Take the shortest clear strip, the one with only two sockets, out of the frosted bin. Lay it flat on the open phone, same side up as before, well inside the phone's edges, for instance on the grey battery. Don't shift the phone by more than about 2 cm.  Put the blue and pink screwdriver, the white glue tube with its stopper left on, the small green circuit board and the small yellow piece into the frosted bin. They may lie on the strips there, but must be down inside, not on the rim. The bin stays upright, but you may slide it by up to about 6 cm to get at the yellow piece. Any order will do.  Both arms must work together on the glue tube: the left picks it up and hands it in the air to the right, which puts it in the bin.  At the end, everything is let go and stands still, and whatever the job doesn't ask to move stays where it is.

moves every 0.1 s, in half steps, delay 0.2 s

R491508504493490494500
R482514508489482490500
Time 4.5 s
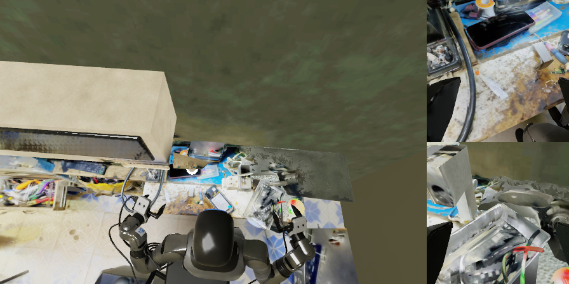C565 R577736284471527592596504529082e558742220 L443740293540558571588496453082e438739233

R467528510478466481500
R458538508472456475500e546458481
R450546505465450472500e558446483
R445548505464446474500
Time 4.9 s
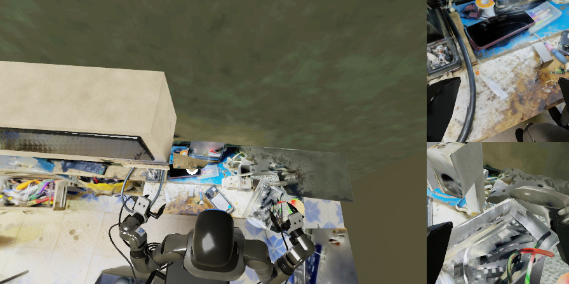C565 R572740285459541582589499545082e563739220 L443740293540558571588496453082e438739233

R445546505466444473500
R452548500466446469500
R457546497472446467490e556446532
R460544498476444465490e554440542
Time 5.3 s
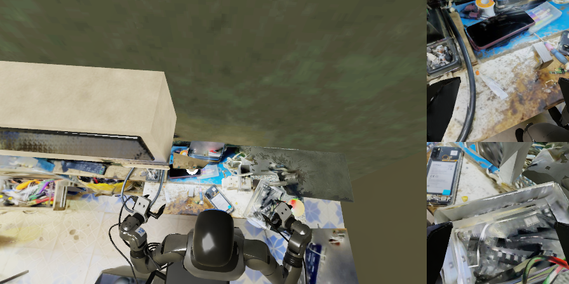C565 R563748286445564554568497573082e573730222 L443740293540558571588496453082e438739233

R461538502482442464483
R465534505487442466488
R474528505494442461483
R479526503497442460488
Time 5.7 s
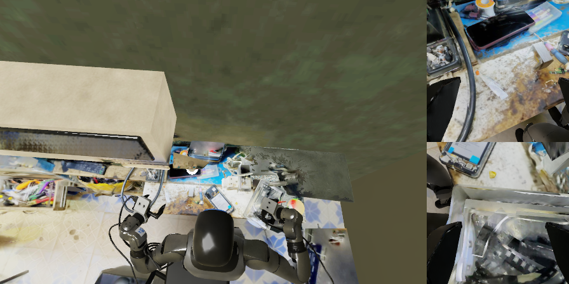C565 R555754286448582524536496593062e581721230 L443740293540558571588496453082e438739233

R481520502503442457483
R481518502507442457488e512454556
R486514502513444455490e508456553
R487512499515446454495
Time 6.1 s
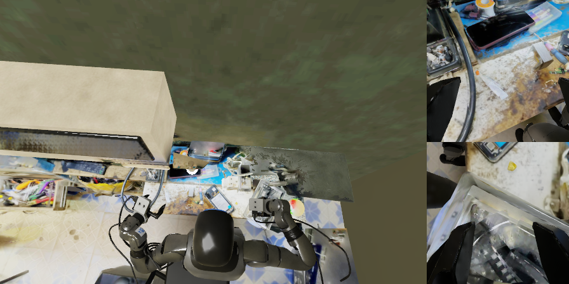C565 R551758287465593509498490599041e585715241 L443740293540558571588496453082e438739233

R484512498515446456500
R489512500516448453500
R493514503516446453500
R494514507515444454500
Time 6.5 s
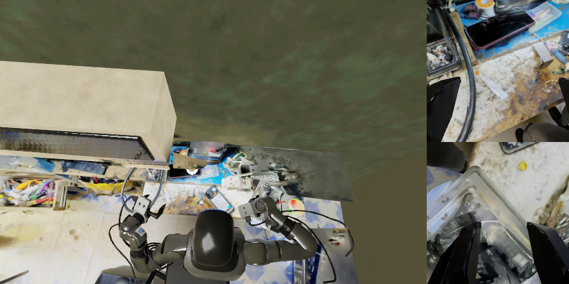C565 R548759288488599510461486591037e585712251 L443740293540558571588496453082e438739233

R500516511509444457500
R502514514505444456500e482502552
R509516520499452459500e480494553
R510518522494456461500
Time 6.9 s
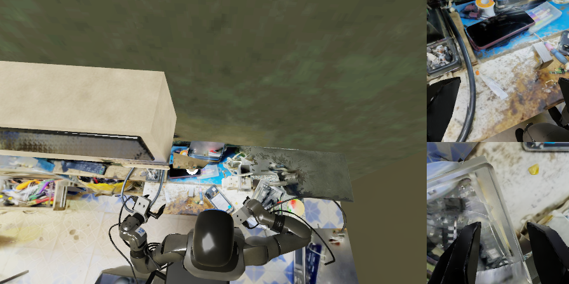C565 R546762289506599515433493574037e583714259 L443740293540558571588496453082e438739233

R510532513492472473500
R508538512496482482500
R507538510500492491500e489502516
R505534511502496495500e491498515
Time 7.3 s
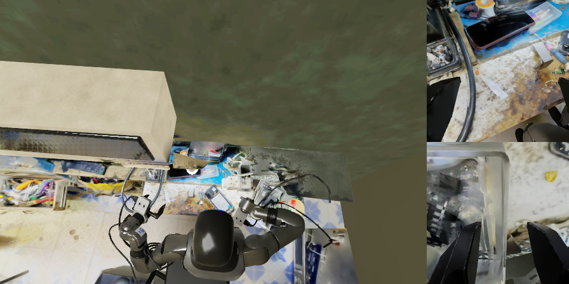C565 R547766291521597514417510555037e579715267 L443740293540558571588496453082e438739233

R504520509
R501508508
R499496512
R499494512
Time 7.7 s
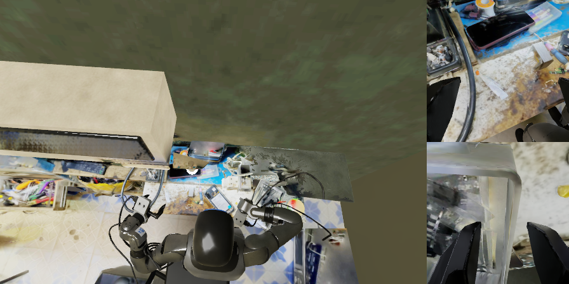C565 R548772291524596513416514553037e578716268 L443740293540558571588496453082e438739233

R499494512507500501500
R499494513507500501500
R499494512
R500494511
R500494511
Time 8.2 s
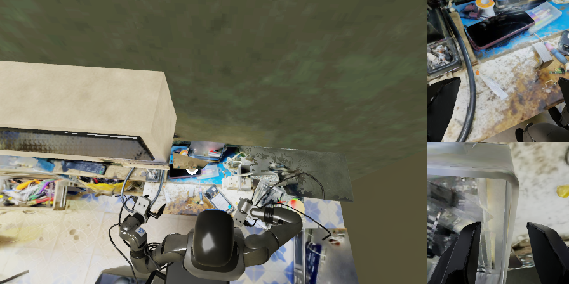C565 R547772291524596514416513553037e578716268 L443740293540558571588496453082e438739233

R500494509
R500494509
R500494509
R500494509
R500494509
R500494509
R501496508
R501496506
R501496506
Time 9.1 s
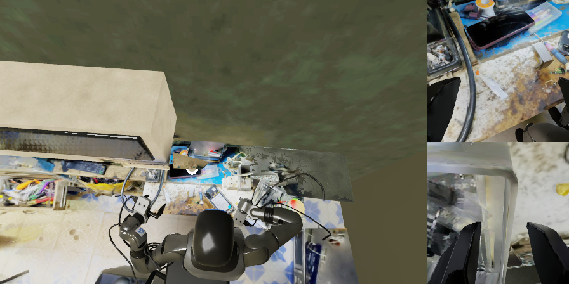C565 R547772291524596515416513553037e578716268 L443740293540558571588496453082e438739233

R498496505
R498496505
R498496505
R498498505
R498498505
R498498505
R498498505
R500498504
R499498503
R499498503
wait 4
R499500503500500500463
R499500503500500500463
R500500500500500500479
hold
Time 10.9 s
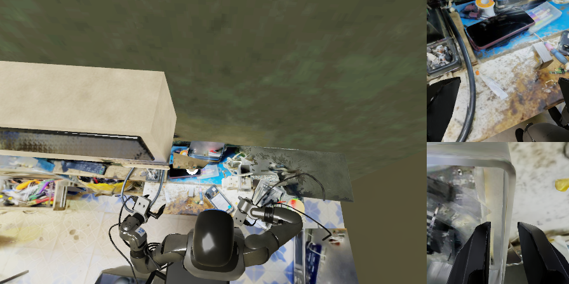C565 R547771292523596516416512553003e578716268 L443740293540558571588496453082e438739233

hold
hold
R498494490
R494488481
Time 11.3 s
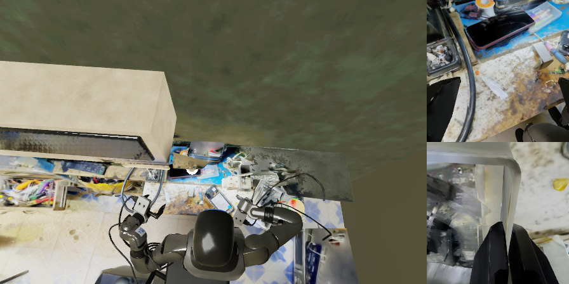C565 R547771292523596516416511553003e578716268 L443740293540558571588496453082e438739233

R486490469
R481496462e489506514
R481506462e486506517
R488512468
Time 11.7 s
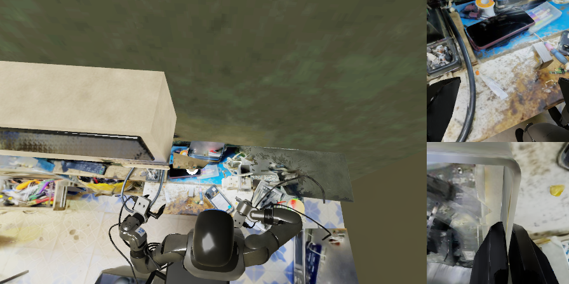C565 R545770288523596516416511553003e577717269 L443740293540558571588496453082e438739233

R497512477
R500506491
R502502495
R501502497
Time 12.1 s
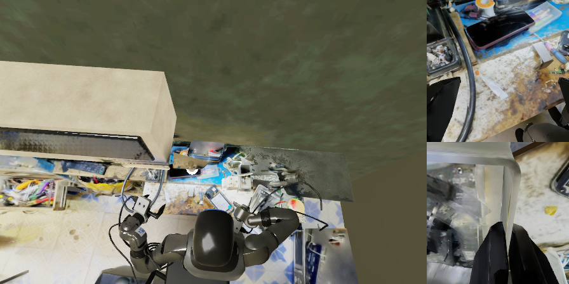C565 R543771285523596516416511553003e576718271 L443740293540558571588496453082e438739233

hold
R501502497
hold
R501502497
R501502497
R500502496
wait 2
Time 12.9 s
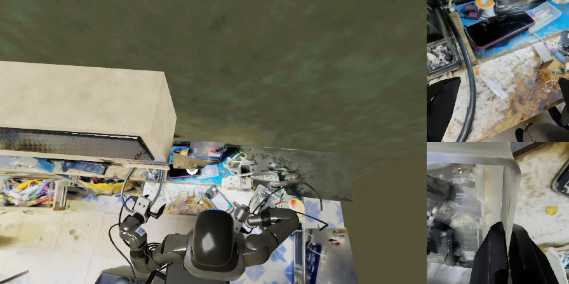C565 R543771284523596516416511553003e576718271 L443740293540558571588496453082e438739233

hold
hold
R500500500498500501527
R500500500498500501527
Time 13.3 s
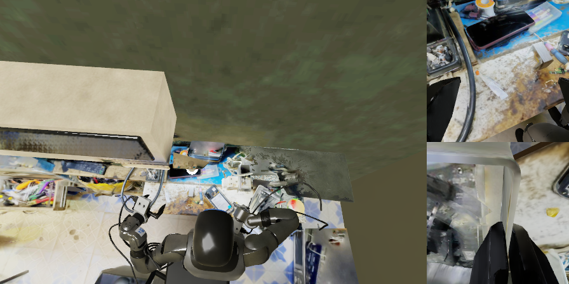C565 R543771284524596516416512553003e576718271 L443740293540558571588496453082e438739233

R498500501498500501518
hold
hold
hold
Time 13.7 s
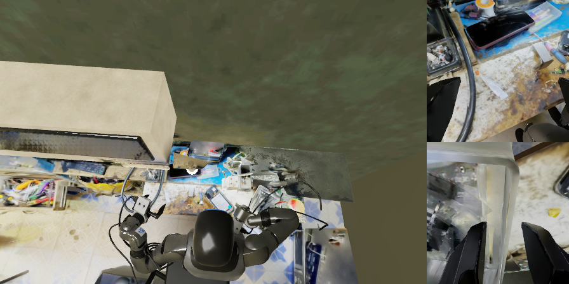C565 R544771284525596515416513553028e576718271 L443740293540558571588496453082e438739233

hold
R498482501
R498466501
R489454505499494507500
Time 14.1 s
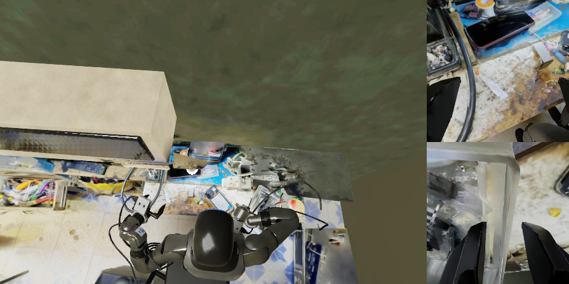C565 R543770285524596516416513553028e576716272 L443740293540558571588496453082e438739233

R480456509492492512500
R464460523489490520500e499444512
R450462531487490525500e492448517
R450498520482498523500
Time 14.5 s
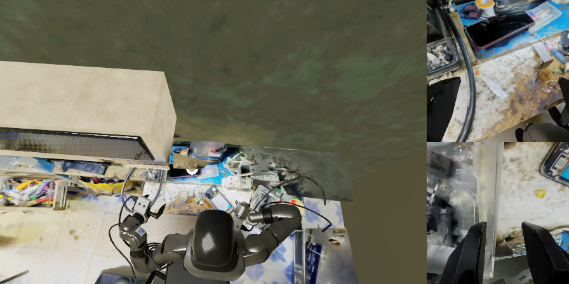C565 R540762288518597516413508549028e575710274 L443740293540558571588496453082e438739233

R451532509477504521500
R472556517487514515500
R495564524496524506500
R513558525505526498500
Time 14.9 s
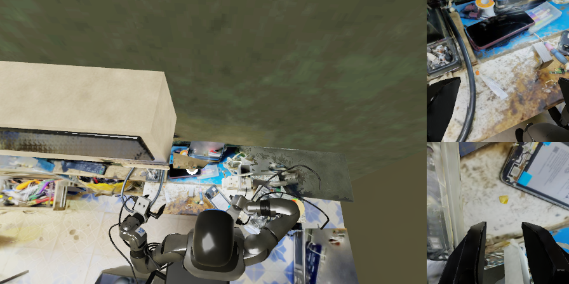C565 R531765291505600506413501549028e573708277 L443740293540558571588496453082e438739233

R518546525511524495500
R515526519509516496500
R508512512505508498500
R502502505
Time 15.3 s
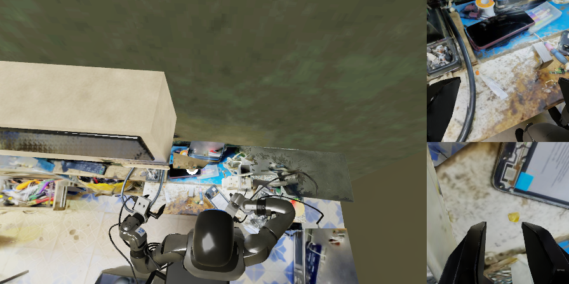C565 R533773294507600507420501560028e571713278 L443740293540558571588496453082e438739233

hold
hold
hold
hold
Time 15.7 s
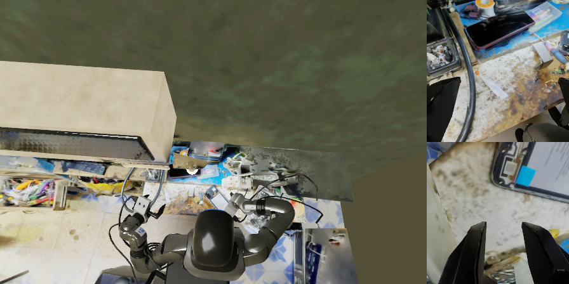C565 R534774294507599508420501561028e571714278 L443740293540558571588496453082e438739233

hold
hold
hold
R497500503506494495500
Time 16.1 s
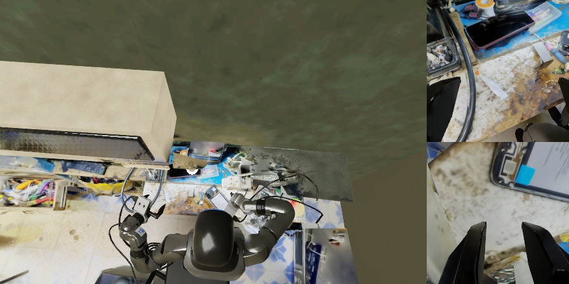C565 R534774294507599508420501561028e570714278 L443740293540558571588496453082e438739233

R495500504513490490500
R484498518524480480500
R474496531532474475500
R468502547542470472500
R472508556549470472500e420502542
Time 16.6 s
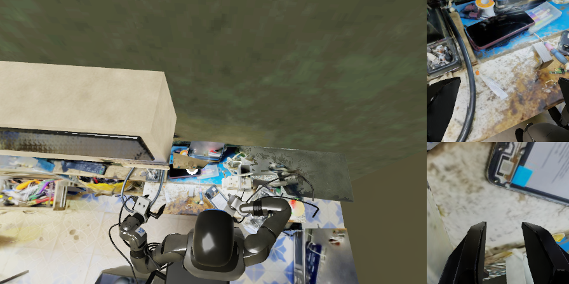C565 R530774297514597521414502551028e565715282 L443740293540558571588496453082e438739233

R473512558549470478500e427502533
R480514553547472483500
R488514542539480489500
R488508536532482492500
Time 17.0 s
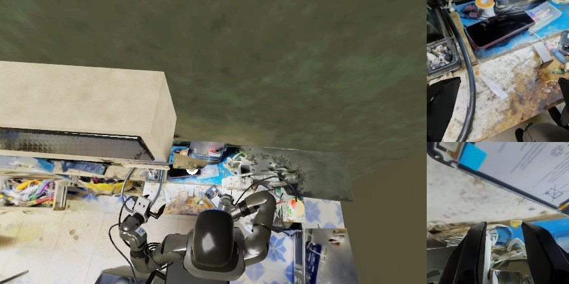C565 R524776305520585549406502534028e553717288 L443740293540558571588496453082e438739233

R496504521518490496500
R500502511508496499500
R502500504e491494504
Re491494504
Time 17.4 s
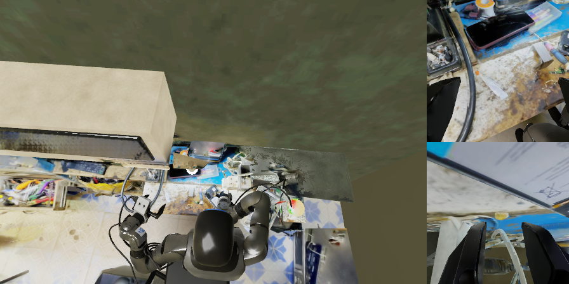C565 R522777309517577561404500527028e549719288 L443740293540558571588496453082e438739233

hold
hold
hold
hold
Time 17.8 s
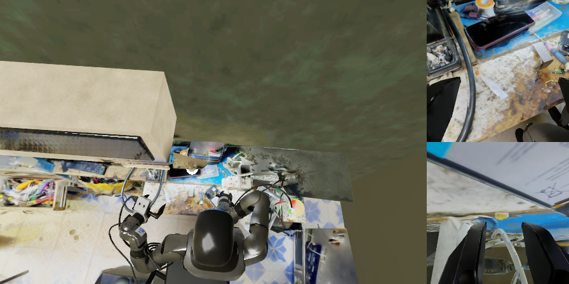C565 R522777309517577561404500527028e549719288 L443740293540558571588496453082e438739233

R503508516
R507518530
R509522535
R512522532
R510518526
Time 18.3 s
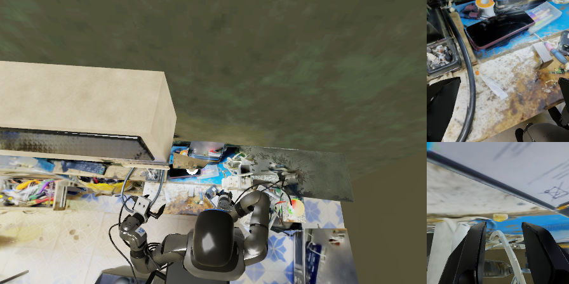C565 R523779313517577562403500526028e549719288 L443740293540558571588496453082e438739233

R508516523
R507510515
R505504506
hold
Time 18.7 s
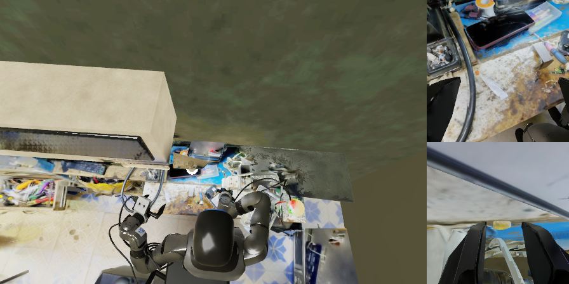C565 R524782316517577562403500526028e550720288 L443740293540558571588496453082e438739233

hold
hold
R503500503
R503500503
R503502503500500500471
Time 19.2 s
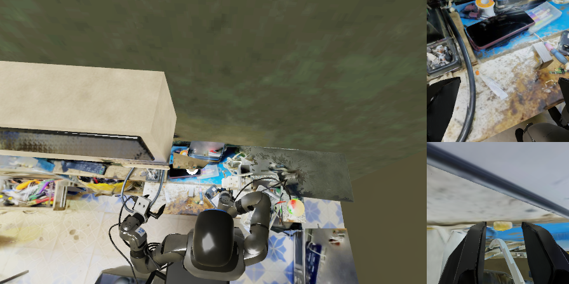C565 R524782317517577562404500526028e550720288 L443740293540558571588496453082e438739233

R503502501500500500471
R503500501500502500486
R503500501500502500488
R503500501500502500488
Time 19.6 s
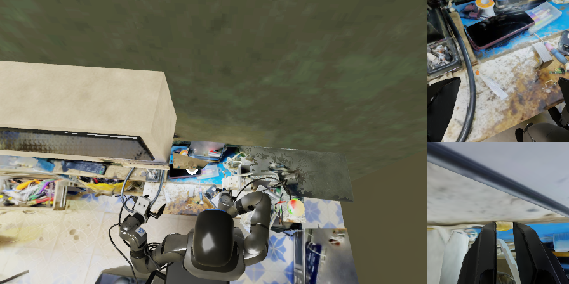C565 R524782317517577562403500526013e550720288 L443740293540558571588496453082e438739233

R503500501500500500488
hold
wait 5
R495488485 L498518495495496502500
R492476467 L495538489488492503500
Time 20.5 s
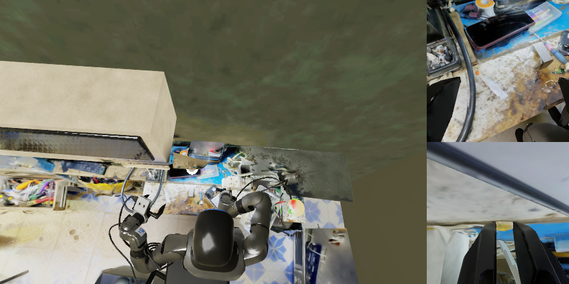C565 R525782317517577562404500526013e550719288 L443740293540558571588496453082e438739232

R482456445495502504490 L500564491488480508470
R473444431489502509490 L505578496490472511470
R475432424473510519490 L508576503491468510467e551528473
R480426426462518528490 L507568506493468510482e544518476
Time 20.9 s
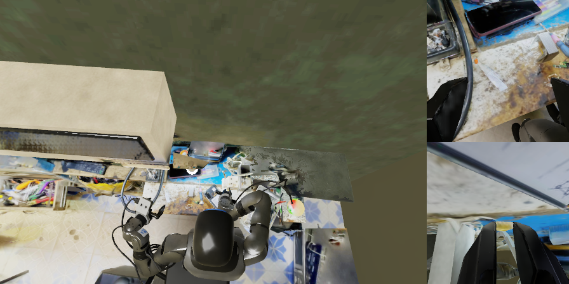C565 R523776309517579559404500528013e551716288 L444750292532563571593494463055e442742229

R494424437456530533490 L508556508496470506491
R500424445455534536490e557446485 L510548509499474503500
R513428461459542536490e564450476 L512540512499476503500
R518434466461546535490 L513538514499474503500
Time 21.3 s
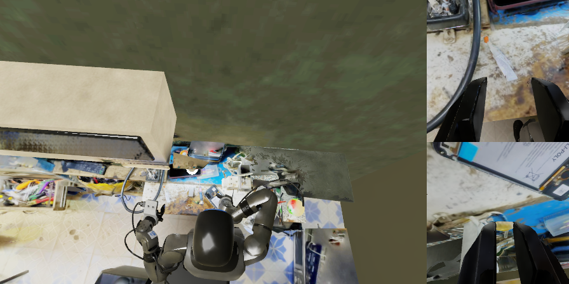C565 R523763299511592537412492546013e558709287 L443762293514567573599497484036e450745225

R523446472467552534490 L515536515497474503500
R524450476471556533490 L518536516496472502500
R529456481476560530490 L521534517496474500500
R532464484477562528490e543482454 L520532515494474501500
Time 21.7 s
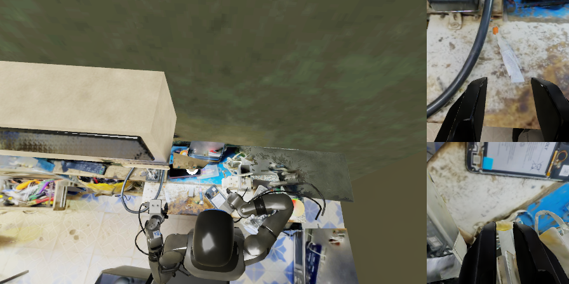C565 R529753294501599514434490575013e570704280 L444769295499569573600499502036e455747226

R535476485481564526490e539484454 L512522508495484502500
R535486480480566524490 L505510502495494504500
R530502480483568525490
R529508482487568525490
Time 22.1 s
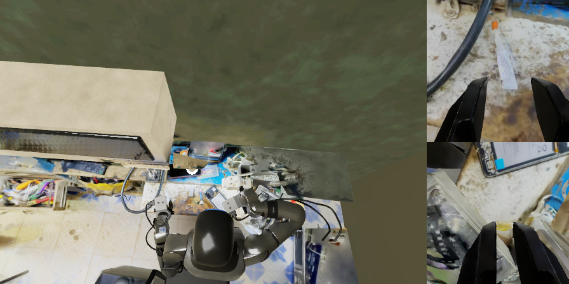C565 R535749291491599504466493594013e577703272 L447772298492570571599499513036e459751229

R529522487494564525490 L504498500
R529528491497558523490 L503498501e490494493
R535538500502550519490 L503496501e488492492
R543544507505546515490 L508498503
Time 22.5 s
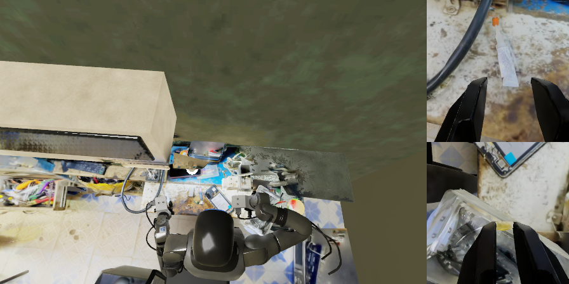C565 R542754285476597500512503599013e583708260 L446773297490571570599501514036e459751229

R559550515506538508490 L505498502
R569552522507530506490e508492444 L503498501
R567546527509520500490e504490465
R554540522506514499490
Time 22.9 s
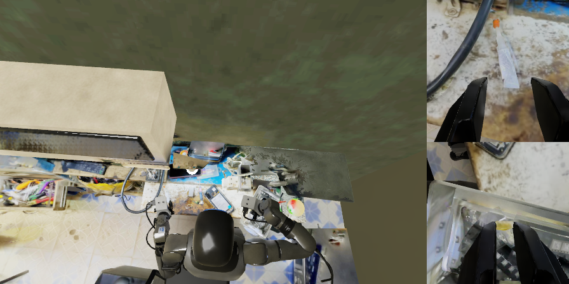C565 R550763284470595504535507594013e585713249 L447773298491571570599500513036e457750229

R531536515504508498490 Le485490491
R518538505 Le483490490
R506526499 L505498502
R504512500 L506498504
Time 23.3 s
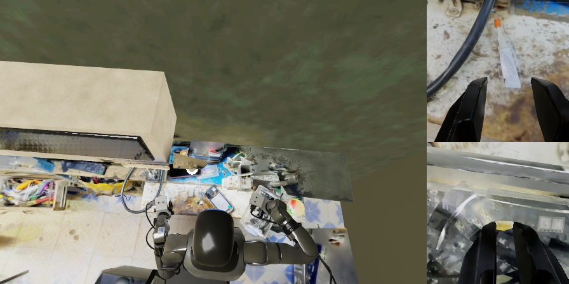C565 R559772287472595510543504590013e586712245 L446773297490571570599501513036e456749228

R500502500500500500527 L503500501
R500500500501500502527
R500500500501500502519
hold
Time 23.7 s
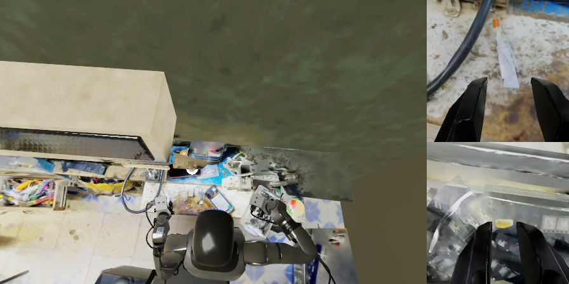C565 R559773287472596510543504590035e585714245 L446773297491571570599500513036e455749228

hold
hold
hold
hold
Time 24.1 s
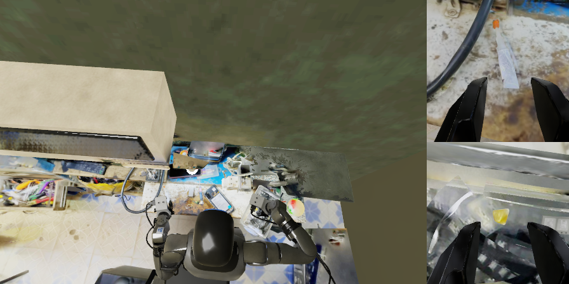C565 R559773287471595510543504590038e585714245 L447773298491570570599500513036e455749227

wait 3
R506498513
R514496527
R522496539499504498500
R527500541499506494500
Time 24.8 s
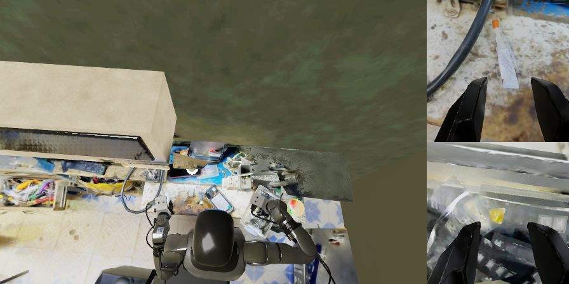C565 R560772290471595511543503590038e585714246 L447773298491570570599500513036e455749227

R525502537499510494500
R525506531499512492500
R516506517498508495500
R510504507
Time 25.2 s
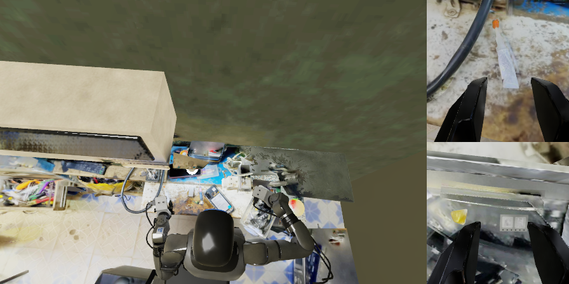C565 R563772296474596513547501588038e585715250 L447773298491570570599500513036e455749227

R504502500
hold
hold
hold
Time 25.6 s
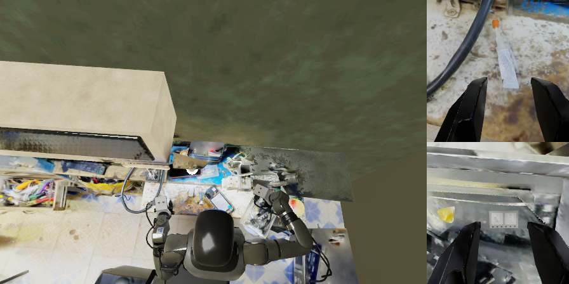C565 R565773298476596512549502587038e584716251 L447773298491570570599500513036e455749227

hold
hold
R500508500 L501512508499498498500
R502516499 L502526514499496498500
R504522498499498498500 L497542519497492499500
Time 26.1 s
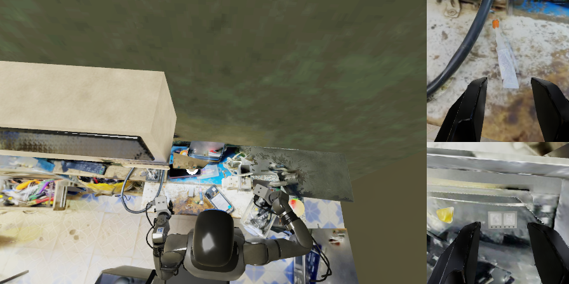C565 R565773298476596512549501587038e584716251 L447773298491570570599500513036e455749228

R505524498 L495548522496492500500
R503518497 L497542517498494501500
R502508499 L496536511
L496520506
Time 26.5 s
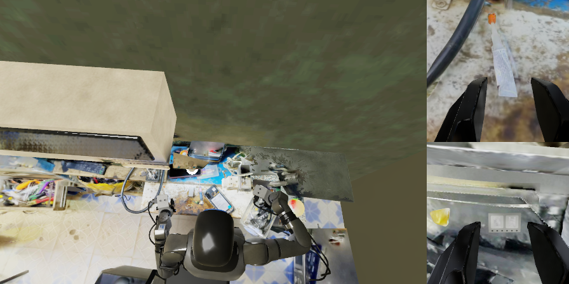C565 R565776298476596511548502588038e584718252 L447780301490572569599498516036e456750229

L499510503
hold
hold
hold
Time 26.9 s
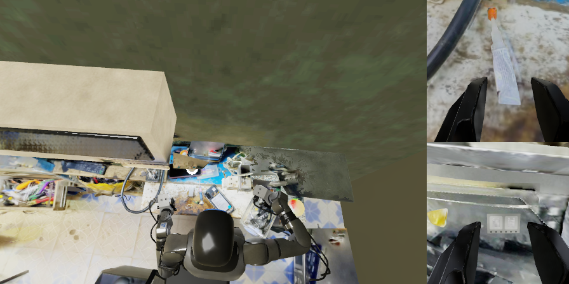C565 R565776298476596511548502588038e584718252 L447782302489571569599499516036e456750229

hold
hold
hold
hold
hold
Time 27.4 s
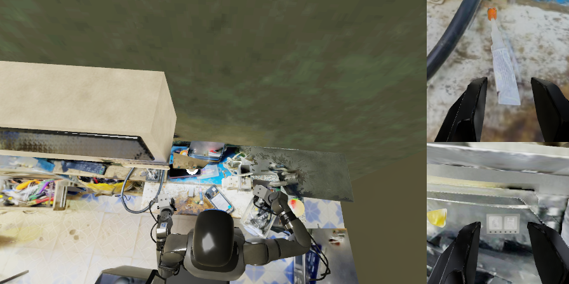C565 R565776298476596512548501588038e584718252 L447782302489571569599499517036e456750229

R501502497500500500462 L499502498497500499464
R501502497500500500462 L499502498497500499464
R500502496497500499476 L502502499497500499479
R500502496497502499476 L501502497497500499486
R500502496497502499476 L501502497499500498486
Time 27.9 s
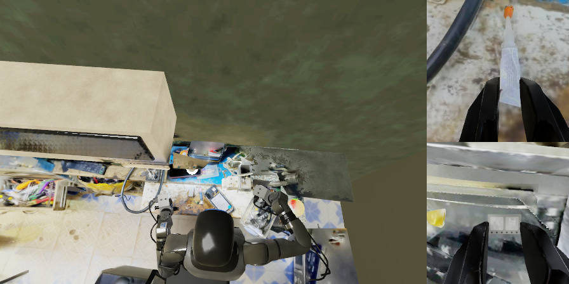C565 R565776298476596512548501588024e584718252 L447782302488571569599500517015e456750230

L501502497499500498486
hold
hold
hold
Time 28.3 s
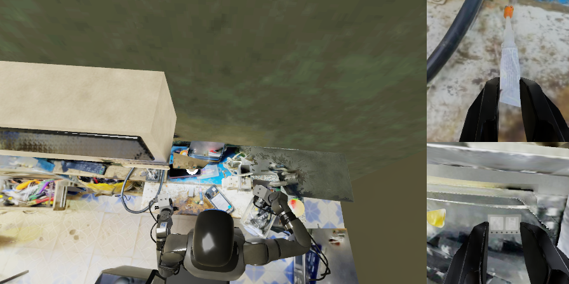C565 R565776298477597512548500588024e584718252 L447782302488571569599500517015e456750230

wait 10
R495480494500502504490 L501482497500502500490
R492458488500504509490 L502464495500504500490
R471440484506512528490 L507456497503524501490
R449428490513518544490 L508454503508542503490
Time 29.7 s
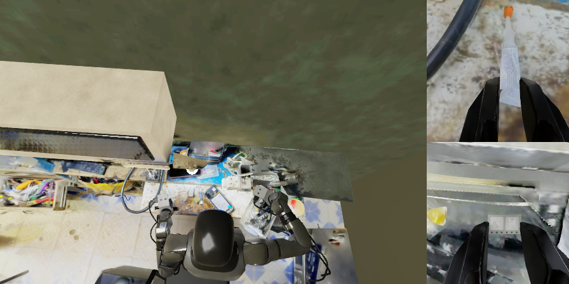C565 R566776297477597511549502587024e584717250 L447782301490573568599498516015e455750230

R429422488521520552490 L518458505510558502490
R420412492528518549490 L526454508513564499490
R411418492531504530490 L533450509512568497490
R407428487530494513490 L535448509509568496490
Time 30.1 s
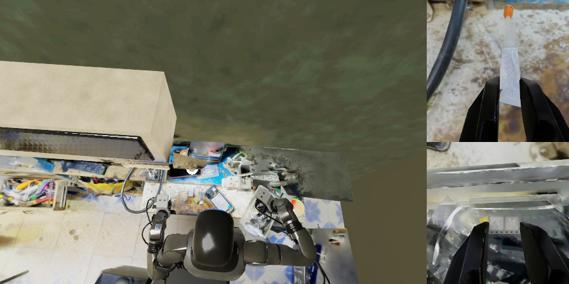C565 R557766290455587521560512579024e585715241 L450775300511572568599499485015e445743228

R398456482528490505490 L539444509509568496490
R394482473523490507490 L538442507509566496490
R399504475514490507490 L535448504510562498490
R407516474506490504490 L530452504508558499490
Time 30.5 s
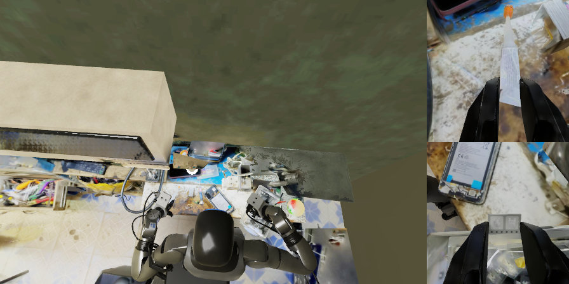C565 R542757289449579534558503582024e584717237 L456768299538570560586497449015e436734229

R416526474499488498490 L520464504509546500490
R419534470491488495490 L510474507507536501490
R420542477487486490490 L500482509507518501490
R429554479480484480490 L496488511507508501490
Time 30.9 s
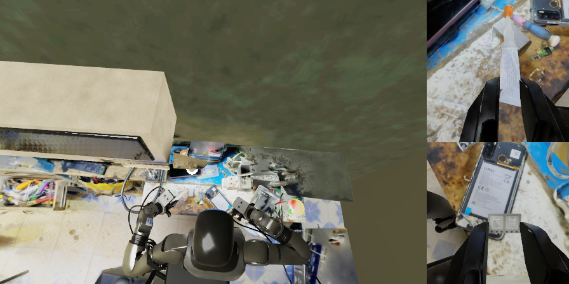C565 R525759289446575539554495584024e581724248 L462762298559568544563496422015e430728234

R458568499474484466490 L495492509508502503490
R480574513469484459490 L494492511506500504490
R503570523472490462490e459482575 L495492509506500504490
R512562521476494471490e478472554 L495492509505500502490
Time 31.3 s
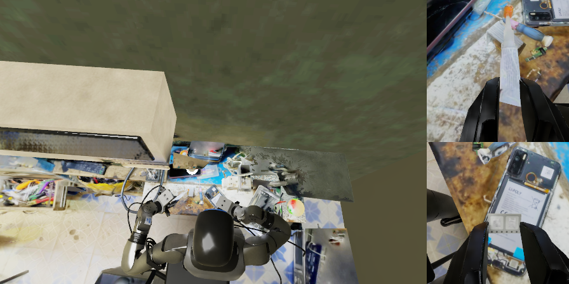C565 R514766290452583528547497588024e572732263 L462761298561568542560496420015e429727235

R509552511486496484490 L496490511506500504490
R500544504493498494490 L496490511508500503490
R496522500 L496490511508500503490
R494506501 L496490511508502503490
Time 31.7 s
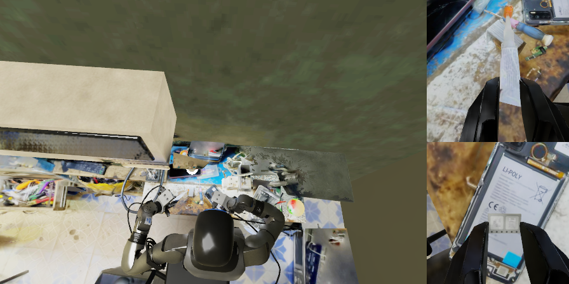C565 R516777293466593516544501590024e566730273 L462762298560568542560496420015e429727235

R493498499 L496490511506502504490
R494496501 L496490511506500504490
R494496501501498502516 L496490511506500504490
R494494501501498502516 L496490511507500501490
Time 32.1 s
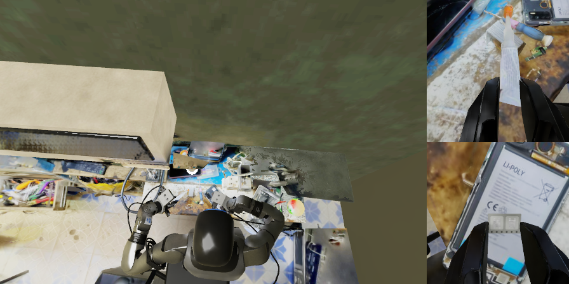C565 R516780293467593515544501590024e566731273 L462762298560568542560496420015e429727235

R493494499501498502513 L496490511508500503490
R493494499 L494490511508500503490
R493494499 L494490511506500504490
R493494499 L496490511505500502490
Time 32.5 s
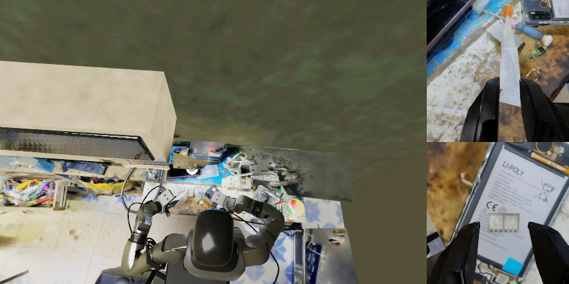C565 R516780293467593516544500590039e566731273 L462762298560568542560496420015e429727235

R493494499 L496490511506500504490
R493494499 L496490511508500503490
R493494499 L496490511508500503490
R493494499 L496490511508500503490
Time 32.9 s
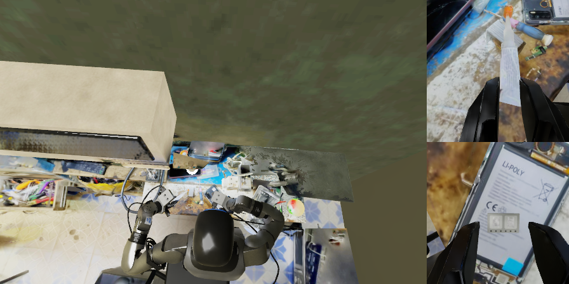C565 R516780293467593516544500590039e566731273 L462762298560568541560496420015e429727235

R493494499 L496490511508500503490
R493494499 L496490511508502503490
R493494499 L496490511508502503490
R494494501 L495490509505500502490
R494494501 L493492510505500502490
R496494500 L493492510505500502490
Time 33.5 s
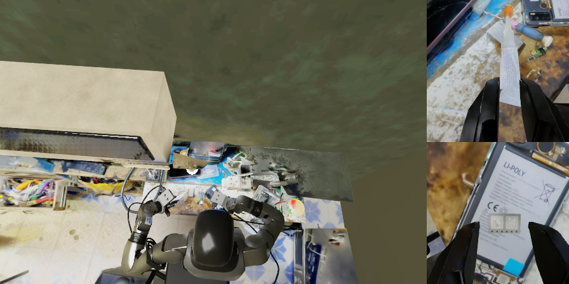C565 R515780293467593515544501590039e566731273 L462761298561568542560496420015e429727235

R496494502 L493492510506500504490
R496494502 L494490511506500504490
R496496502 L496490511506500504490
R496496502 L493492510506500504490
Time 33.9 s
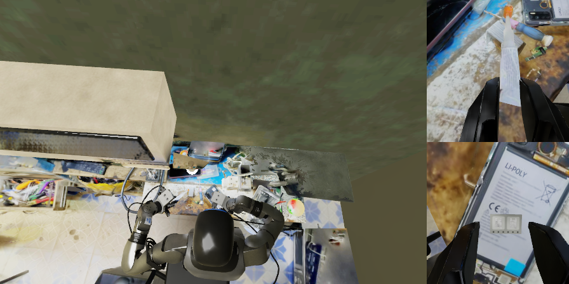C565 R515780293467593515544501590039e566731273 L462762298561568542560496420015e429727235

R496496502 L496490511508500503490
R496496502 L496490511508500503490
R496496502 L496490511508500503490
R496496502 L496490511508500503490
R496496502 L496490511508500503490
R496476502502498504500 L516490511509510500490
R496456502502498505500 L534492513510520498490
R495428494508496523500 L564492515513538501490
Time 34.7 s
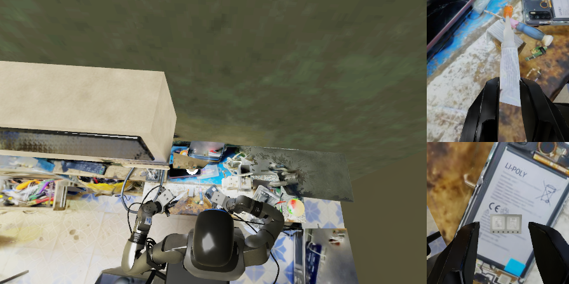C565 R515779293467593515544501590039e567730272 L463762298561568542560496420015e429727236

R497410488515494539500 L579494515515550504490
R494400487526488550500e579446436 L589496508518556512490
R489398490535482550500 L594496504522556514490
R483410497538472542500 L592494490521548517490
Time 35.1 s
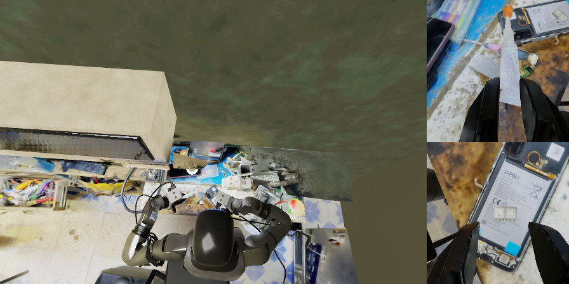C565 R517767291451585520542503591039e574725267 L476760301570565528535503406015e429729245

R481424497539462533500 L585490480517542519490
R481444502538460522500 L567490468515536519490
R487464501536460512500 L553484467518532520490
R489476500532466508500 L535484471518526520490
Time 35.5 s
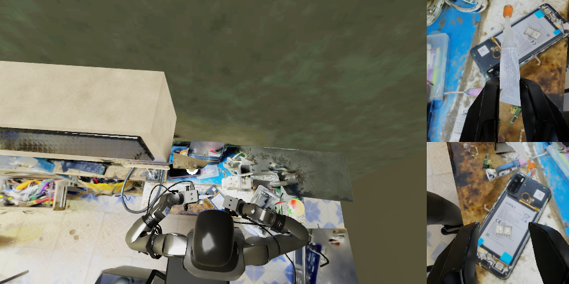C565 R516755290432568525527491596039e583717256 L493758297571569515506515401015e430729258

R496488500528474503500 L526482480521520517490
R499496498515484500500 L511490491513512510490
R499498498508492499500 L505492502510504502490
L500492511509500500490
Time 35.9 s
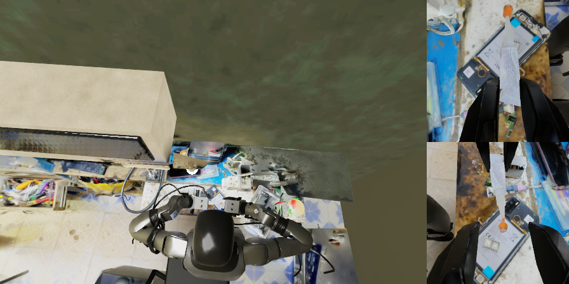C565 R514752290425562524513478597039e584715253 L498757292566575510491521403015e431728265

L499492513509500500490
L499490513509500500490
L500490515508500499490
L500490515508498499490
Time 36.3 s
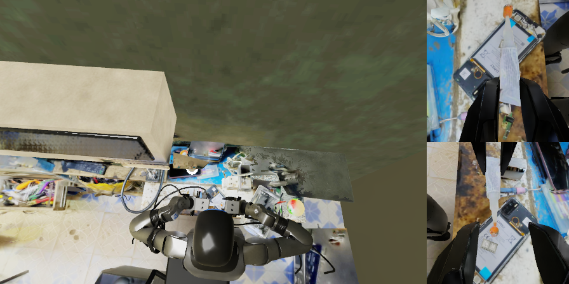C565 R514752290425562524511476596039e584715253 L498757291565576509490521403015e432728266

L500490515508498499490
L500490515509498500490
L500490515509498500490
L500490515508500499490
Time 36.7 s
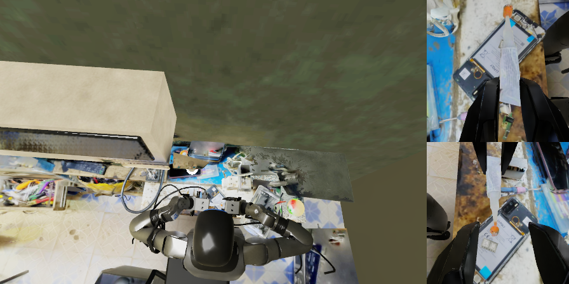C565 R514752290425562524510475596039e584715253 L498757291565576509490521403015e432728266

L501488513508500499490
L502488514510500498490
L500490515508498499490
L500488515508500499490
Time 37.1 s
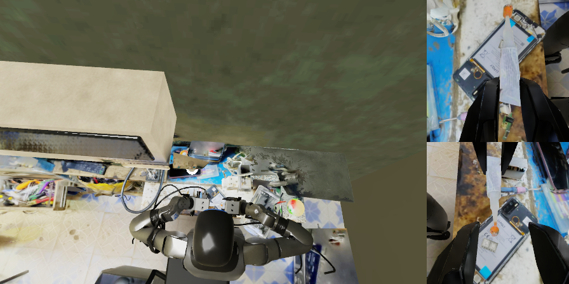C565 R514752290425562524510475596039e584715253 L498757291565576509490521403015e432728266

L500488515510500498490
R486508502 L500488515510500498490
R472518506 L500490515509498500490
R459528507 L499490518509498500490
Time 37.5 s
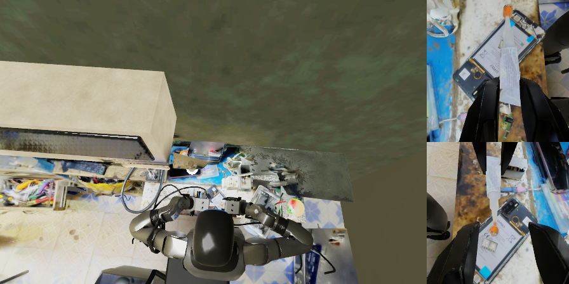C565 R514751290425562524510475596039e583717254 L498757291565575509489521403015e432728266

R459536507 L500490515509498500490
R464536507 L502490514508500499490
R468534506497504497500 L502490514508500499490
R482522504 L500488515510500498490
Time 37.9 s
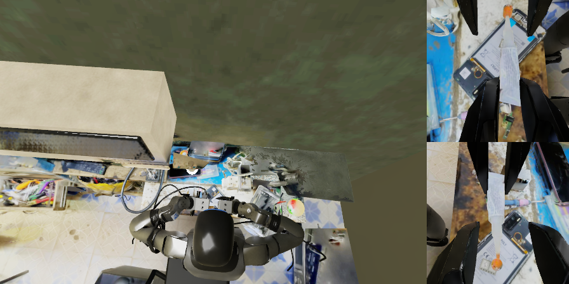C565 R506755291424561523509475596039e580723259 L498757291565576510490521403015e432728266

R495514502 L500488515510500498490
R501506502 L500488515508498499490
L499488518509498500490
R498500501500500500460 L498490516509498500490
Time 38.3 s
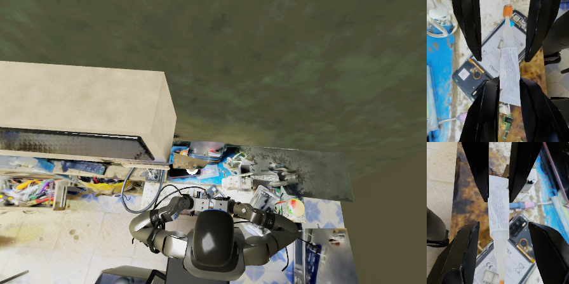C565 R503758292425562524511476596039e577727262 L498757291565575509489521403015e432728266

R498500501500500500460 L502490514508500499490
R498500501500500500475 L501490513508500499490
R499500503502500499487 L500490511508500499490
R499500503502500499487 L501490513508500499490
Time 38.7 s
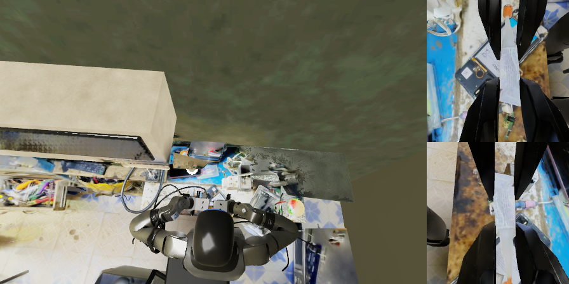C565 R503758291425562523510476597013e577727262 L498757292565576510490522403015e432728266

R499498503502500499487 L501490513508500499490
L501490513508500499490
L501490513508500499490
L500490511506500499490
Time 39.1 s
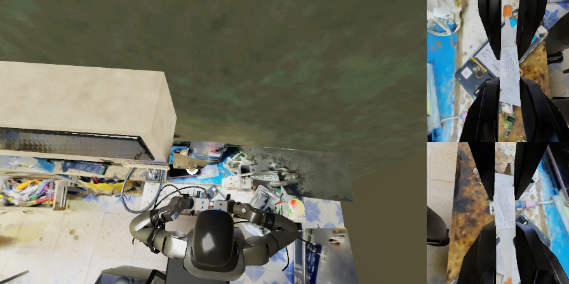C565 R503759291425562523510476597013e577727262 L498757292565575511491522403015e432728266

L500490511506500499490
L500490511506500499490
L500490511508500499490
L501490513508500499490
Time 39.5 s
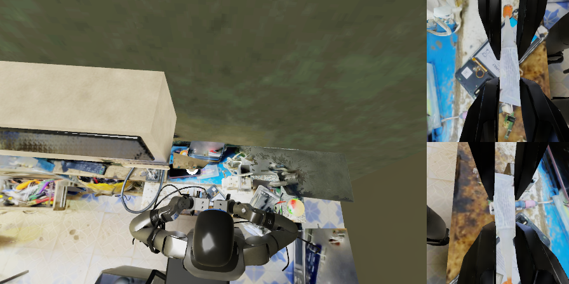C565 R503759291425562523510476597013e577727262 L498757292565576511491522403015e432728266

L502490510506500499490
L502492510506502499490
L501492508506500499490
L501492508505500498490
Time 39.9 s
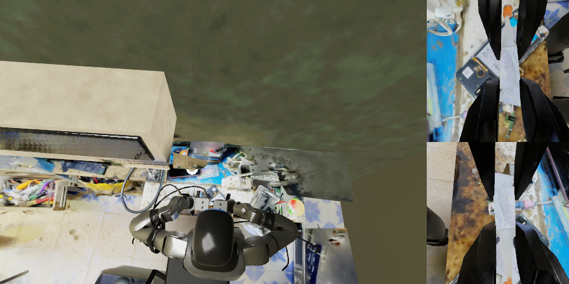C565 R503758292425562524510475596013e576727262 L498757292564576511491522403015e432728266

L501492508505500498490
L501492508505500498490
L501492508506500499490
L501492508506502499490
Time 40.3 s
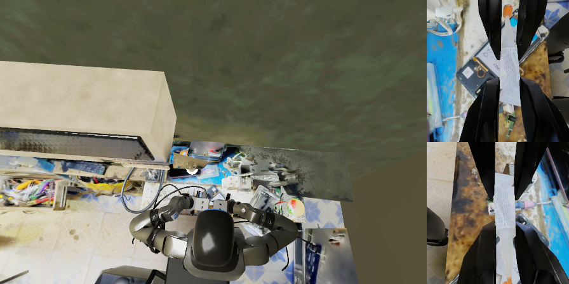C565 R503758292425562524510475596013e576727262 L498757292565576511491522403015e432728266

L501492508506502499490
L501492508506500499490
L501492508506500499490
L501492508
L501492508505500498520
L501494508505500498520
L501492508505500498515
L500492511506500499500
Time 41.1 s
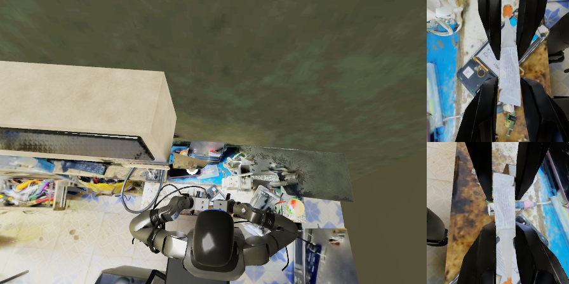C565 R503758292425562524510475596013e576727262 L498757292565575511490522403032e432728266

L500494511
L500494511
L500494509
R521502497497504503490 L488478508
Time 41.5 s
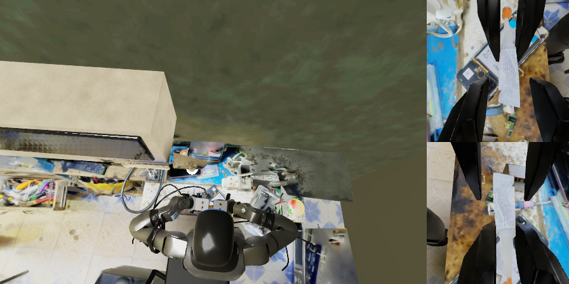C565 R503758292425562524510475596013e577726261 L498756292565575511490522403034e431728265

R541502495497508508490 L474464505504498498500
R540492495496524521490 L469462509495488485500
R523478497498538536490 L473466519491480471500
R523474498503552540490 L457470532488472464500
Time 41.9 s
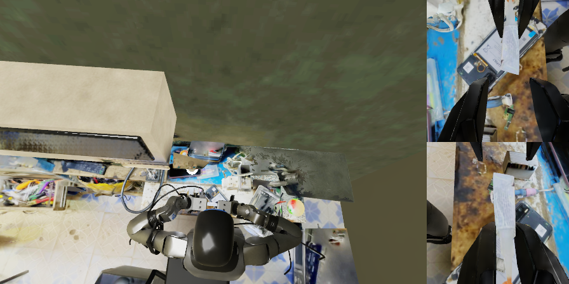C565 R508760291426562526516479596013e580725256 L495754291565575510492520402034e430726262

R530470500508560538490 L441468539491470465500
R544474500515566528490 L413466535500476480500e489486431
R553476501518568520490 L394464528506482495500e491478441
R567482498513570514490 L381462518510474498500
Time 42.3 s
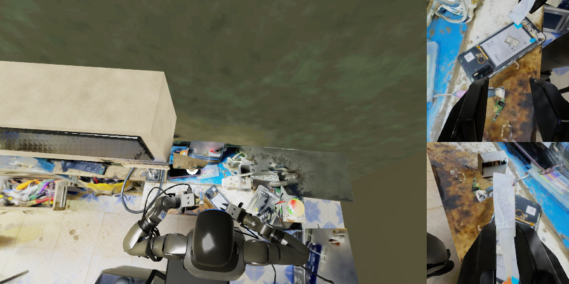C565 R516759289430546555556487582013e582723239 L484752293576563514513506401034e428727248

R578486498509570509490 L376460516514460492500
R586490497500572511490 L370462512509444491500
R592492496494572511490e483480442 L366460509506438493500
R600498499487572510490e485482452 L373462506499440498500
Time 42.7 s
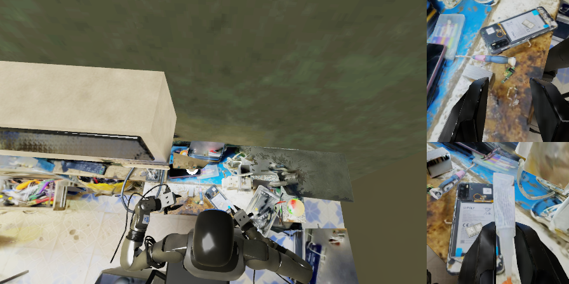C565 R530758288460541582586486549013e581719226 L464748294575559531535504406034e429726235

R606500503484572509490 L383464502496446500500
R605508510479570503490 L407472502496462502500
R604518513474568501490 L426476502498474501500
R580538517467560504490 L458484504501486502500
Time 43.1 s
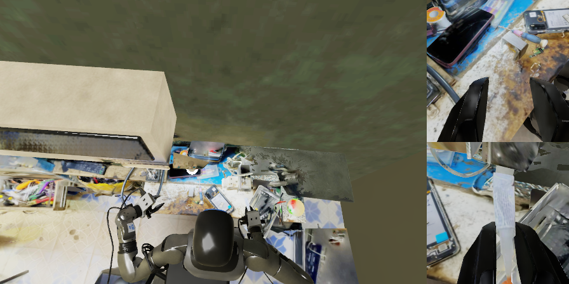C565 R547758289492546589599491513013e579717220 L446744294564559549561501420034e431725229

R557552520463554510490 L477490502501492502500
R529566516463542516490 L488494503e496480495
R512576508466532522490 L490494502e496478495
R501570497474518516490 L494492505
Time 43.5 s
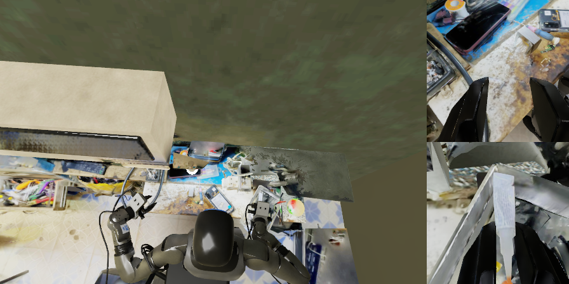C565 R561764295523561576597495475013e579725226 L439743293560560553567499426034e430723228

R499560492484510509490 L496490506
R500536489490504502490 L495492504
R498516496 L495492504
R497504499500498500514 L495494504
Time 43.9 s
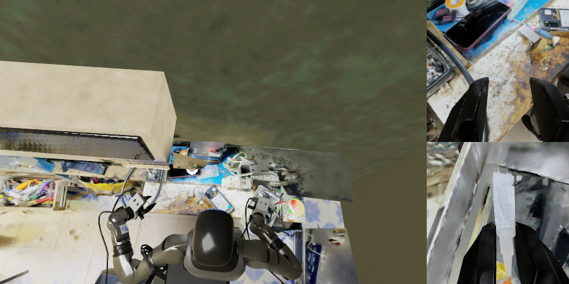C565 R561774295525570567594499467013e577731230 L439742294560560553567499426034e430722228

R497504497498498501513 L495494504
R497502497500498500510 L495494504
R498502495 L495494504
R498502495 L495494504
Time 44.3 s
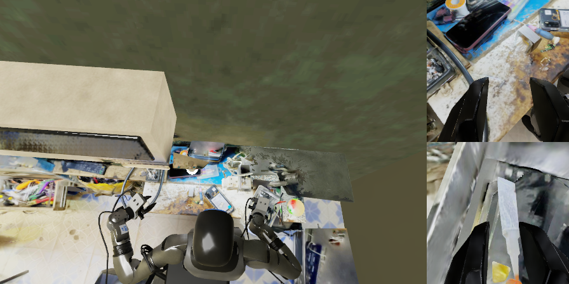C565 R561775296525570567594498467024e576731230 L439742294560560553567499426034e430722228

R498502495 L495494502
R497502497 L495494502
R497502497 L495494502
R497502497 L496494502
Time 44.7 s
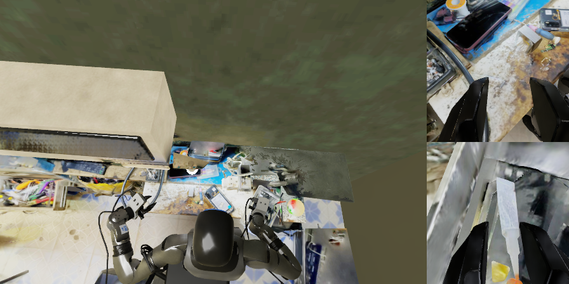C565 R561775295525570567594498467025e576731230 L439742294560560554567499426034e430722228

L496494502
L496496502
L496496502
L498496501
L498496501
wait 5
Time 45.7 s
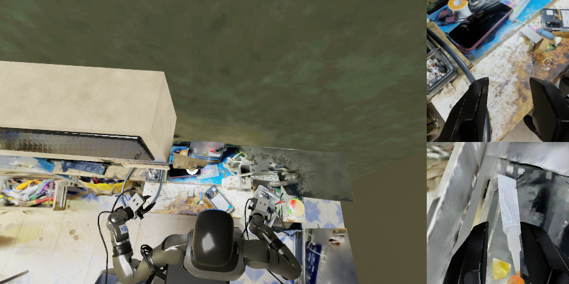C565 R561775295524570567594498467025e576731230 L439742294559560554568500426034e430721228

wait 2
R498478495503498501500
R494458487504496500500
R488430488520482500500
R480414496537468499500
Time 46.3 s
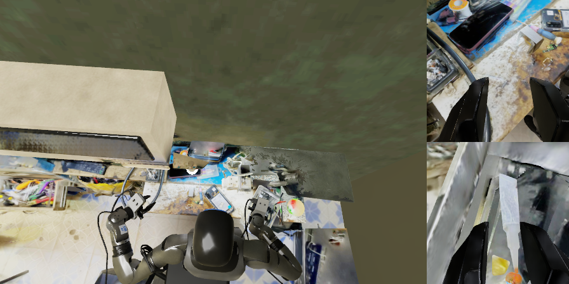C565 R561773294524570567595499468025e577730229 L439741294559560554568500426034e430721228

R462416508543460503500
R441422520541458508500
R417458524522462514500
R404490521503468516500
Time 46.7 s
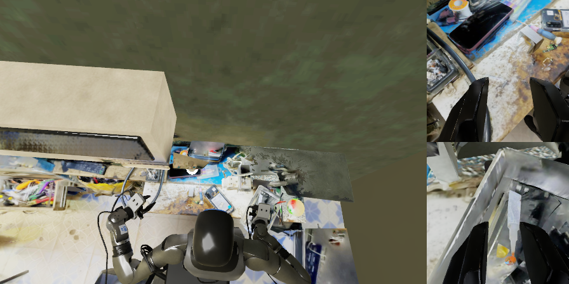C565 R556762292510558581599504485025e579721223 L439741294559560554568501426034e430721228

R384522515487468519500
R376542503473466519500
R372548494469464514500
R373550486467464508500
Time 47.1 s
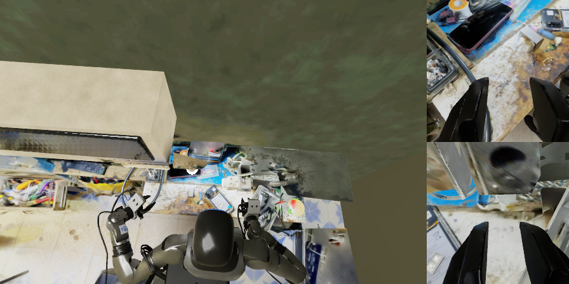C565 R535758299483553583598517509025e576730232 L439741294559560554568501426034e430721228

R373544485467466499500
R374542484468466492500
R382538487467472484500
R394538493466478478500e387532585
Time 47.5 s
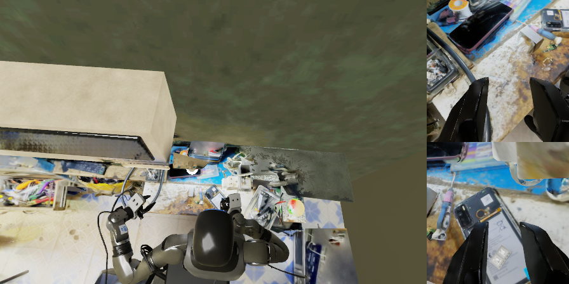C565 R512763299466563570594524524025e565742248 L439741294559560554568501426034e430721228

R414536508459484477500e391510584
R435536520456490476500
R460532533454498481500
R472528536453504488500
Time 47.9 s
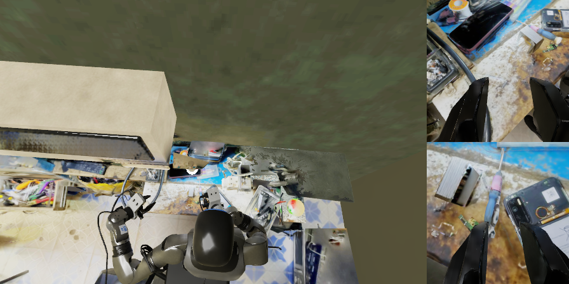C565 R496767300466577554593520530025e549746262 L439741294559560554568501426034e430721228

R485524535459506492500
R488518532463506497500
R491508519478502499500
R492500508487500501500e482492508
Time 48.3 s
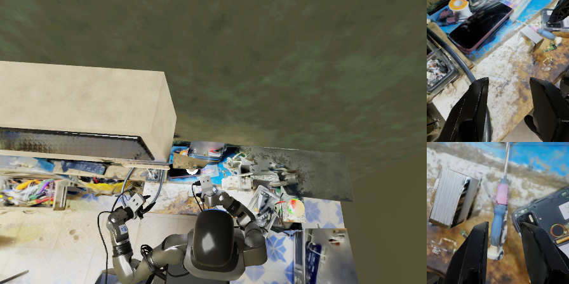C565 R491772308475591532596519522025e539741274 L439741294559560554568501426034e430721228

R493494499e488502497
R494492501
R498494505
R495494502
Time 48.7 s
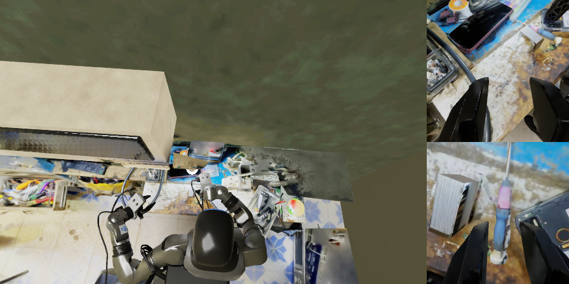C565 R491773308475593526596520519025e537739275 L439741294559560554568501426034e430721228

R494494501
R492492501
R492492501
R492492501
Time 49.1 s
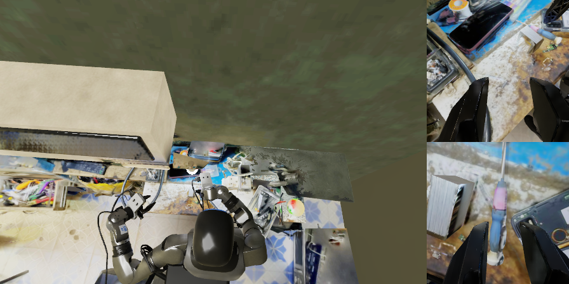C565 R491773308475593526596520519025e537739275 L439741294559560554568501426034e430721228

R492492501
R492492501
R495492502
R496494502
R497496499
R497498499
hold
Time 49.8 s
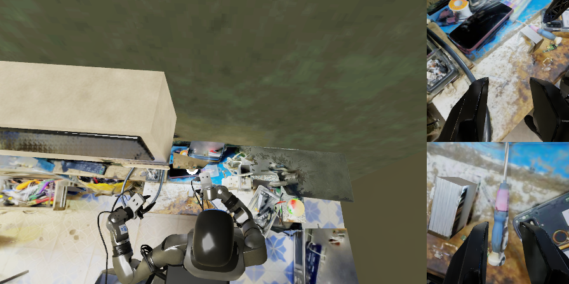C565 R491772309475593526596520520025e536738276 L439741294559560554568501426034e430721228

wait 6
R496508506494500496500
R492518512486500493500
R495528513479500487500
R499534512476502486500
R500536511477502488500e457466517
R503538512479504487500e453458517
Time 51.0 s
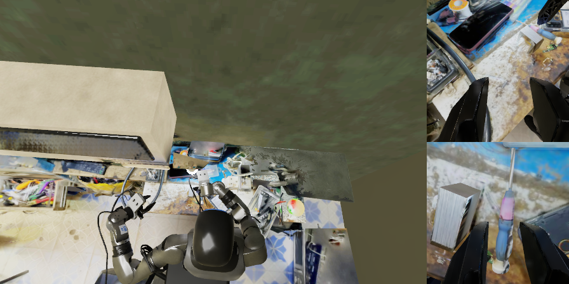C565 R488775311479596518596518520025e532733280 L439741294559560554568501426034e430721228

R510542513486504489500
R515542513491504491500
R511532506495502494500
R511518504498502495500
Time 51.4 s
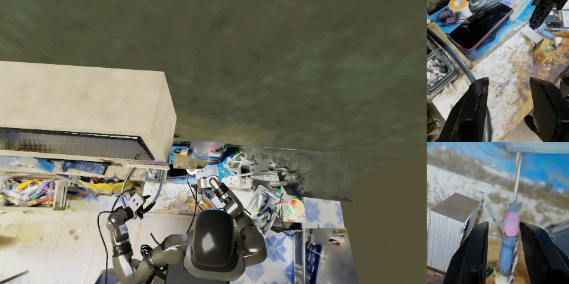C565 R487780313482598509597516518025e526727283 L439741294559560554568501426034e430721228

R510508502
R508504503
R508502503
R508502503
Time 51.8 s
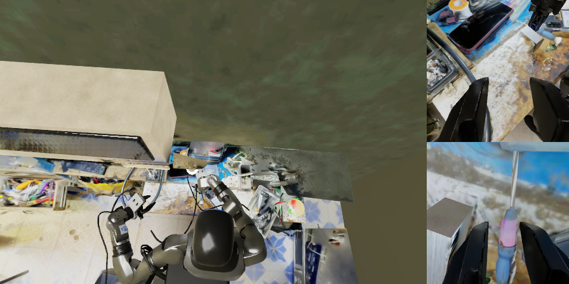C565 R487782313483598507597515517025e524725284 L439741294559560554568501426034e430721228

R508502503
R507504501
R504504500
R505504502
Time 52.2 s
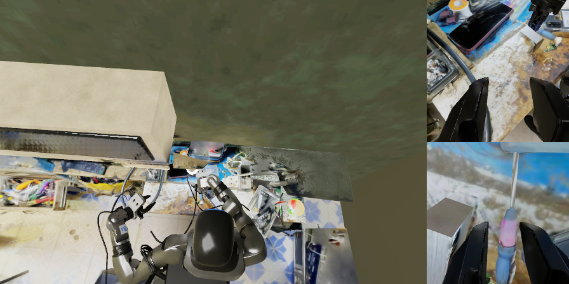C565 R487782313483598508597515517025e524725284 L439741294559560554568501426034e430721228

R507504501
R508502503
R508502503
R508504503
R505502502
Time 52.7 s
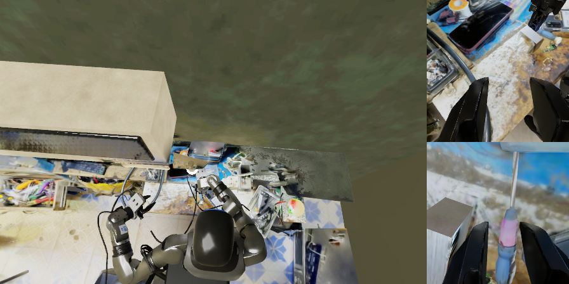C565 R487782313483598508597515517025e524725284 L439741294559560554568501426034e430721228

R505504502
R508504503
R508502503
R508502503
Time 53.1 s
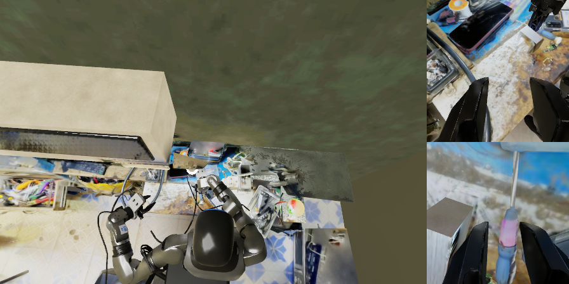C565 R487782313483598508597515517025e524725284 L439741294559560554568501426034e430721228

R508502503
R505502502
R505504502
R507504501
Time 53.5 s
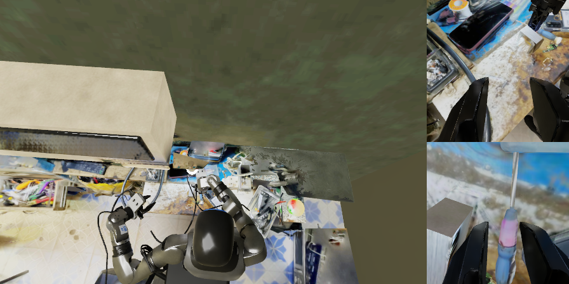C565 R487782313483598508597515517025e524725284 L439741294559560554568501426034e430721228

R508504503
R506502504
R508502503
R508502503
R508502503
R507502501
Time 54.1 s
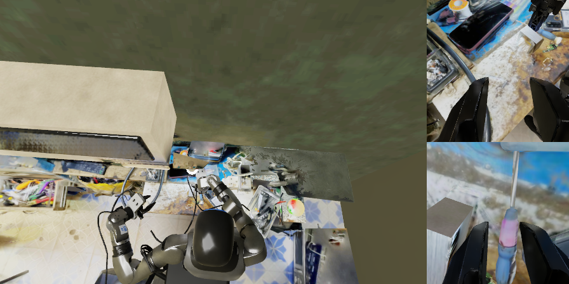C565 R487782313483598508597515517025e524725284 L439741294559560554568501426034e430721228

R504504500
R505504502
R510506502
R513506505
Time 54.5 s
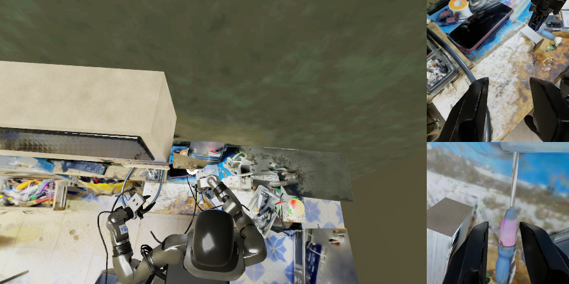C565 R487782313483598508597515517025e524725283 L439741294559560554568501426034e430721228

R511506504501500497475
R512506503501500497475
R512506501500500496488
R512504501502500495492
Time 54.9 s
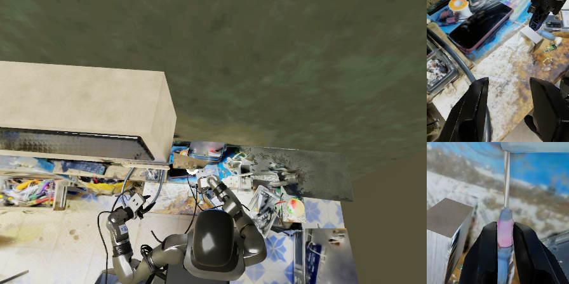C565 R487782313482598508597516517010e524725284 L439741294559560554568501426034e430721228

R512506503502500495492
R510504502500500496492
R512506501
R512506501
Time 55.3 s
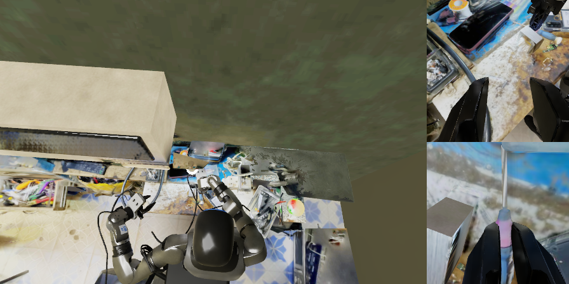C565 R487782313482598508597516518009e524726283 L439741294559560554568501426034e430721228

R510504502
R512504503
R512504503
R510504502
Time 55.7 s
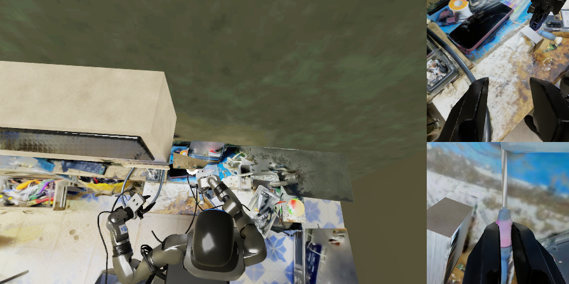C565 R487782313482598508597516518009e524725284 L439741294559560554568501426034e430721228

R510504502
R510504502
R510504502
R510504502
R510504502
R507504501
R507504501
R507504501
R507504501
R507504501
R507504501
R507504501
R507504501
R507504501
R505504502
R505502502
R507504501
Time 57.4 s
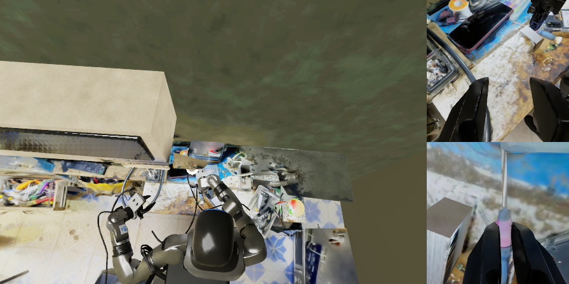C565 R487782313483598507597516518009e524725284 L439741294559560554568501426034e430721228

R506504499
R504504500
R504502500
R506504499
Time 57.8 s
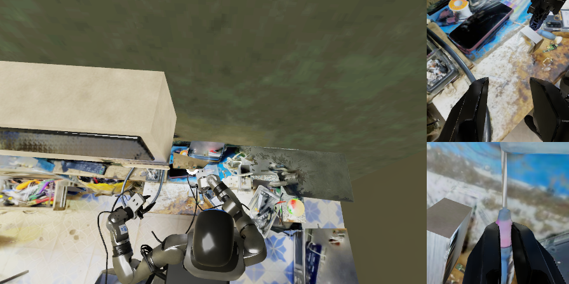C565 R487782313483598508597515518009e524725284 L439741294559560554568501426034e430721228

R508500492
R508498483
R510480478
R510464478
R504442480503502507492
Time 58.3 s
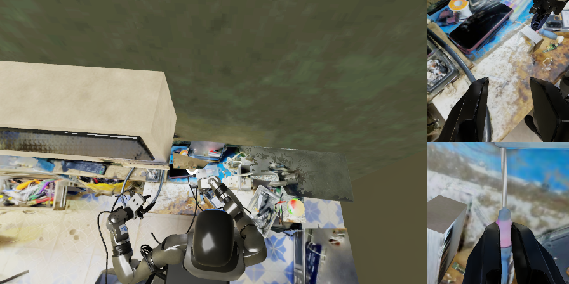C565 R490782311487599508598512517009e526729282 L439741294559560554568501426034e430721228

R501430482509502509492e520530482
R500444489523508512492e531536475
R496464495533512514492
R492476492542510516492
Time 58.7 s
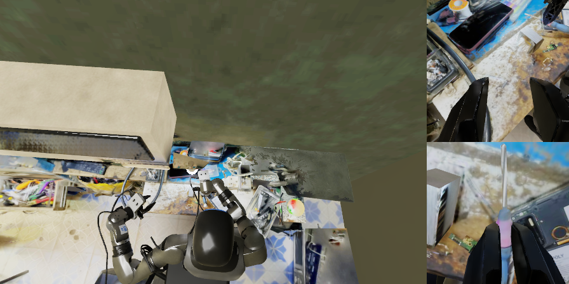C565 R493774309487598514598511515009e531736277 L439741294559560554568501426034e430721228

R493474494549508517492
R501466487552498523492
R500460476551486530492
R503450457542464536492
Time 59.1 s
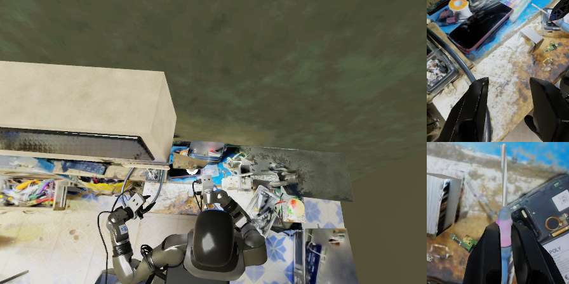C565 R494772306480590538598516513009e539743269 L439741294559560554568501426034e430721228

R503442444534448537492
R508434435522436534492e580496469
R510432430514430531492e578482483
R526430436512428521492
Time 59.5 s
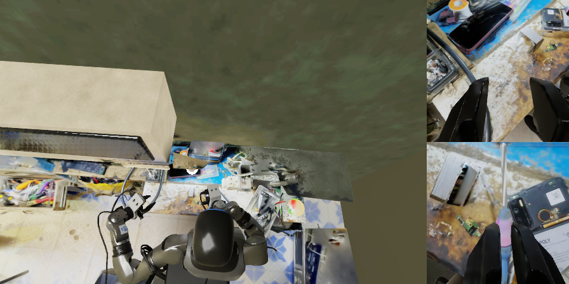C565 R498765299455576547587527541009e552746261 L439741294559560554568501426034e430721228

R544432441513430514492
R556430453516440506492
R570434465519452498492e583432489
R579446476519470494492e575432471
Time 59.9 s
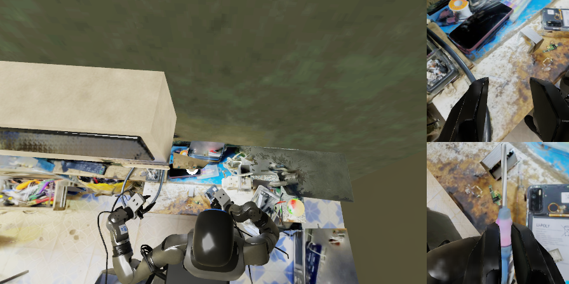C565 R504756290435569532565529571009e565740260 L439741294559560554568501426034e430721228

R585456484517486490492
R592468494511506491492
R600476499508518488492
R611488503500534485492e530466419
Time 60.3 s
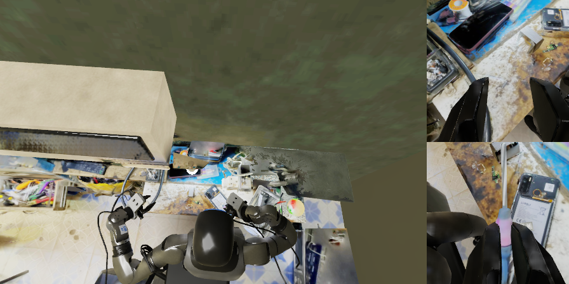C565 R520747285434570527553518583008e578729253 L439741294559560554568501426034e430721228

R618498504494542483492e525460419
R616510510489552481492
R608518517488556483492
R606538516479560483492
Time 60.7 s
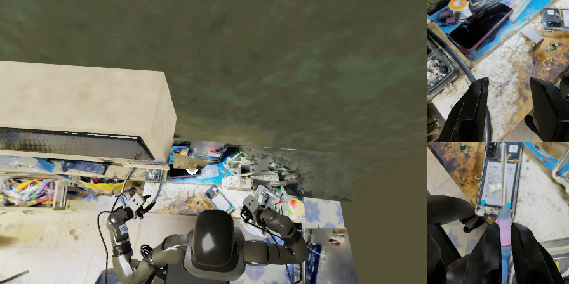C565 R537748284447577535569515571008e582724242 L439741294559560554568501426034e430721228

R599552515475562483492e513450475
R583564515471560484492e515442495
R567568518471556489492
R548564518475548494492
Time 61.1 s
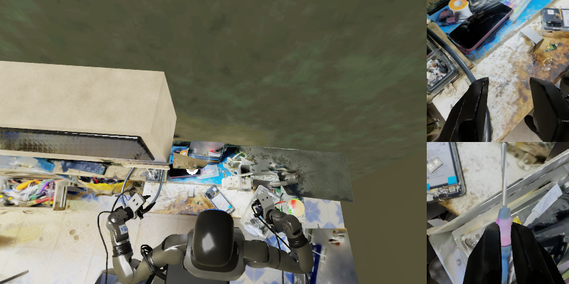C565 R558758287475589538593511536008e584719236 L439741294559560554568501426034e430721228

R540562511476540495492
R524554500483524497492
R515546495488514499492
R509526496496506500492
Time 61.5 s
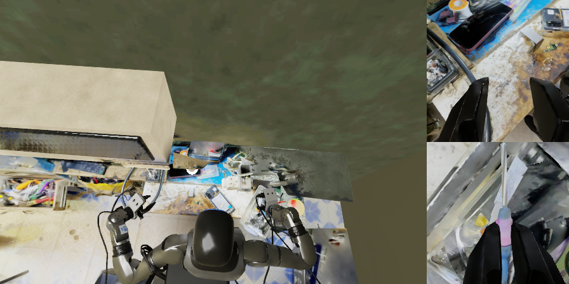C565 R564767290486594532598510514008e585716240 L439741294559560554568501426034e430721228

R510508502
R506498504502502499519
R503496503502502499519
R503496503502502499514
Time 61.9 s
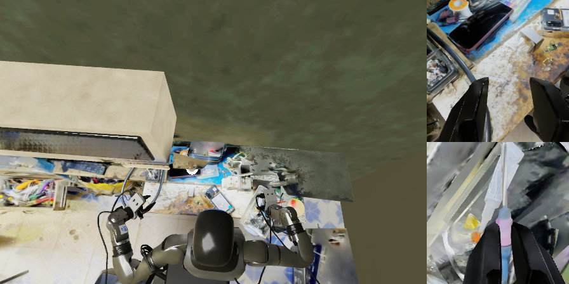C565 R565772289487595528599511510012e584718241 L439741294559560554568501426034e430721228

R502496504
R502496504
R502494504
R502494504
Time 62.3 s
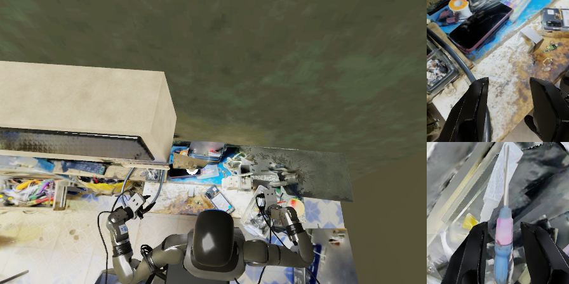C565 R565772289488595528599510510026e584718241 L439741294559560554568501426034e430721228

R502494504
R502494504
R502494504
R502494504
R502494504
R502494504
R502494504
R502494504
R502494504
R502494504
R502494504
R502494504
R502494504
R498474501506502504500
R495452498509500505500
R469446503529492511500
R441450511547484516500
R414452519556470519500
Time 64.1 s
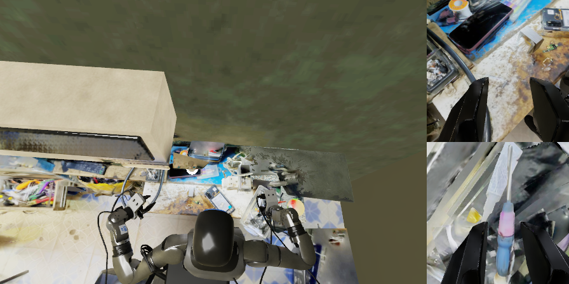C565 R563768288484594532599513511026e584718237 L439741294559560554568501426034e430721228

R405446523557462516500
R396460512536450506500
R393474502518444496500
R392502489503440492500
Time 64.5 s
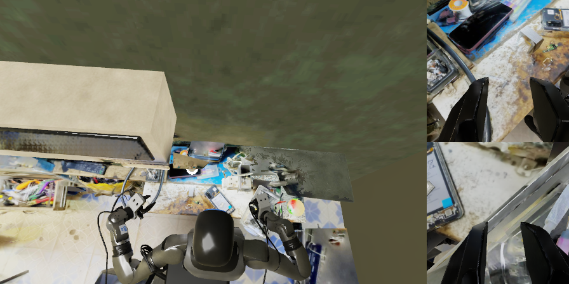C565 R546760291465577553592517536026e581723234 L439741294559560554568501426034e430721228

R393528471492440492500
R396544472489444490500
R398554478487446486500
R399558484482452480500
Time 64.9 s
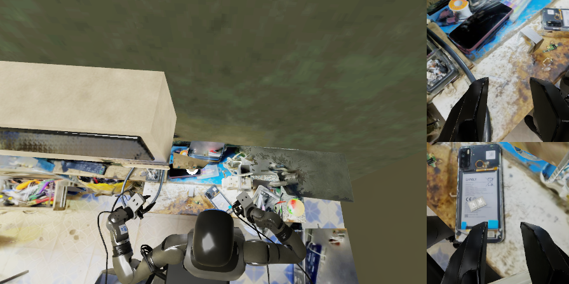C565 R526759292450576541572510568026e578728250 L439741294559560554568501426034e430721228

R402556491481458473500
R404550495479466468500
R411546502480476465500e391480604
R419540505485484467500e396470581
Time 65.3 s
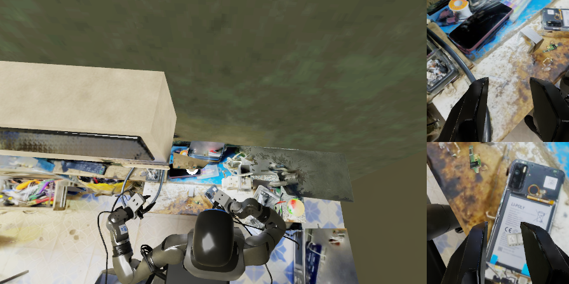C565 R507765292449582525554508584026e566733268 L439741294559560554568501426034e430721228

R426538511491492471500
R436532509495498478500
R448524512499500483500
R474514511500502491500
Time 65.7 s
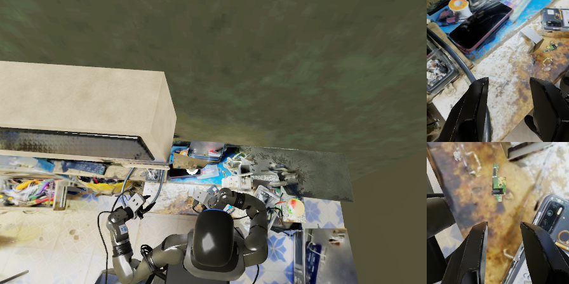C565 R490772293464592513544504590026e546730283 L439741294559560554568501426034e430721228

R488504508
R497498503
R495496502
R494494501
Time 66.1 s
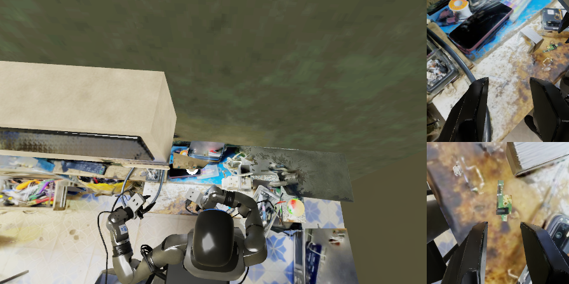C565 R487774295469594514545501589026e539729284 L439741294559560554568501426034e430721228

R495494502
R495494502
R495494502
R495494502
R495494502
R495494502
R495494502
R494494501
R496494502
R496496502
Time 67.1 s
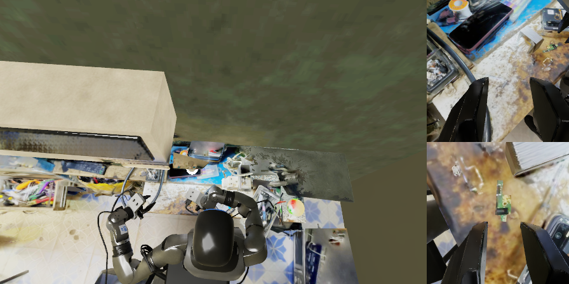C565 R487774295469594514545501589026e538728285 L439741294559560554568501426034e430721228

R491506504499500498500
R486518508497502493500
R488526512495502489500
R490528511494502487500
R495518509497502493500
R495508504
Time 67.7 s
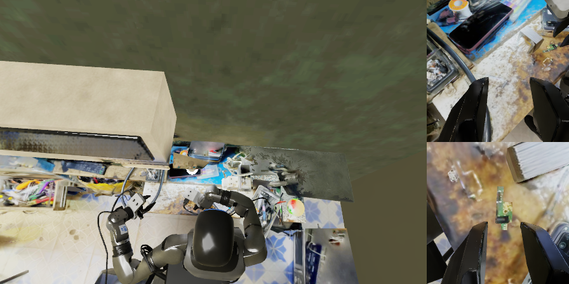C565 R486777296474596512545501589026e535728285 L439741294559560554568501426034e430721228

R498510501
R499516503
R496522500
R497524499
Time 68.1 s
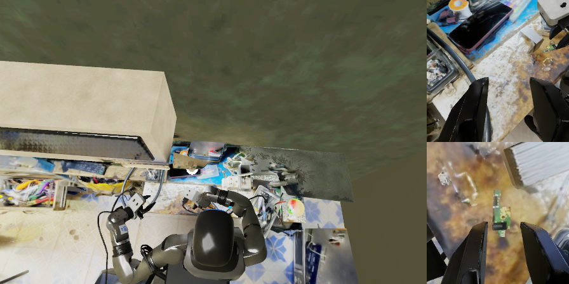C565 R485780297476596511545501589026e533727285 L439741294559560554568501426034e430721228

R497516497
R497506497
R498504496
R498504496
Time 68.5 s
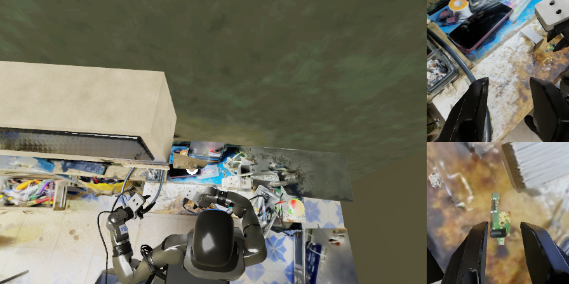C565 R485783297476596512546501589026e533728285 L439741294559560554568501426034e430721228

R498504496
R498504496
R498504496
R498504496
R500504496
R500504496
R500504496
R500504496
R500504496
R500508496
R500510496
R500510496
R502508495
R502508495497500499473
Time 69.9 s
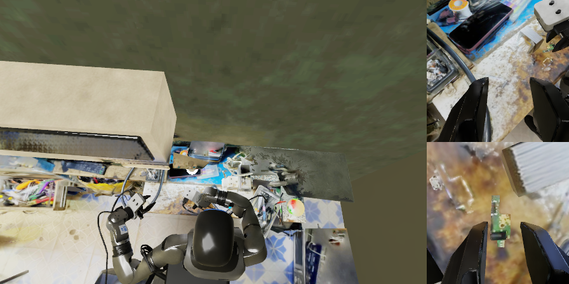C565 R485783298475596512545501589026e533728285 L439741294559560554568501426034e430721228

R502508495497500499473
R500500500500500500487
R500500500500500500487
R502500499500500500487
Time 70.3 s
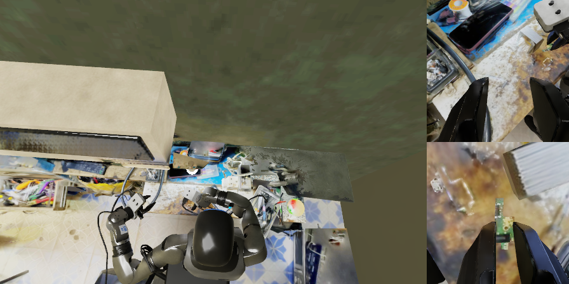C565 R484783298475596512545501589013e533728285 L439741294559560554568501426034e430721228

hold
hold
hold
hold
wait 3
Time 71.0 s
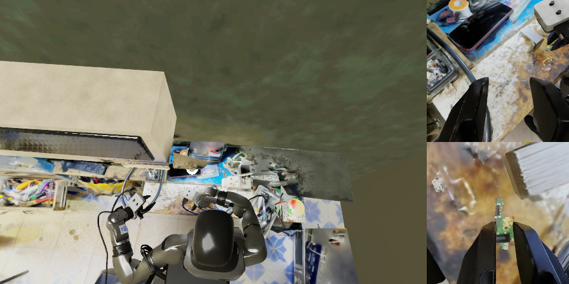C565 R484783297474596512545501589013e534728285 L439741294559560554568501426034e430721228

R505482496
R510462493
R527456477503498507490
R543458463506496513490
R559458461508492518490
R557450461510488522490
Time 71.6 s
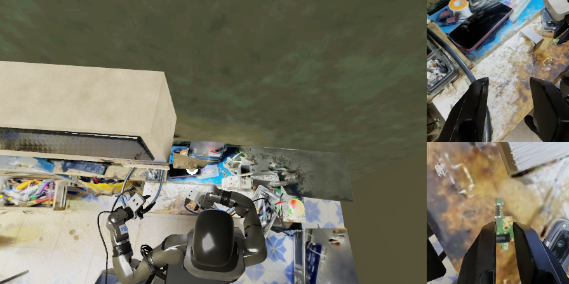C565 R491778295474595515546499589013e541729283 L439741294559560554568501426034e430721228

R569446469509488525490
R579442471508488527490
R591440473502494523490e625454446
R597440476501500517490e619432434
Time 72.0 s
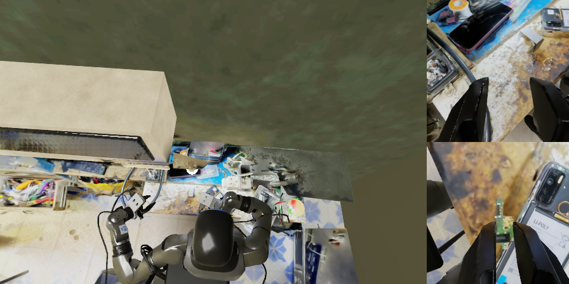C565 R503771290463592516543501590013e557730278 L439741294559560554568501426034e430721228

R598446469497508508490
R597454463493512503490
R598460469491516495490
R598466478493520490490
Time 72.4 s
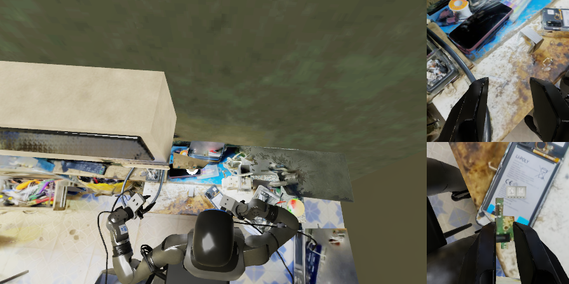C565 R524763284459590515546506589013e578720265 L439741294559560554568501426034e430721228

R588476487497518488490
R583482494499516487490
R573486507503512488490
R569488517507508486490e496470458
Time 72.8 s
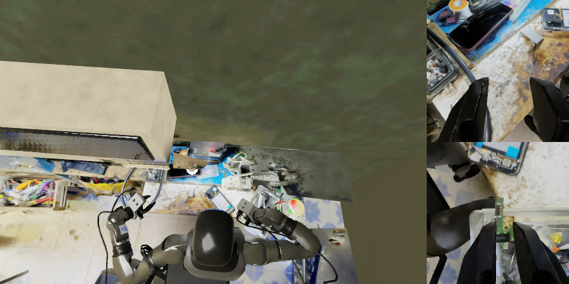C565 R543760277469594511558509581013e586705248 L439741294559560554568501426034e430721228

R553504527513496490490e500496470
R543518527515484493490
R513532525513474501490
R492540517511470506490
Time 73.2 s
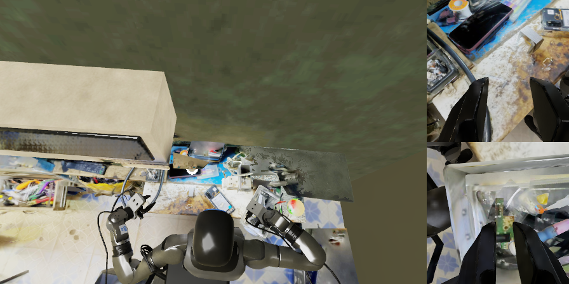C565 R554761277475596512558505581013e586700241 L439741294559560554568501426034e430721228

R486544504502480505490
R494548492497490503490
R504548489
R509546490
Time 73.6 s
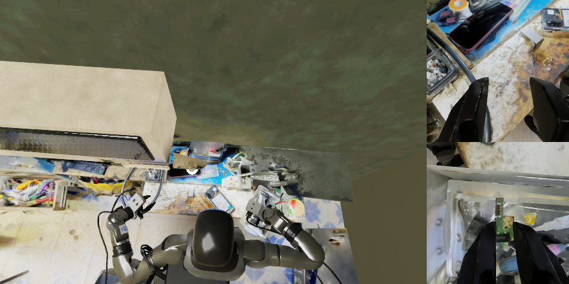C565 R552766280470594515548501588013e586702241 L439741294559560554568501426034e430721228

R508530494
R506516495
R505506496499500498514
R503502497499502498513
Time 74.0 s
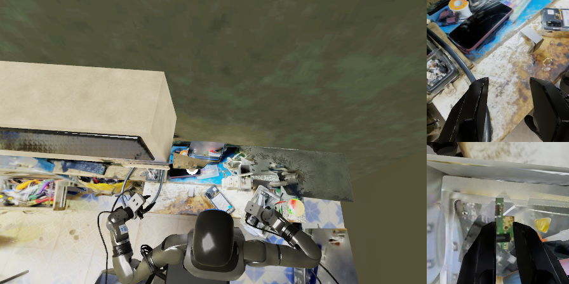C565 R552772279470594514547502588013e586707242 L439741294559560554568501426034e430721228

R504502498499502498510
R503502497
hold
hold
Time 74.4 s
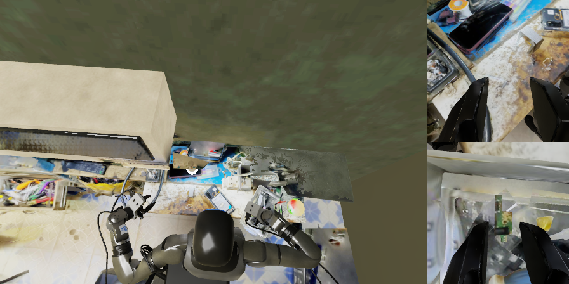C565 R552772279470595513547502588025e586707242 L439741294559560554568501426034e430721228

hold
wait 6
R501484502
R501466502501502502500
R490462507506510508500
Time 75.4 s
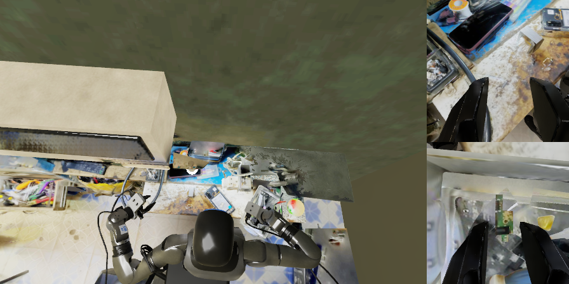C565 R553772279471595513547503588025e586707241 L439741294559560554568501426034e430721228

R478464514512518517500
R481460515512508523500
R489454514512496523500
R500446515514486516500
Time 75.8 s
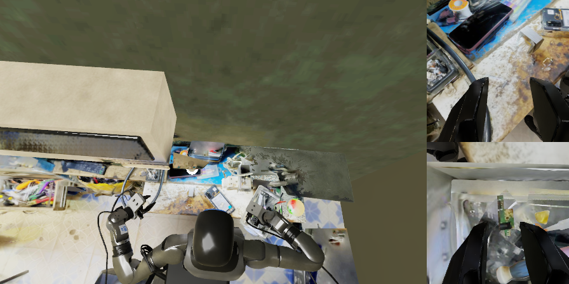C565 R552768278467593516554505584025e586702239 L439741294559560554568501426034e430721228

R508442518516484511500
R512446508511486506500
R512450501510492507500
R507468501505496502500
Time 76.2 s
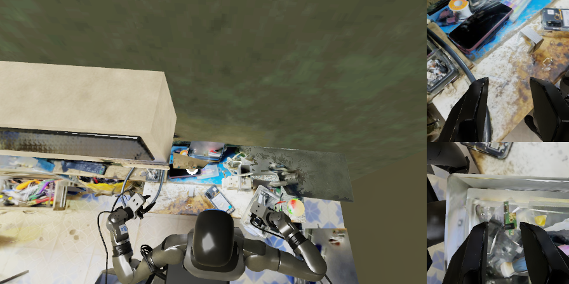C565 R552759278455588517548507587025e585701232 L439741294559560554568501426034e430721228

R505484502
R503496503
hold
hold
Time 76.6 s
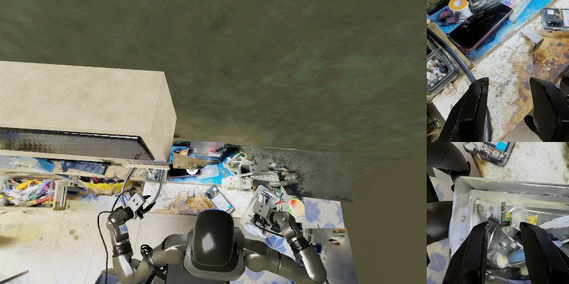C565 R552755278454587518546506588025e584701228 L439741294559560554568501426034e430721228

hold
hold
hold
hold
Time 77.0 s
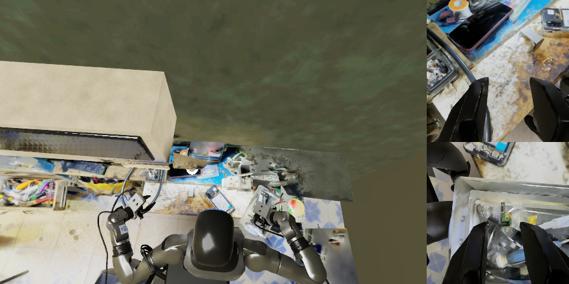C565 R552755278454587518546506589025e584701228 L439741294559560554568501426034e430721228

hold
hold
hold
hold
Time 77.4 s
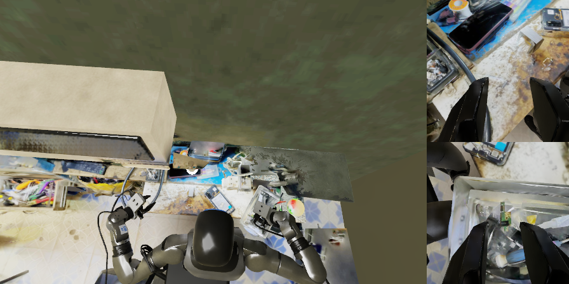C565 R553755278454587518546506589025e584701228 L439741294559560554568501426034e430721228

hold
hold
hold
hold
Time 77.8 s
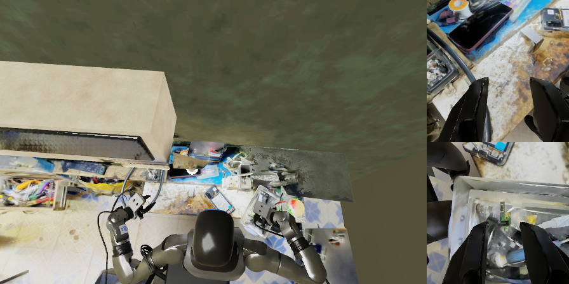C565 R553755278454587518546506589025e584701228 L439741294559560554568501426034e430721228

done
